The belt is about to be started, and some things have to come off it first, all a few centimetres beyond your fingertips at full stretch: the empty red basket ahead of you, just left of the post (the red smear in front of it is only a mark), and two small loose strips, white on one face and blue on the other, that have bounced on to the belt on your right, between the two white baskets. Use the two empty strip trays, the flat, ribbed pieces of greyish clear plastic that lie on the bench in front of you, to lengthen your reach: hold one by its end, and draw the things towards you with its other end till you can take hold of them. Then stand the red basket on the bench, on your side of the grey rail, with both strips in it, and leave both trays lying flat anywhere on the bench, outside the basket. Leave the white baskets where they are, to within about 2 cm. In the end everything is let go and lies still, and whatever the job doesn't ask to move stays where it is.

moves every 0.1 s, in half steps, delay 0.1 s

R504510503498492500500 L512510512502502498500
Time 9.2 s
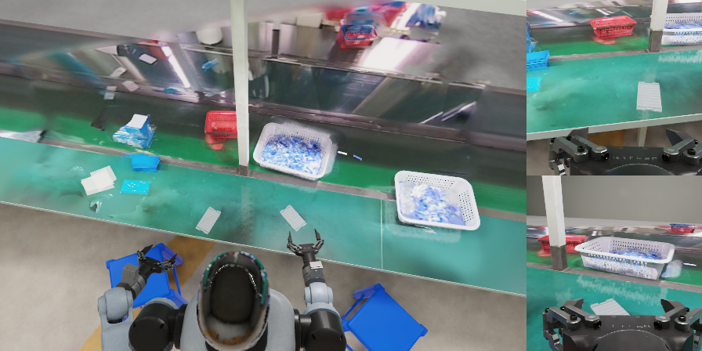C558 R549809379491528596599499510103e559786217 L413808355526557578594502467103e420776211

R507520505496486499500 L525522522504504499500
R521538511493476495500e601492530 L547540541506506497500e467506518
R522550513489466494500e623488543 L563552555507508495500e456514528
R532558517487460492493 L579564559507512493493
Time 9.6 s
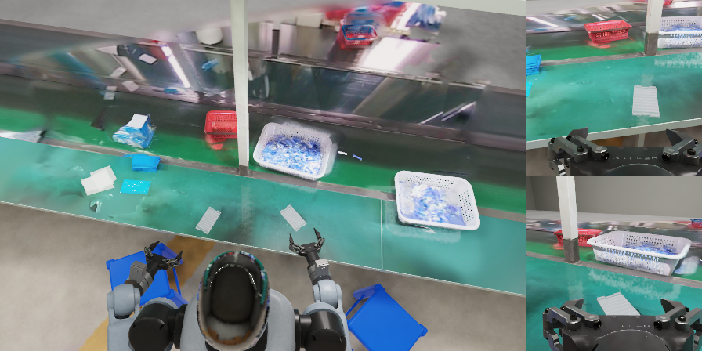C558 R550816380474533591596498528103e573785223 L422815363530553579593502464103e417779215

R532562519487460494493 L580566566509512493493
R536560519489464494493 L574564563509512493492
R532556519489466494500 L566560560509510493495e478536556
R524544513490474497500 L549548543505506495500e474522543
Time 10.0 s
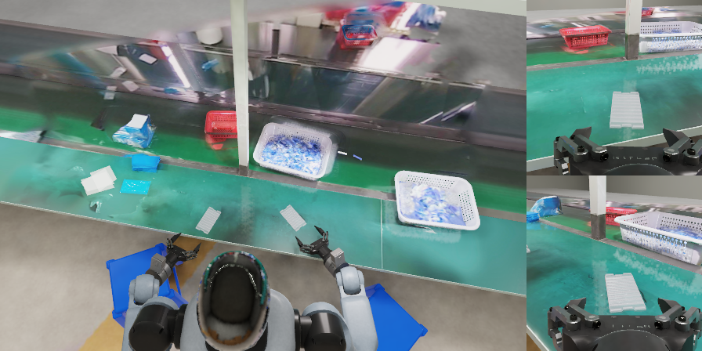C558 R554827383450541576584499555095e591783235 L438826376539545580590501456095e414787224

R519532511494484497500 L535536527503506496500
R510518503496492499500 L516516514
R504506501 L503508505
hold
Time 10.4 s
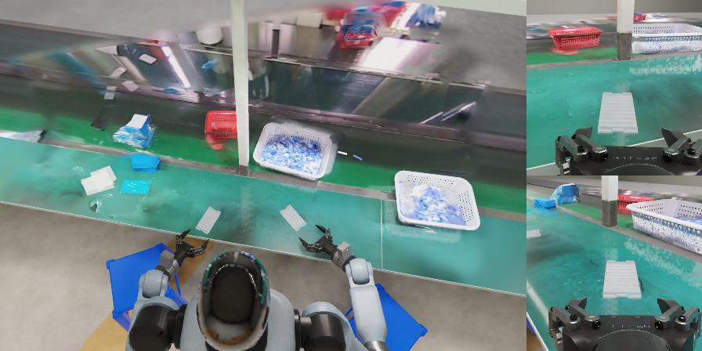C558 R557830385445544571579500561095e597782243 L442831380541543580589500454094e412790230

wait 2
R490508517 L502506516
R478514531 L504514531500498500500
R470520544 L502524541
R465526550500502500500 L504532543498496500500
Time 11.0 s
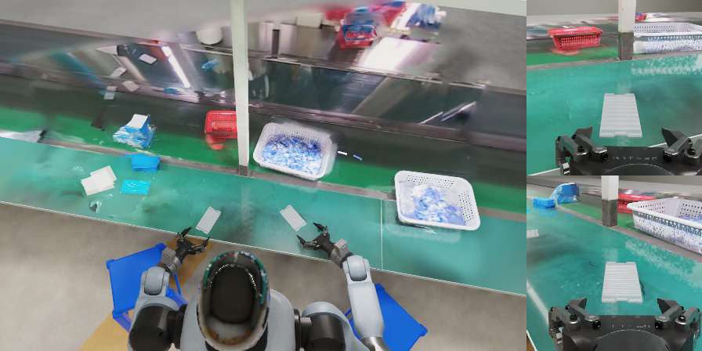C558 R553833390445544571579500561095e596785247 L443833385541543580589500454094e412792233

R477530535500502500492 L502532531498496500492
R490530515500502500492 L504528513500498500492e488502514
R499520506500502500460 L500520502500500500460e483496506
R498506502500500500460 L500510498498502500460
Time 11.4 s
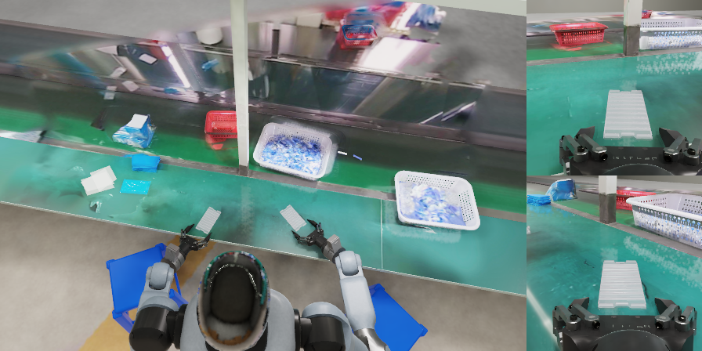C558 R550837395446543572580500560084e594788251 L443838389540543581590500456083e412794238

R500506500500500500460 L498504500498500500460
R502508498498500498460 L496506497498498500460
R502508498498500498460 L496506497498498500460
R503508496498500500460 L496506497498498500460
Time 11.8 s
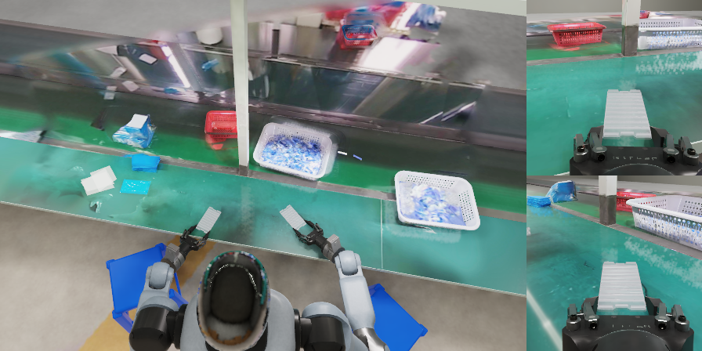C558 R549837395445543572580500561064e594789252 L444838389540543581589500455064e411794238

R506488499 L497486504
R512468504 L497464510
R530436516505500491490 L499432534506504513490
R542412530511498481490 L502406557513510524490
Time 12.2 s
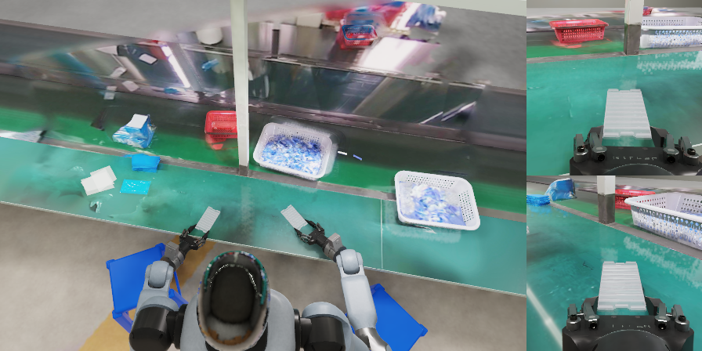C558 R552834395446545571580500560064e596787252 L442835390539546580590501456064e409794240

R566418548518498460490 L507408582520518543490
R581432560524496445490 L507426594524522558490
R588440563527494439490 L510434602525526566490
R590444563527494435490 L510438604527526570490
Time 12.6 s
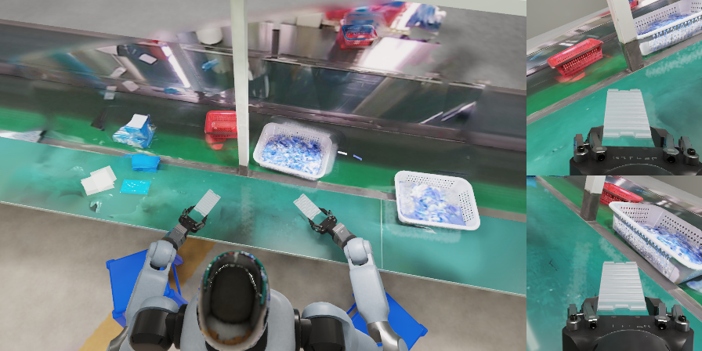C558 R570820406463552577571462559064e606779258 L442819409531549582573543447064e395793261

R590446563527494433490 L510440606526528572490
R588444563527492435490 L511446607524528572490
R590452567523490433490 L508450614522528572490
R591458571520490430490 L510456616518530571490e490460634
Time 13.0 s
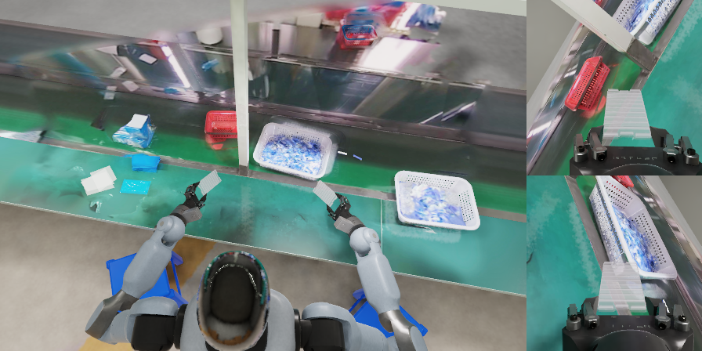C558 R590811419485550586538423551064e614771266 L443809432521548585527581448064e384786289

R582466580514488427490 L510458620516532573490e506458632
R575476585508486426490 L511462623514532571490
R566484590502482426490 L513468625510530570490
R562490591496482427490 L511474627509530570490
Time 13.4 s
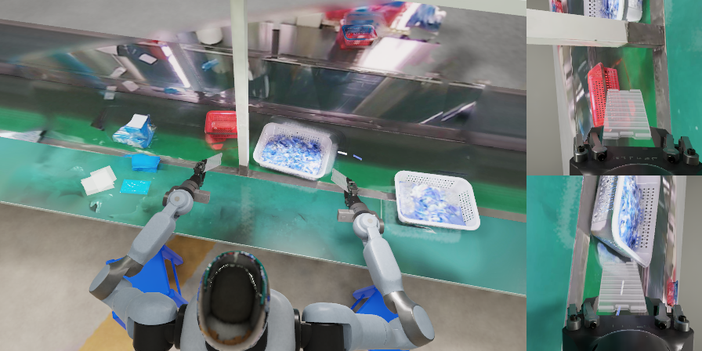C558 R604808434501547588492412547064e618765278 L445802453516548586477587456064e384777312

R555496596492482426490 L511472627509530570490
R549502598490482428490 L505476628509528570490
R547504595488482428490 L507476624509528570490
R549504596488482428490 L503476622507528568490
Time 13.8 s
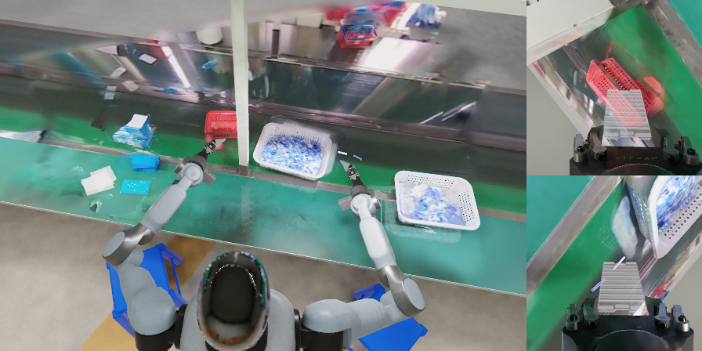C558 R617808455517548586435440546064e613763301 L449795482510548587423559476064e396763337

R550504592488484430490 L500480605506522557490
R548506587489486434490 L494482590505518549490
R542504574492488444490 L495494562503512535490
R536506560492490454490 L492492543501506522490
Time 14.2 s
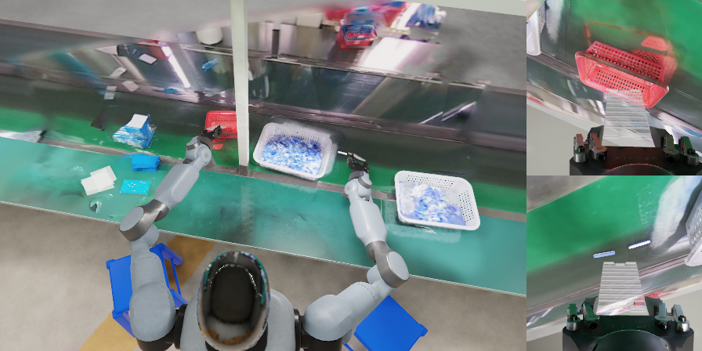C558 R625809473529542586410483539064e606760318 L450791501506547588405529491064e407752350

R529504540492494469490 L493500519498504512490
R520500527495496479490 L499496506
R510498514499498490490
R503498505 L504500499
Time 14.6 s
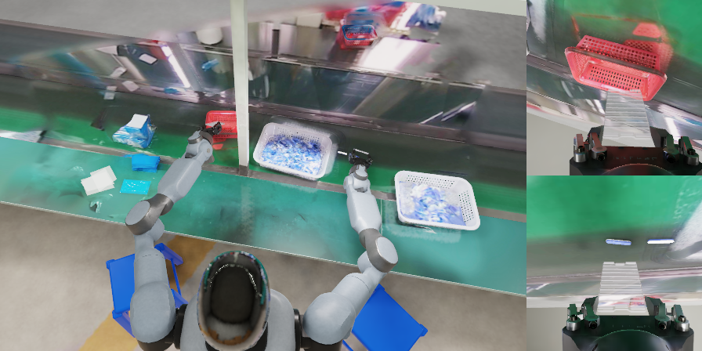C558 R630810479534540585407500537064e600757327 L449792503505547588403524492064e411749353

R495498503 L504500499
R494498503 L504498499
R494498503
R495496503
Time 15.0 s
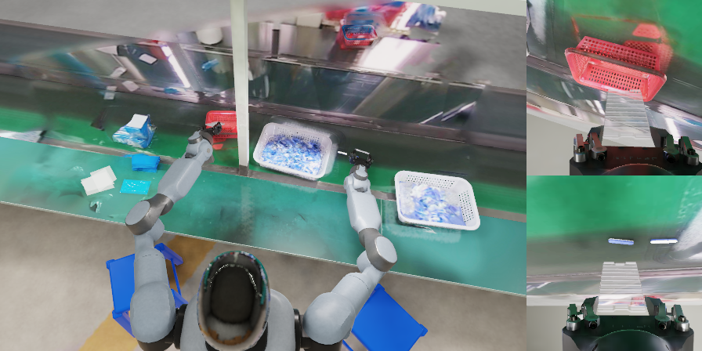C558 R630810479534540585407500537064e600757327 L449791503505548588403524493064e411749353

R496496501
R496498501
hold
hold
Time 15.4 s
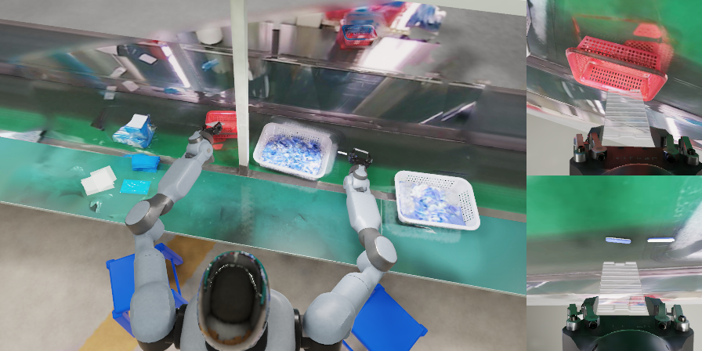C558 R629810479533539586407500536064e599757328 L449791503505548588403524493064e411749353

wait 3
R503510505498500500490 L493518505
R505522509496500501490 L486536512498498500490
R507530511 L483550518
R511536510496500499490 L487552520
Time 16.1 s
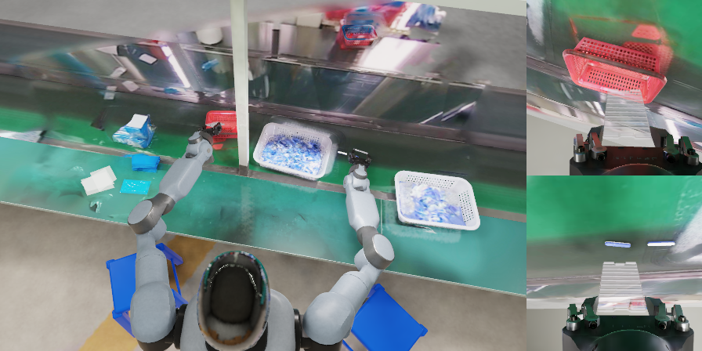C558 R630813481533541585407499536064e597757330 L449796505505548588403524493064e415749354

R511532506 L491548523
R510524501 L493542523
R503518490 L493532523
R494518483 L491530523
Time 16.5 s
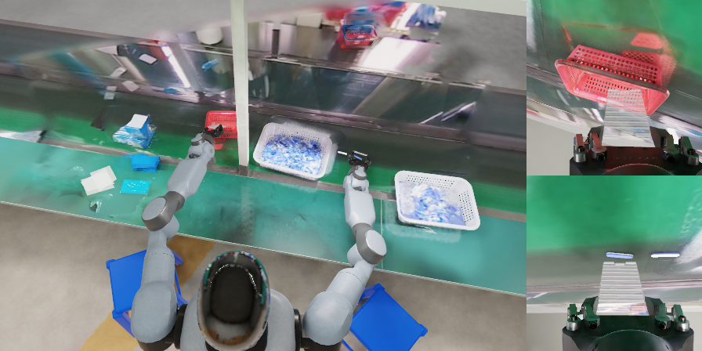C558 R631819481533542584407500536064e594758332 L450804510506548587403525493064e425749357

R488510472496500501490 L486520512
R485502464491500505490 L479510503
R479500459487498504490 L483500494490498503490
R475498458487498504490 L494494485482500501490
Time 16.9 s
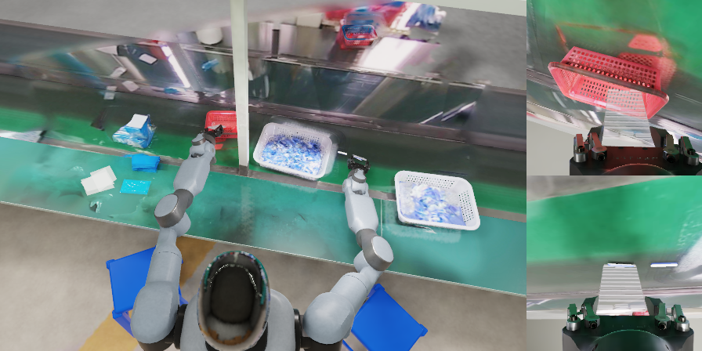C558 R629820475533547582407500537064e599759327 L449807511505550586403524491064e432747358

R474500456487498506490 L499480476476500501490
R474500456489498505490 L498482467470500500490
R476500456489498505490 L500482470476500501490
R474502456489498505490 L497486475482498500490
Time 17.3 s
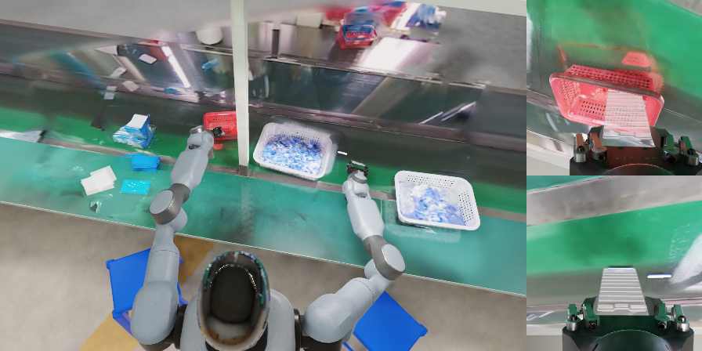C558 R625820465531556577407500537064e606758319 L448804504503567574403520487064e431742360

R476502454492498503490 L503514490494500499490
R476504454494498503490 L503530510508500499490
R476504454494498503490 L505548511512500500490
R476506454494498503490 L501554506510500499490
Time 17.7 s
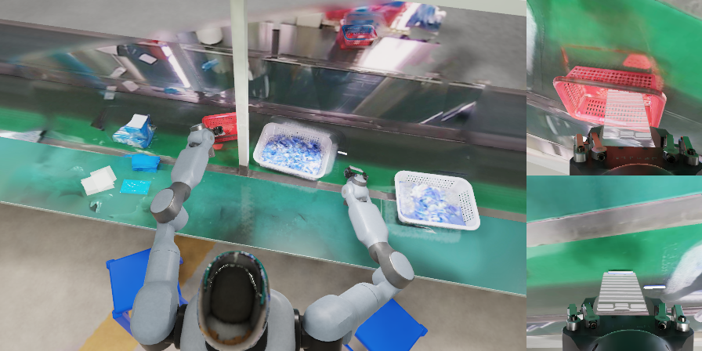C558 R621820456530560574407500537064e611757313 L449808505504565576403521487064e432742360

R477506459494498501490 L500532502
R481506459 L496516499
R487506476 L495502491494498501490
R493506491 L497498479486498502490
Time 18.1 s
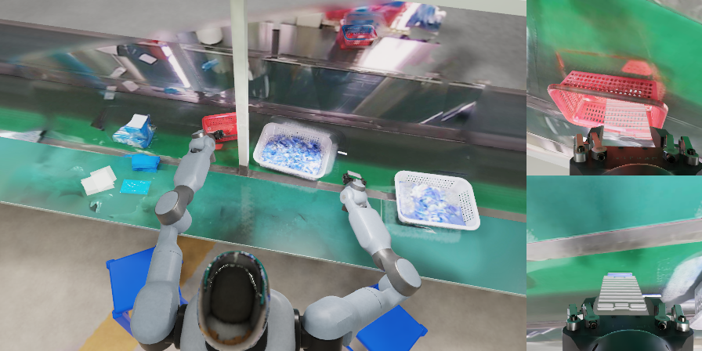C558 R618820449529562573407500537064e614756308 L449812504503565576403520487064e434743360

R496486497 L500490468478500499490
R496466497 L498486459472500500490
R494448529500496502490 L496488453472500500490
R490442561500492500490 L497490451476500501490
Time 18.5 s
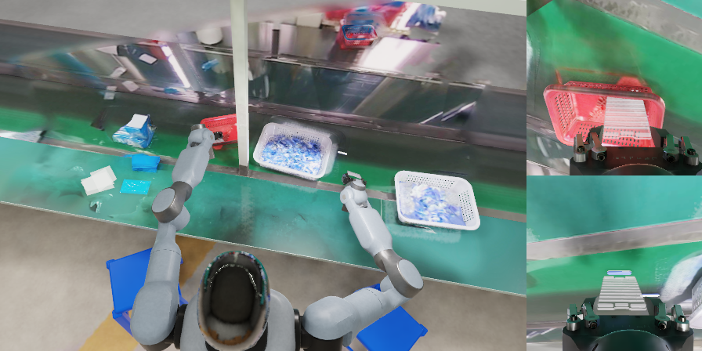C558 R617816450527564572407500536064e613755311 L448810496503579562403517483064e431740360

R485462595500488500490 L499496449484500500490
R485488611498486500490 L499496449488500498490e427510486
R492502604496490499490 L509502453494504499490e430510484
R501502595496492499490 L505500460
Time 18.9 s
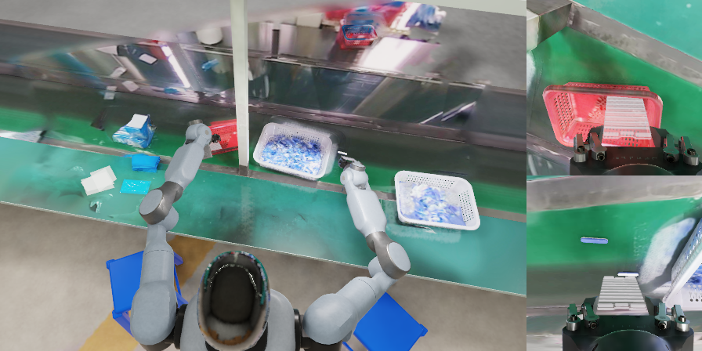C558 R611811471519564574403500525064e604752325 L446809486502584554403515481064e422740359

R507502570498494500490 L512484486
R512502546498498500490 L513468508
R513502520e478476527 L507430505508500497490
R509498505e497482510 L497408490517498496490e424478481
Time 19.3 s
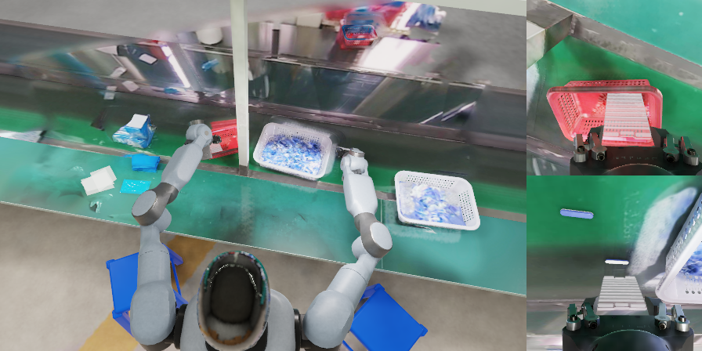C558 R610811482516565574402499522064e594748337 L448802485502583556403515482064e415739357

R508498499 L500424484516500498490e426478480
R508498499 L512442486512504502490
R506498501 L516472490506504499490
R504498501 L502490498
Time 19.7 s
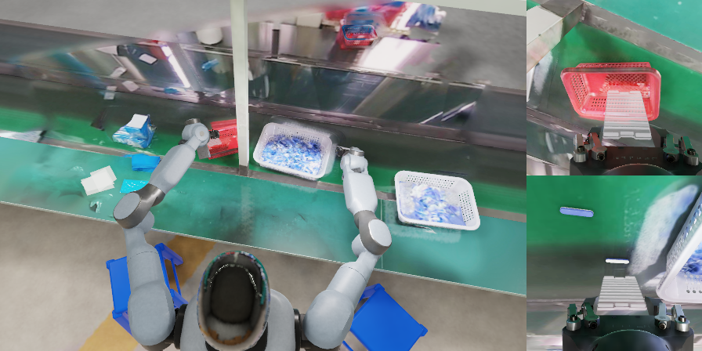C558 R611811482516565574402500522064e594747338 L447790482503578563403517484064e405736354

hold
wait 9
R503510508 L497506492501494494490
R506520517 L496512483504488486490
R507534521 L496524467507478477490
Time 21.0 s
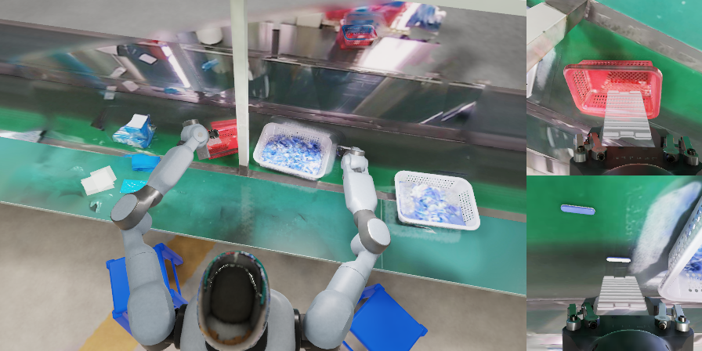C558 R611812484516565574402499521064e590746340 L446790481504576564405522479064e401739351

R513540522 L500530454508470469490
R515538510 L501542437512462457490
R516530500 L502546428515454450490
R512524488 L500558415514450443490
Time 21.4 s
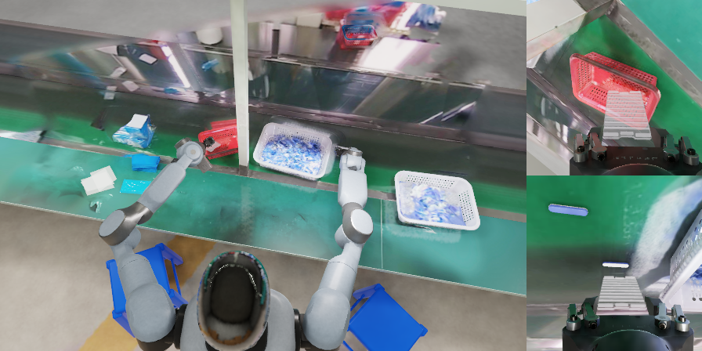C558 R613819487516565574402500522064e582746345 L442798471504568573427552455064e391752340

R499520480 L506556414517450438490
R490514468494500503490 L501554421515450435490
R477506464487498504490 L500552425511452433490
R473502460485498504490 L499546437508452428490
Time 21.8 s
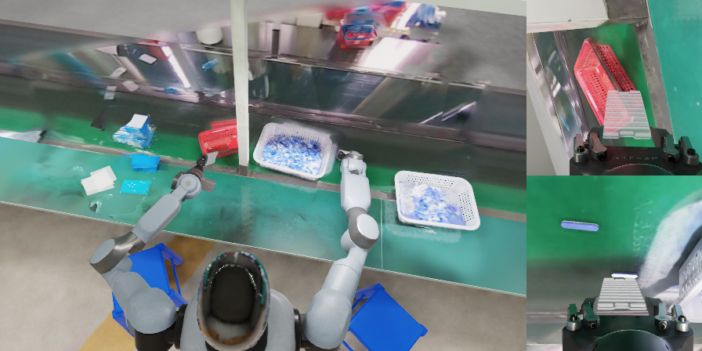C558 R613821482517568571403500523064e588748341 L441808456504557582481581445064e386771321

R476502456483498506490 L496548445506456428490e540610401
R478502453483498506490 L499542451506458426490e569618393
R480502453485498504490 L497548449505456422490
R480504453487498504490e538486475 L492544454504456424490
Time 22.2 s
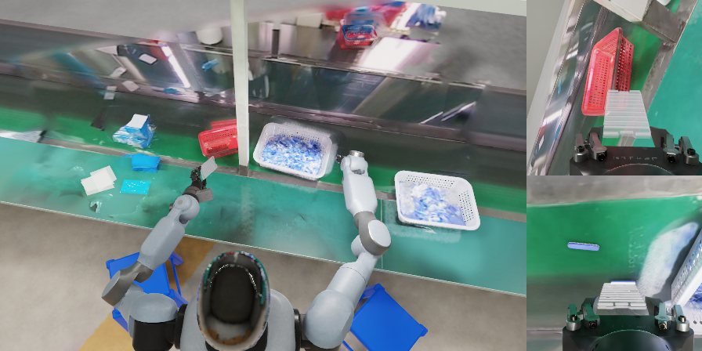C558 R611820472515576563403500523064e596747336 L439817446505550586543577453064e397791301

R481506451487498504490e538480477 L492544454504458424490
R483506449488496500490 L490542456506456424490e645570401
R483504451490498501490 L492544454506456424490e650552410
R481508451490498503490 L494540459504458428490
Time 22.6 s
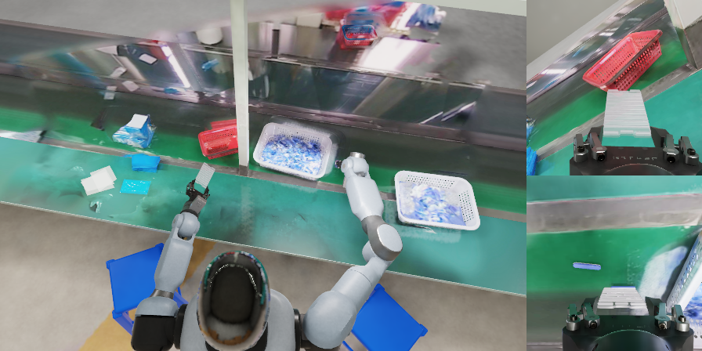C558 R608820463514581557403500523064e603744331 L438826438504544590589540477064e420805282

R481508451492498503490e530484476 L487534464505462436490
R482510455494498503490e532478476 L494528469505470448490e561504456
R486510458494496499490 L494536469504476460490e528500461
R489508474 L499536478503488480490
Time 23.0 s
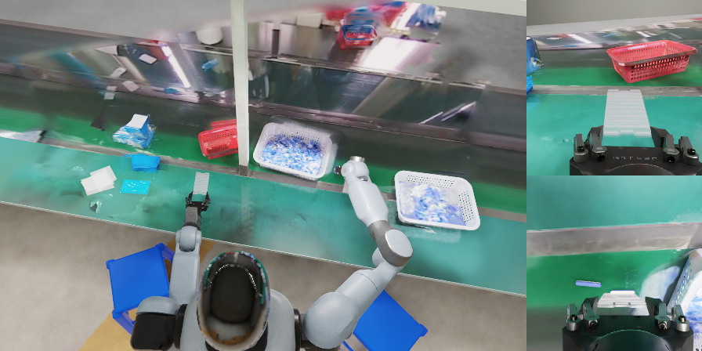C558 R606821454512583554403500523064e608742326 L435833431498540592600503501064e436808272

R491508489 L505542480499498494490
R494486499502500500490e510474499 L501524490498500500519e463498491
R496466501506500499490e517462492 L503506496500500500519e450498497
R501450506508498497490 L504500501502502500517
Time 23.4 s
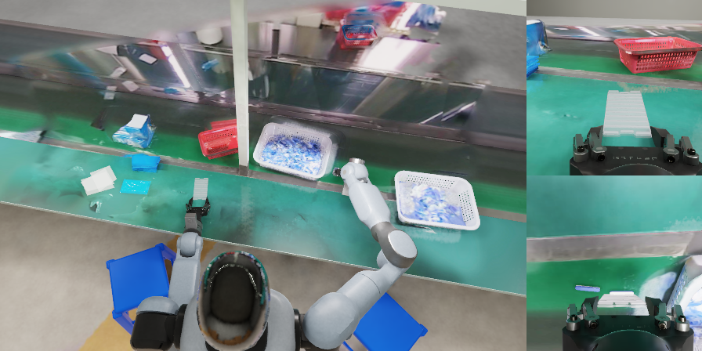C558 R605818453513582555403500523064e610739325 L434838429497541591600501503076e434807269

R499450506508498497490 L508500499500502498506
R497472504 L507482507e462496509
R494490503 L506460513e451496519
Re501478504 L505424539500500500500
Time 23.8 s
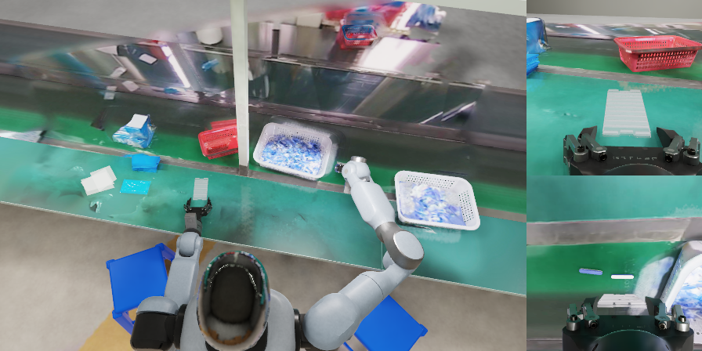C558 R606812454514580558402501522064e613736323 L435837429498542591600500502082e429807271

Re501474504 L506406557498498498500
R504498501 L503414593495494491492e500494615
L498446615486488486492e508484644
L497466627482486487487
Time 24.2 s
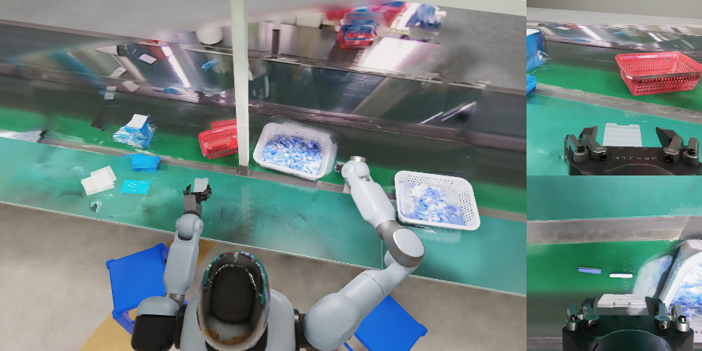C558 R605812454513580558402501522064e613733324 L434822445496549587600495508076e424804291

L501476627480486485491
Re501472504 L487482625479486489487e449412665
Re501472504 L489484626480486487491
R504496501 L488486619479486489489
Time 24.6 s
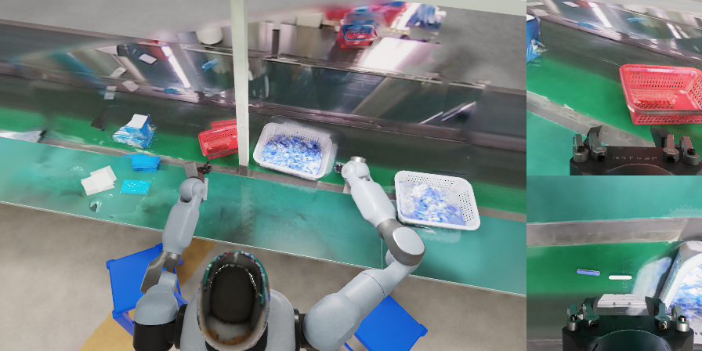C558 R605812454514580558402501522064e613731324 L434818471494561579597485519061e419789323

L493490610480486487493e530388631
L493494580485490492493
L488498555488492496500
Re499480504 L495508523492496497500
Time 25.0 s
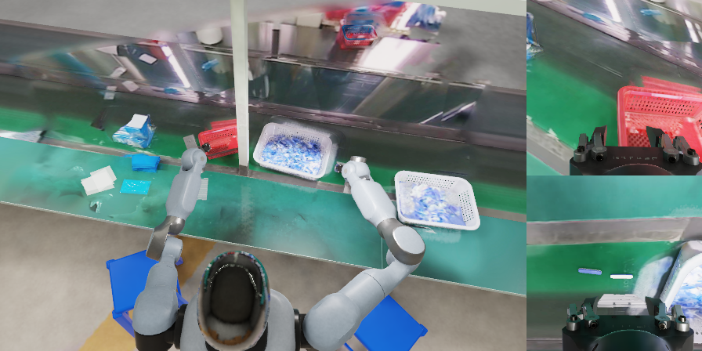C558 R605812454514580558402501522064e613730324 L434815487493569572594481527053e424774343

Re500482502 L499502508e494482511
Le490494503
L496494501
L495492503
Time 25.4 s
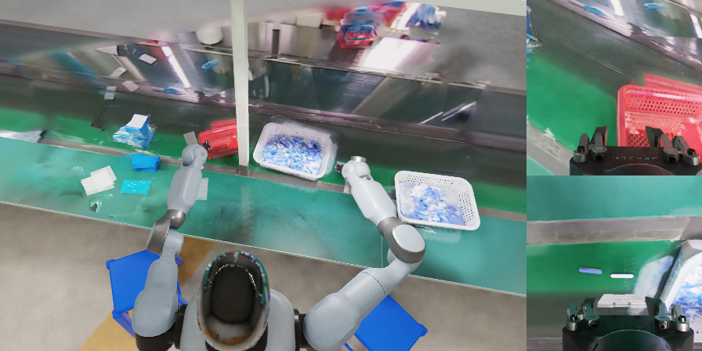C558 R606812454514580558402501522064e613728325 L434817489493571570594481528052e425769346

L497494504
L498496502
hold
hold
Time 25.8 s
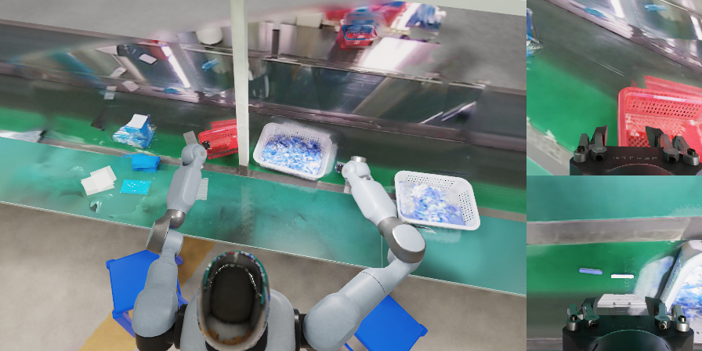C558 R606812454514580558402501522064e613728324 L433816489493571570594481529052e425769347

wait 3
R499500494503508506490 L503518508
R500498488506514513490 L506536515
R503500476509522521490 L509556519
R504498470514530528490 L509564521e520462527
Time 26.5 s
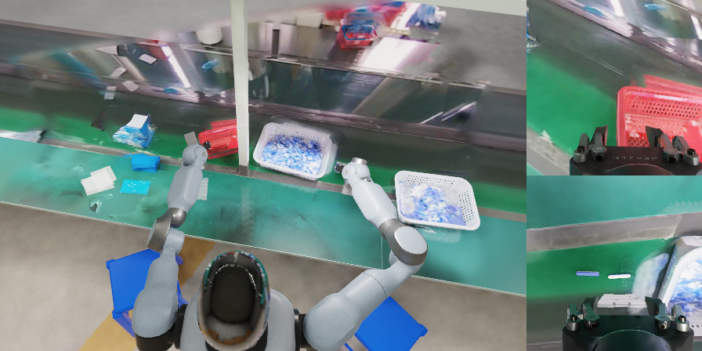C558 R605811452512579561406490532064e615729320 L434821492493570571594480528052e426766348

R500498458517540537490 L502556514498500500487e517464525
R497496449520548545490 L491546509497500504487
R496496445523554550490 L495526503498500502460
R494496441523556552490 L502510498498500500460
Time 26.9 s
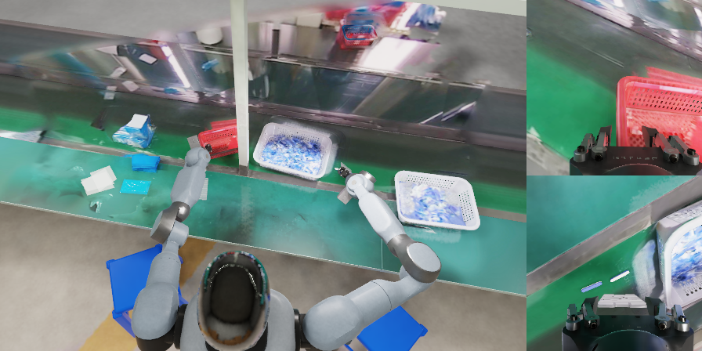C558 R606810444511571569431455557064e622732308 L435830495493570571594481528030e429761352

R490498438523556554490 L500500500500500500469
R492494440525556554490 L502498500500500500489
R492498440525556554490
R492498440525554556490
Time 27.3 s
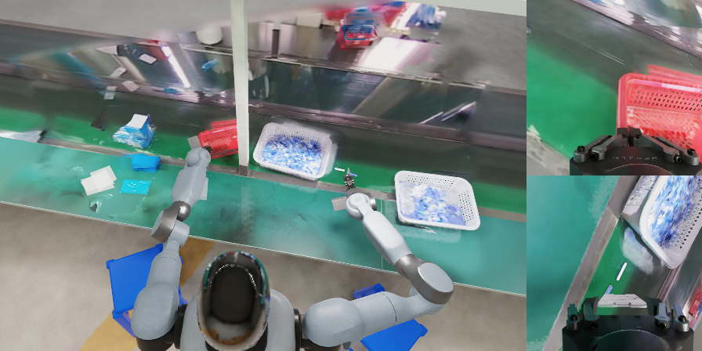C558 R605808432515563576485425564064e627734295 L435830494493570571594481528003e429761352

R494504443524550558490 L501478494
R499508447526550560490 L502458488e459512488
R501514452526548562490e505520446 L476448472502506498498e416526466
R501518452525544564490e503516448 L450450453502514502498
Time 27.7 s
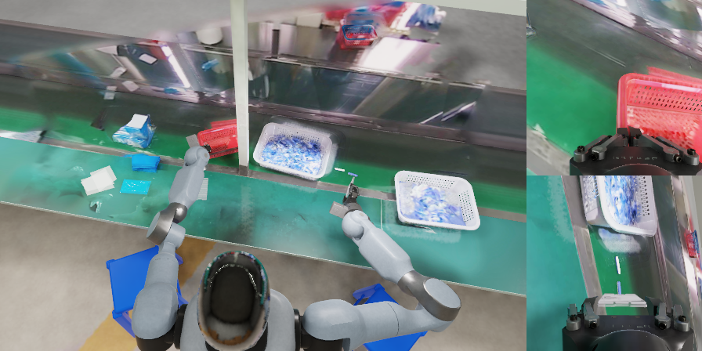C558 R604809422518555582543421543064e628737285 L433824491495571570594480527002e420764347

R504520454527542566490 L425472427502516502498
R506520454527540566490 L431480418502520500498
R506520454527540566490 L458490397502518500498
R506520456527542566490 L482490382502514498498e387518396
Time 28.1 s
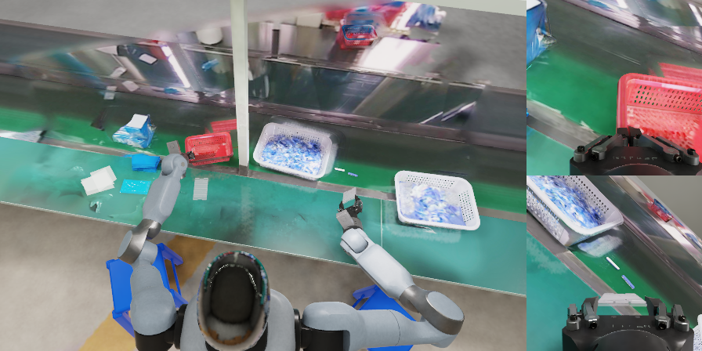C558 R605812414519546587586450508064e629739277 L416820474501571570597482518002e397771332

R504520458524540562490 L510494370502514498498e396508391
R501518462522536558490 L506492368502512502498
R499526465520528547490 L517496365502514500498
R497538465515522536490 L512494366502512500498
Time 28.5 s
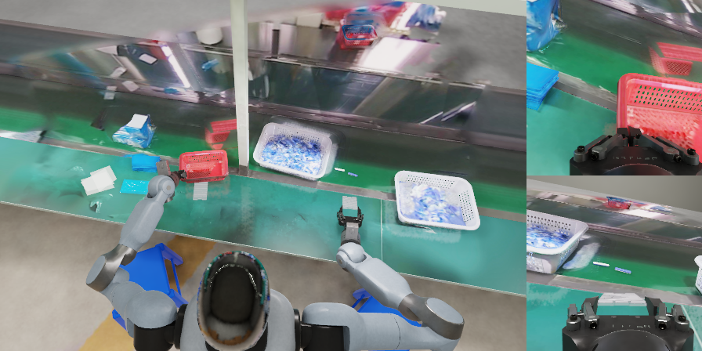C558 R605816406524540589597491478064e628741273 L416820447507571570598481509002e378770310

R496554467507512519490e490538486 L516496367500512500498e419446402
R496566469501504504490e488544486 L528496371502512500498e424426411
R498570471 L558500385502514502498
R498576467 L595508394498516500498
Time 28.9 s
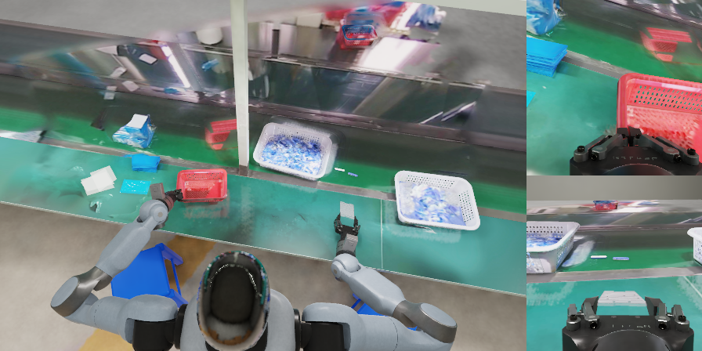C558 R603826401525537589596501473065e626748271 L420820422511570570598482503002e366764294

R500570470 L624506432498514498498
R499556476 L634504466500512498498
R502534486498500500519 L649502490500512498498
R503516492498500500519 L643500504500510500498e563558567
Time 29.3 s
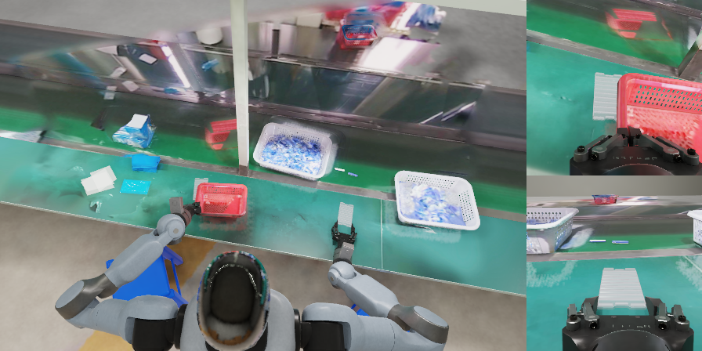C558 R603836397525538589596500472065e625753271 L445822412517571568598482495002e371770296

R503508494498500500517 L646498508502510498498e570550574
R500502498500500500506 L638500511502510500498
R501486508494500501500 L640504509500510500498
R501472518488500502500 L638504509500508500498
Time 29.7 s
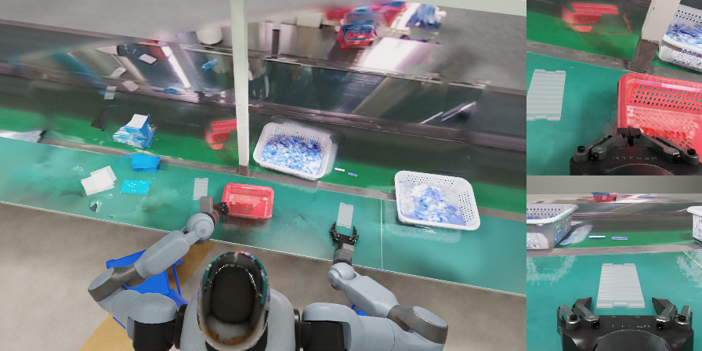C558 R603837396525541587596500472082e625752271 L475822414522571567597481487002e387781309

R504446547483500506500 L632506508500508500498
R501434567479498507500 L628508508500508500498e581510568
R504442604479498505500 L594516509e555496556
R507470624479498505500 L565522509500504502498
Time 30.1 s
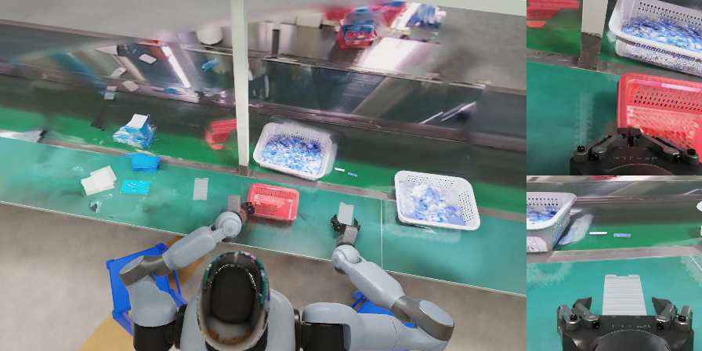C558 R603829408523557579596499473082e624751278 L501823415527570566596480482002e402786319

R513486641483498508494 L527530506
R522492648481500505494e442568609 L510530503
R526496649479502505493e433550632 L498520502
R524498649481502507500 L500512498e488484512
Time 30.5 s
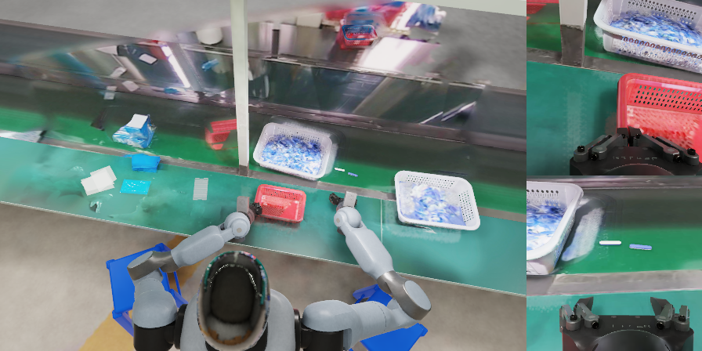C558 R602829437517570569597500477077e614760299 L504828416526571566597481482002e406785323

R529500641479502505495 Le485480518
R528504631479502503500
R527502595486502502500
R532500557490504501500e454434586
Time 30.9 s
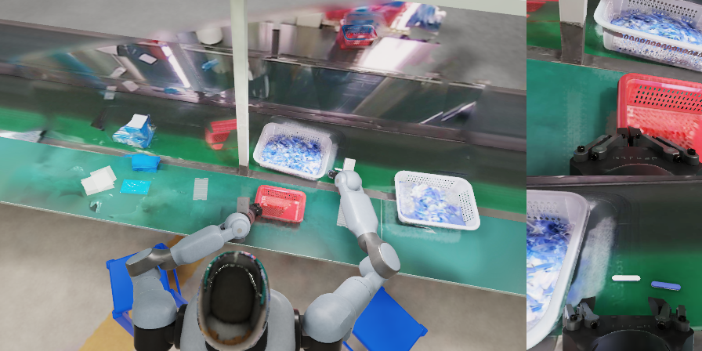C558 R603829463512579560598501479072e601758326 L505828416526571566596481481002e405784325

R529504522494504499500
R519498509 Le493490507
R508502499 Le493490507
hold
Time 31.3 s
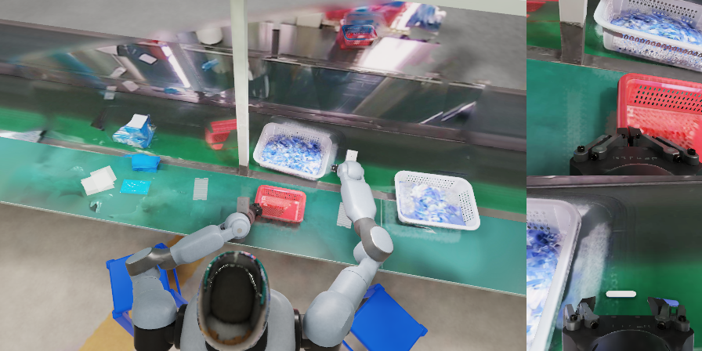C558 R607830466513581558597500477072e596752334 L505828416526571566596481481003e404783325

hold
hold
R503514506 L498502498500500500531
R504528515 L498502498500500500531
R506538517 L497482494500500500524
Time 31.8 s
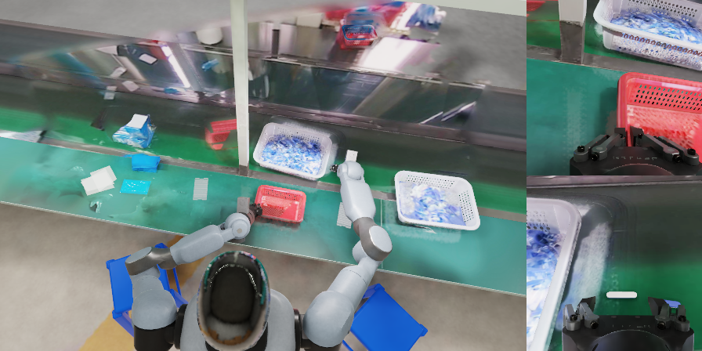C558 R606833467513581558598501478072e593752336 L505829415526571566596482481025e404783325

R510538517 L495462489500500498507
R513532510 L492432485
R514524504 L487414480504500501500e478476513
R512512502e488490512 L462416470505502505517e457466506
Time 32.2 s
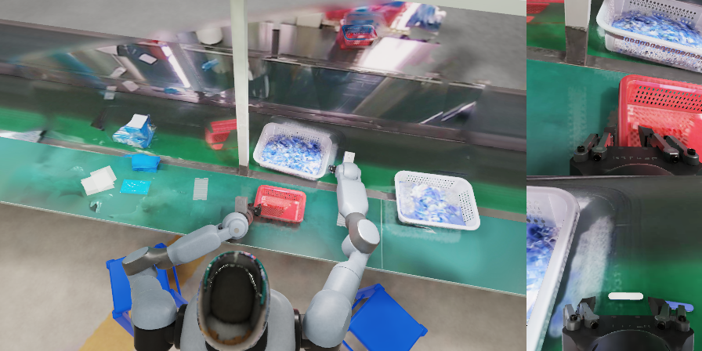C558 R607839470513581558597501478072e587752340 L502820412526572565597482482032e399780325

R506504501e497488508 L437428461507502509517
R505504497498500498460 L413446456506502513533
R503502496498500500460 L410452453506504515524
R503506494498500500460 L411462455506504515531e421444471
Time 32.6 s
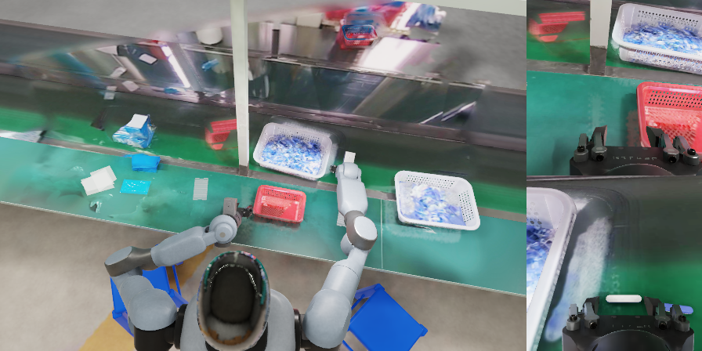C558 R607839471513580558597501477047e586751341 L484809404519572567598492481066e388773322

R503506492498500500460 L423464459506504513520e427440474
R504492488498500500460 L446470470507502509519
R502480486498500500460 L465476479505502507510
R500462488 L484488488502502502506e480468499
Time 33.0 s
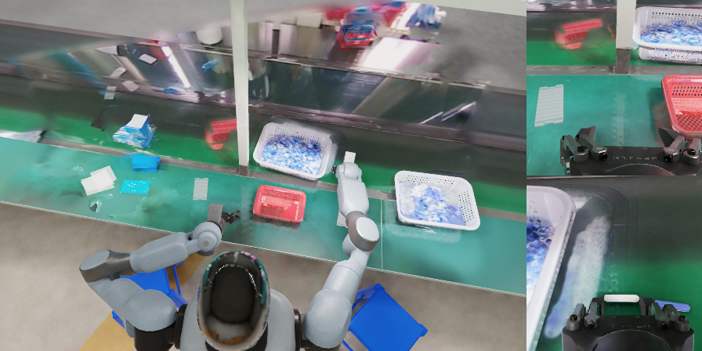C558 R608837469514581557597500477047e589750340 L472804397515571569598500479091e376764317

R492450487 L495494495e486470510
R494456487e543472480 L502492500
R491466491e532470488 L502494500
R499480496 L502496500
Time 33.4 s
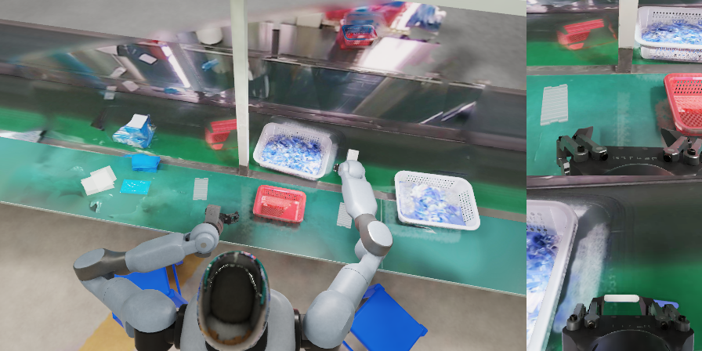C558 R607829466513581557597501477047e596747336 L471804397515571569598500479092e374760318

R498492500 L502494500e499488508
L502496500e499488508
hold
hold
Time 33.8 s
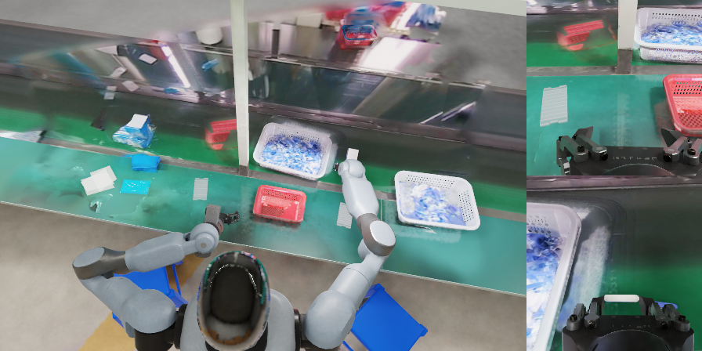C558 R607828466513581558597500478047e598745335 L471804397515570569598500479092e374759318

hold
hold
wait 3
R492490485
R482478469
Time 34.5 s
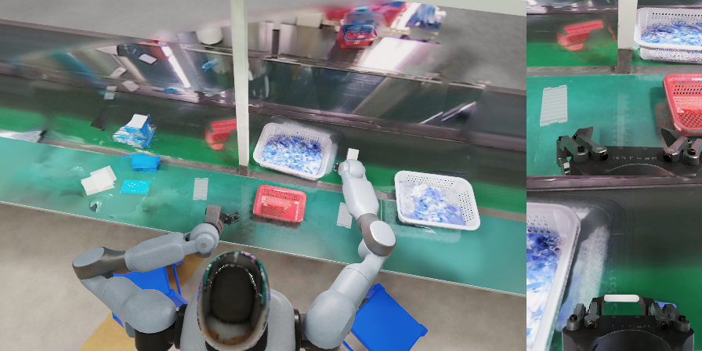C558 R607828465514581557597500477047e600745333 L471804397515570569598500479092e374759318

R461460446
R441446429500500500490
R420438418e561468440
R403438416502494502490e554462445
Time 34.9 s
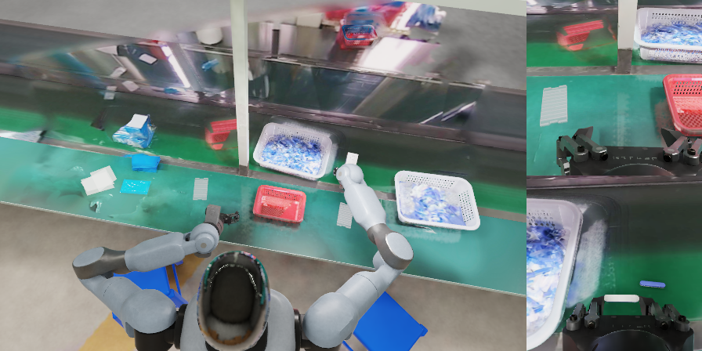C558 R600818451516581556597500474047e610743323 L471804397515570569598500479092e374759318

R392450420502492500490
R379464429502492500490
R363484441500490502490
R363494451500492502490
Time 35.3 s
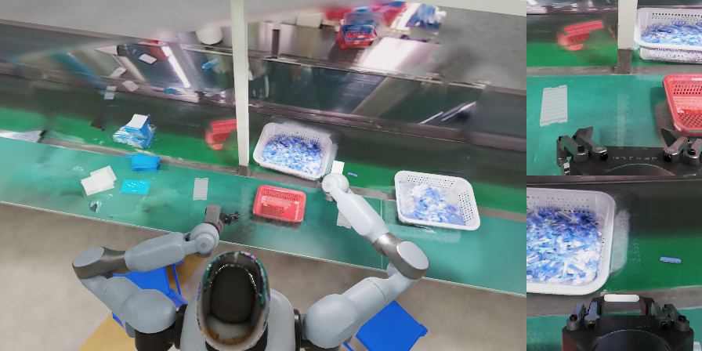C558 R579811435514581557597499477047e615741318 L471804397515570569598500479092e374759318

R361500454500492502490
R359500454500490502490
R365506453500490502490
R365512455500492502490
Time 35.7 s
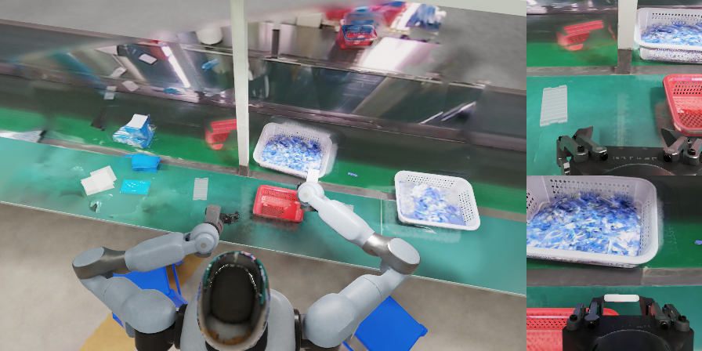C558 R552811426511581557598499482047e610745322 L471804397515570569598500479092e374759318

R396546465500494502490
R420574477
R463594487
R478594497
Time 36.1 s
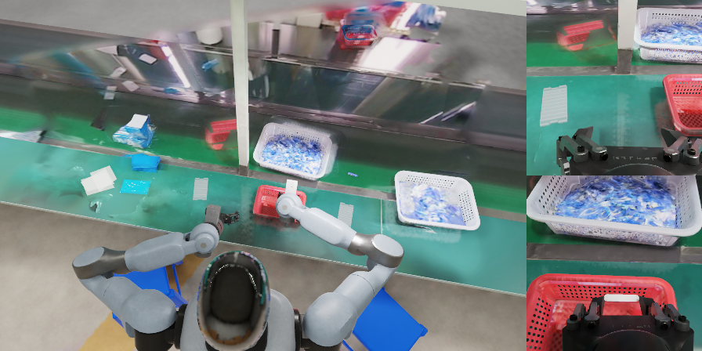C558 R535824421508581558599500485047e604751327 L471804397515570569598500479092e374759318

R498576500
R498556500
R500526502500500500520
R498510500500500500520
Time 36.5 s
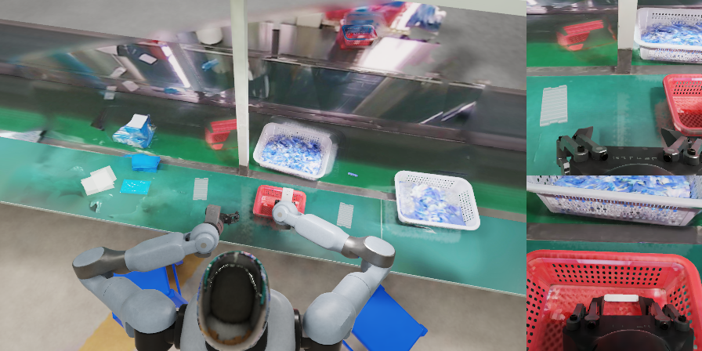C558 R535836421509582557599500484048e601756327 L471804397515570569598500479092e374759318

R497500504500500500518
R497500504500500500506
R496498501
R496498501
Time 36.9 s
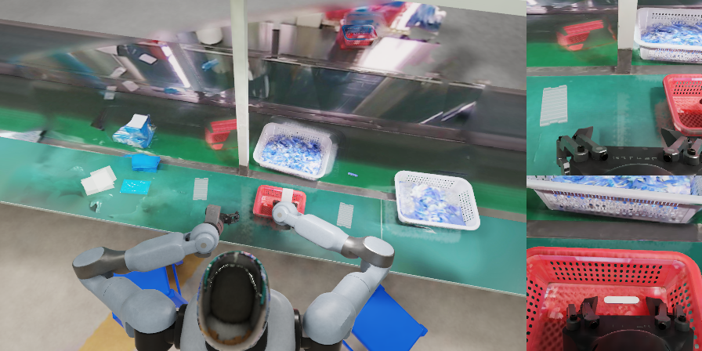C558 R535836421509582557599500484066e601756327 L471804397515570569598500479092e374759318

R498498502
hold
R500476500
R503456496
R509416495
R513392492
R547394511
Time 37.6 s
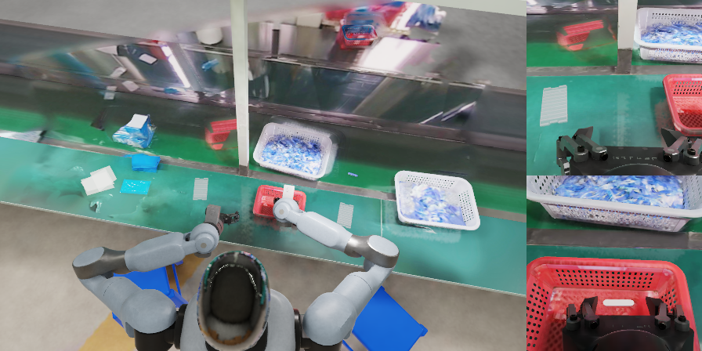C558 R537822419510582556599500484066e605751326 L471804397515570569598500479092e374759318

R581412525502502500500
R620454541502508498500
R626482552504508501500
R642502552500508498500
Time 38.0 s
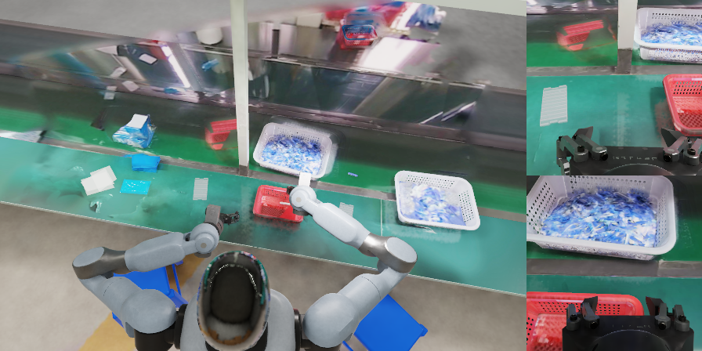C558 R556811427510582557598501482066e612743321 L471804397515570569598500479092e374759318

R642498556500508498500
R640502556502510498500
R640506554502512498500
R636522555500512498500
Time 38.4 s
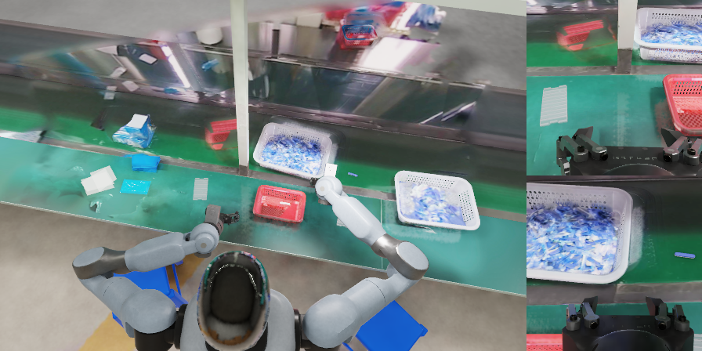C558 R582811438513581557598500478066e615740317 L471804397515570569598500479092e374759318

R633532557500512498500
R622550555500514500500
R616560554498514500500
R608562549498514498500e463504547
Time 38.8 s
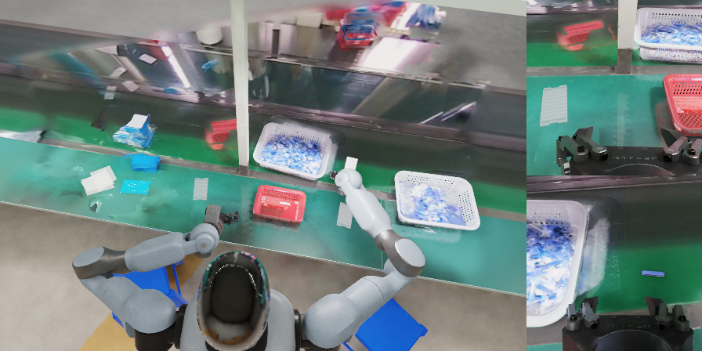C558 R603818449516580557596501472066e613741320 L471804397515570569598500479092e374759318

R607560545498514498500e458504553
R584542536498510498500
R563530523498510498500
R535514509500506498500
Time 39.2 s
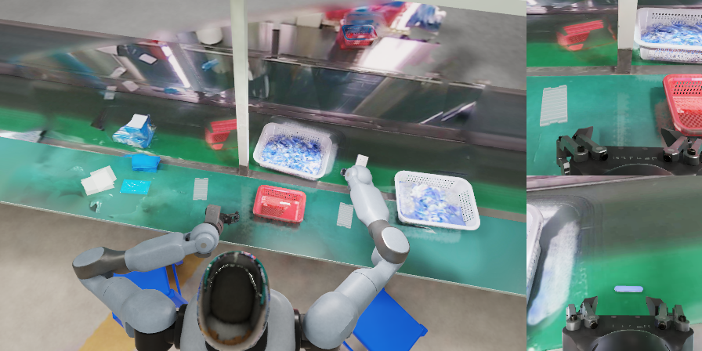C558 R619828458520581555594501465066e606742328 L471804397515570569598500479092e374759318

R516506500
R506502497
R506504497
R505504497
R505504497
R504502499
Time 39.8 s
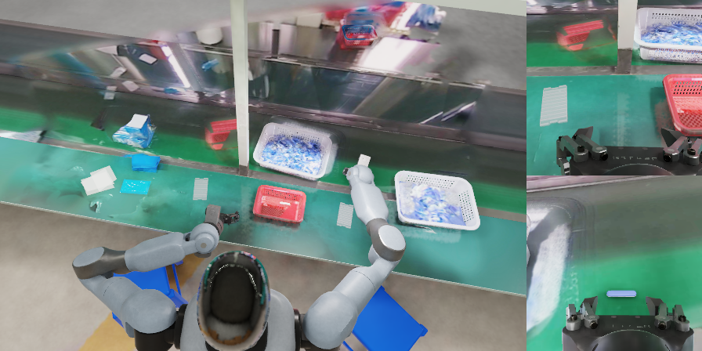C558 R621830459521581555593500464066e604743330 L471804397515570569598500479092e374759318

hold
hold
hold
hold
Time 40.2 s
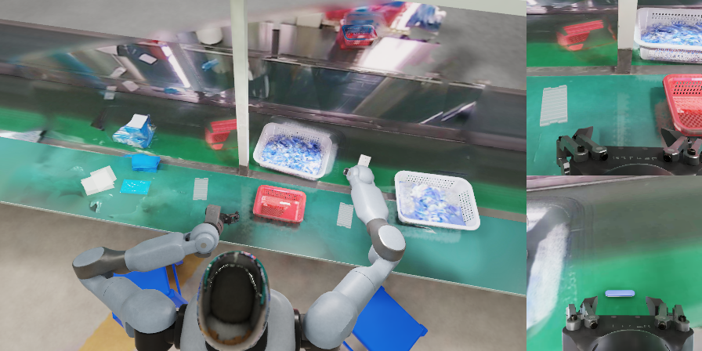C558 R622830458521581555593500464066e603743331 L471804397515570569598500479092e374759318

R501514508
R504526515
R505538519
R512542518
R511536510
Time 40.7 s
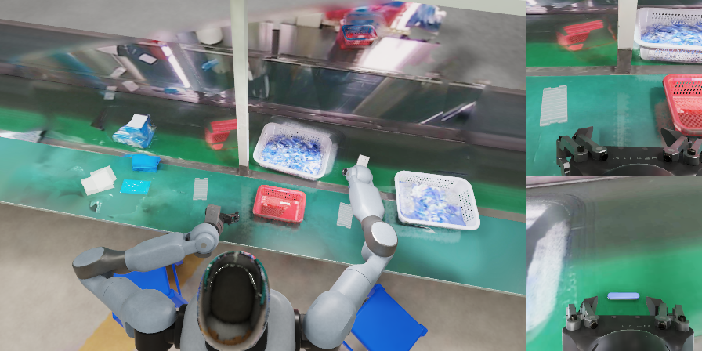C558 R622836462521581556594501465066e598745335 L471804397515570569598500479092e374759318

R512526504
R506512503
R502506500
R500502500500498500460
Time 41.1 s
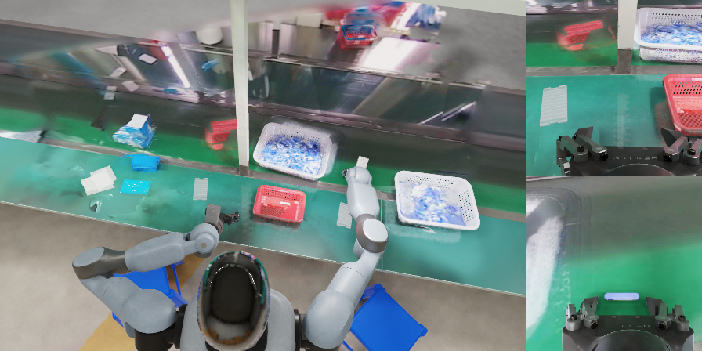C558 R623839463521581555593500464066e594747337 L471804397515570569598500479092e374759318

R498502500498498500460
R501504496498500500460
R501506496498500500460
R501506496498500500460
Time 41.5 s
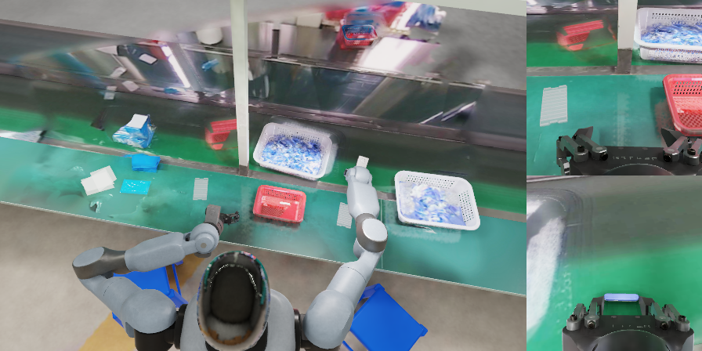C558 R623839463521580556593500464047e594747338 L471804397515570569598500479092e374759318

R501504496498500500460
R499492492
R500480488
R498460488
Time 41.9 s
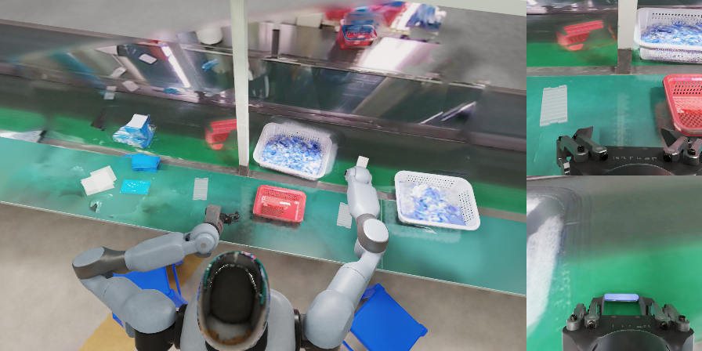C558 R624838461522581554593499464047e597745336 L471804397515570569598500479092e374759318

R491444493e546460476
R486446496e537460481
R490458499
R492478501
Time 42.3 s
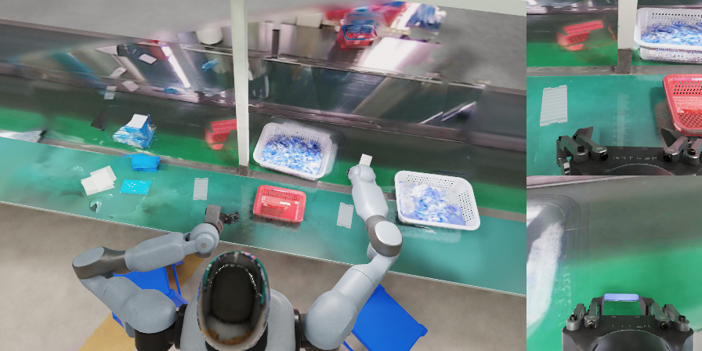C558 R624830459522581554593499464047e603741333 L471804397515570569598500479092e374759318

R494488503
R497492504
R499494506
R499494506
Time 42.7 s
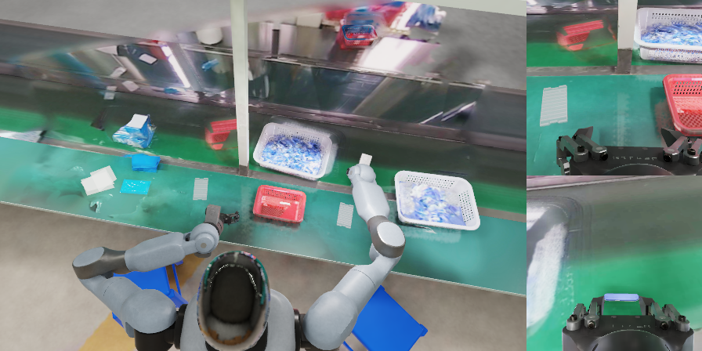C558 R624829459522581554593499464047e604740332 L471804397515570569598500479092e374759318

R497492506
R495494503
R495498503
hold
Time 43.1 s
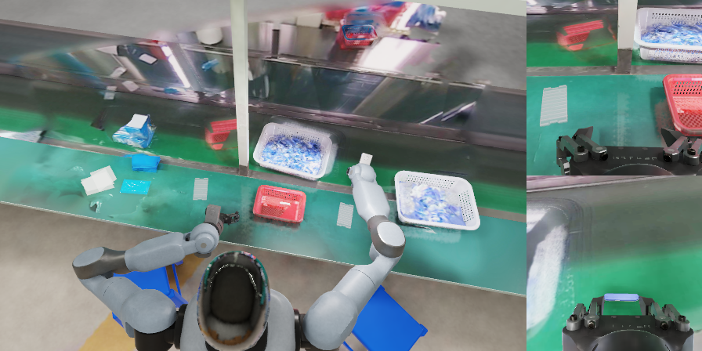C558 R623828459521581555593499464047e605740331 L471804397515570569598500479092e374759318

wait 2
R483488492
R466480481502496500490
R434462465502492500490
R412452451500490500490
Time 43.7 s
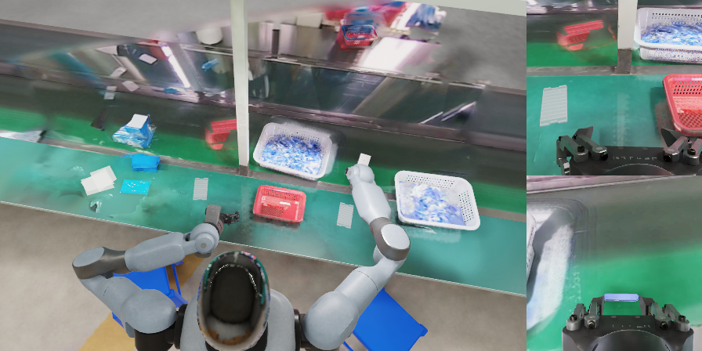C558 R619825454521581555594499465047e609738327 L471804397515570569598500479092e374759318

R384444448502484502490
R376442445502484502490
R373452442500486500490e524474473
R364460445500488500490e512480488
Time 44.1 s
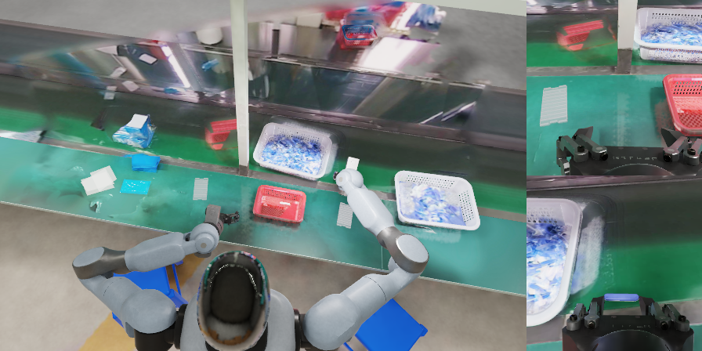C558 R599815445517581556596500472047e615735319 L471804397515570569598500479092e374759318

R362480447500488500490
R364492449500490500490
R359500450498492502490
R355502452498492502490
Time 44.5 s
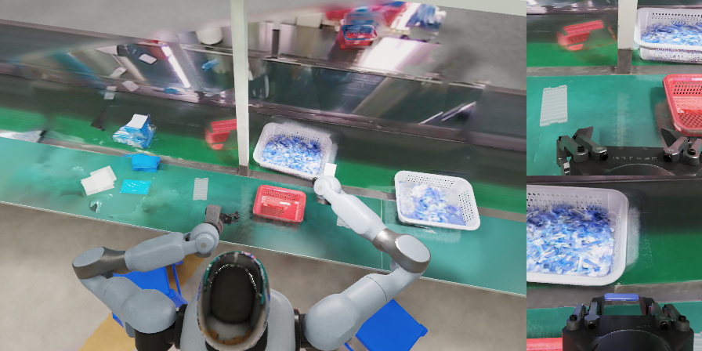C558 R573811434514581557597499477047e615734320 L471804397515570569598500479092e374759318

R361504454500492500490
R361506453500492500490
R365510451498492502490e452542540
R365512451498492502490e446544543
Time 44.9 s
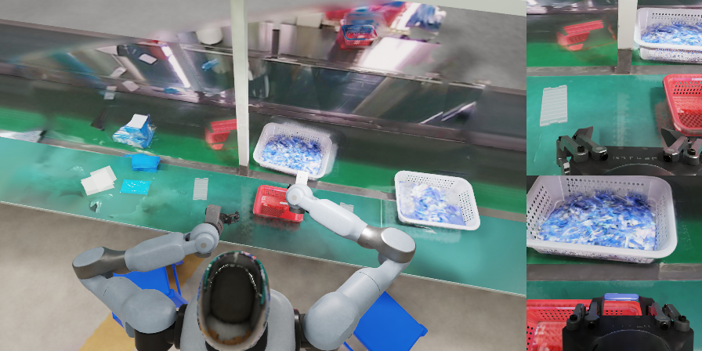C558 R541811424511581557598499482047e606739329 L471804397515570569598500479092e374759318

R394542465
R419570475
R462598483
R483602494
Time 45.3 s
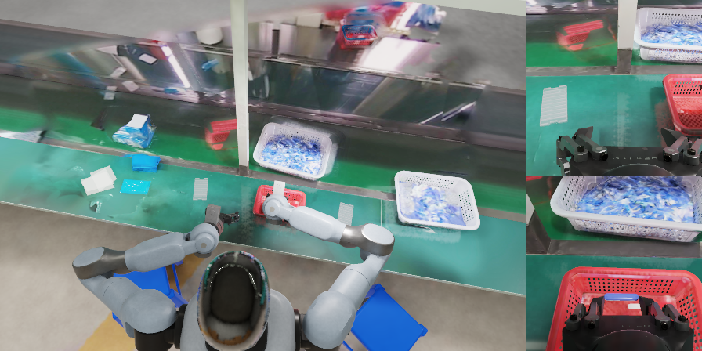C558 R523823419508581558599501485047e597748335 L471804397515570569598500479092e374759318

R502582498
R505562497
R504530501498500498520
R503512496498498498520
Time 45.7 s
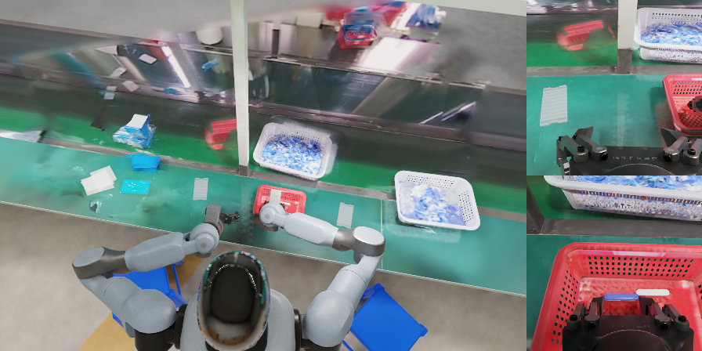C558 R523835419509582557599500484048e594753335 L471804397515570569598500479092e374759318

R500502498500500500518
R502502498500500500506
hold
hold
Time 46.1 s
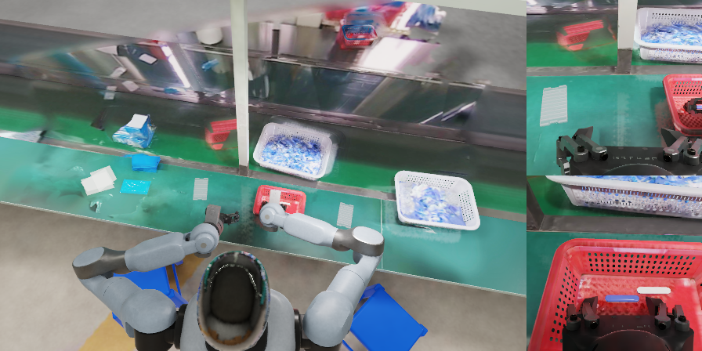C558 R523835419509582557599500485066e594752335 L471804397515570569598500479092e374759318

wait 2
R502484498
R503466496
R505432497
R505410495
R514396486
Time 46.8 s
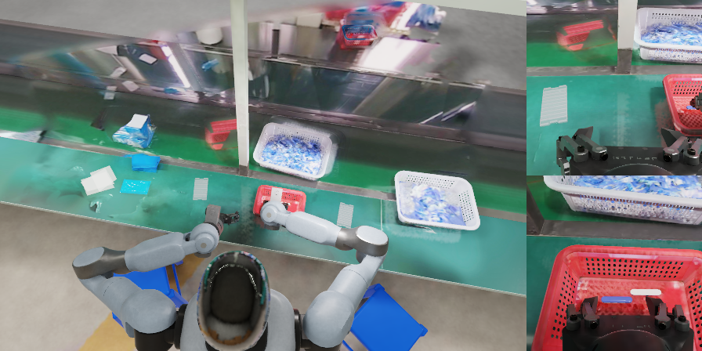C558 R525825417510582556599499484066e598748334 L471804397515570569598500479092e374759318

R522394475
R539410455502500500514
R551426440502498502514
R554448433500498502519
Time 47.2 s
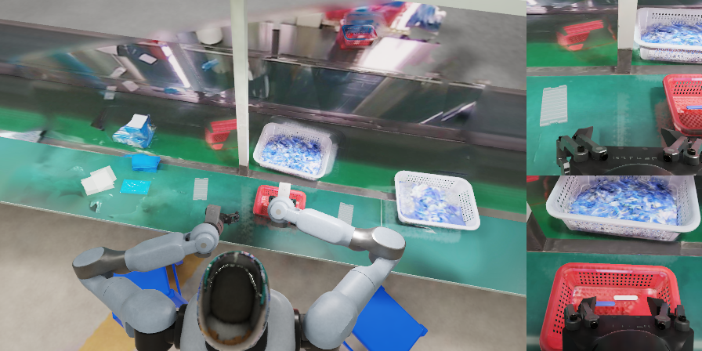C558 R534808408509582556599499484077e607740328 L471804397515570569598500479092e374759318

R551456438502500500512
R535470454502498500511e540462457
R525478467502498500506e528462470
R512488486
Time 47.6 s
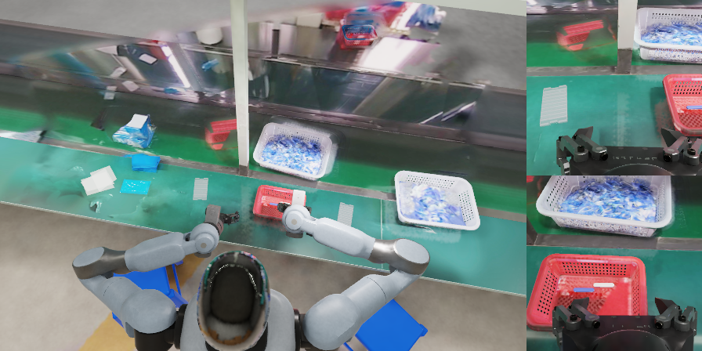C558 R543801399509582557599500485092e616734318 L471804397515570569598500479092e374759318

R501496494
hold
hold
hold
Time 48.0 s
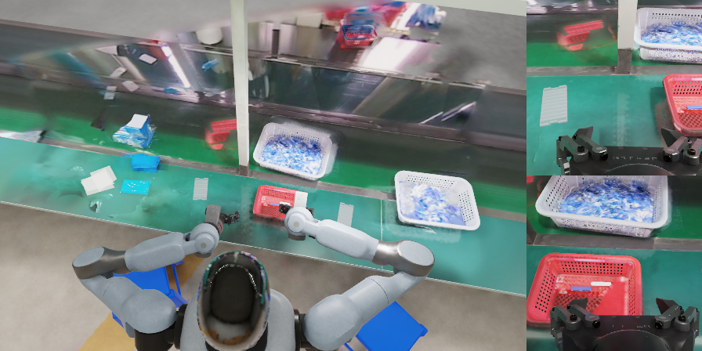C558 R543801398509581557599499485092e617733317 L471804397515570569598500479092e374759318

hold
hold
hold
hold
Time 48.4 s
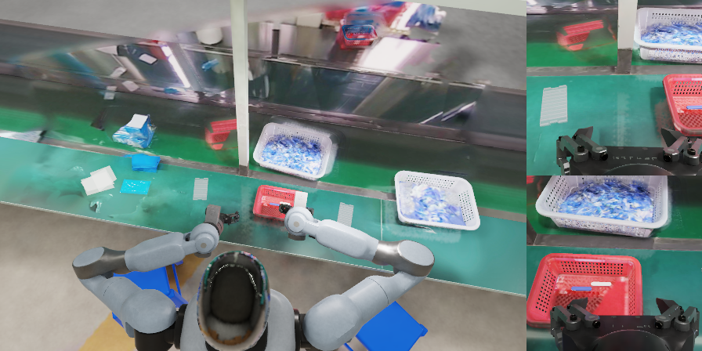C558 R543801398509581557599500485092e617733317 L471804397515570569598500479092e374759318

hold
hold
hold
hold
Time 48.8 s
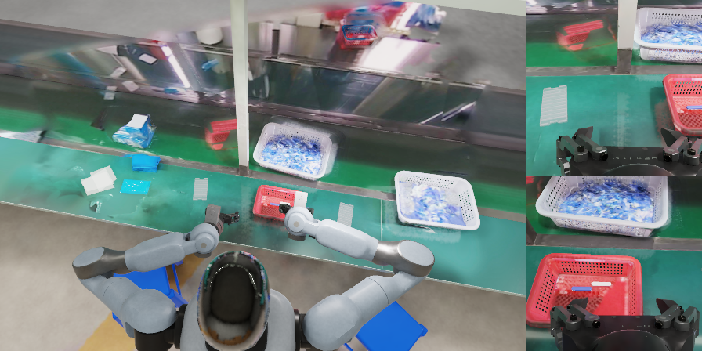C558 R543801398509581557599500485092e617733317 L471804397515570569598500479092e374759318

hold
hold
hold
hold
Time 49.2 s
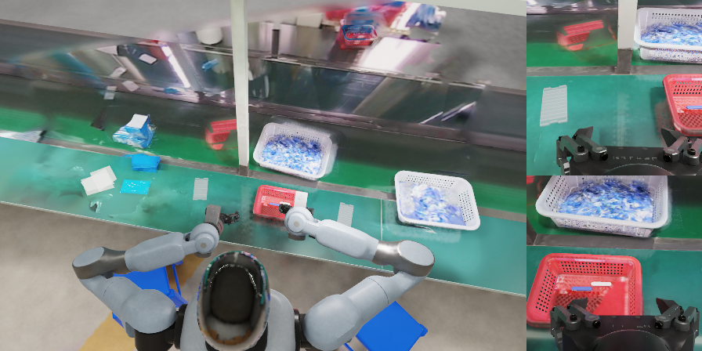C558 R543801398509581557599500485092e617733317 L471804397515570569598500479092e374759318

done
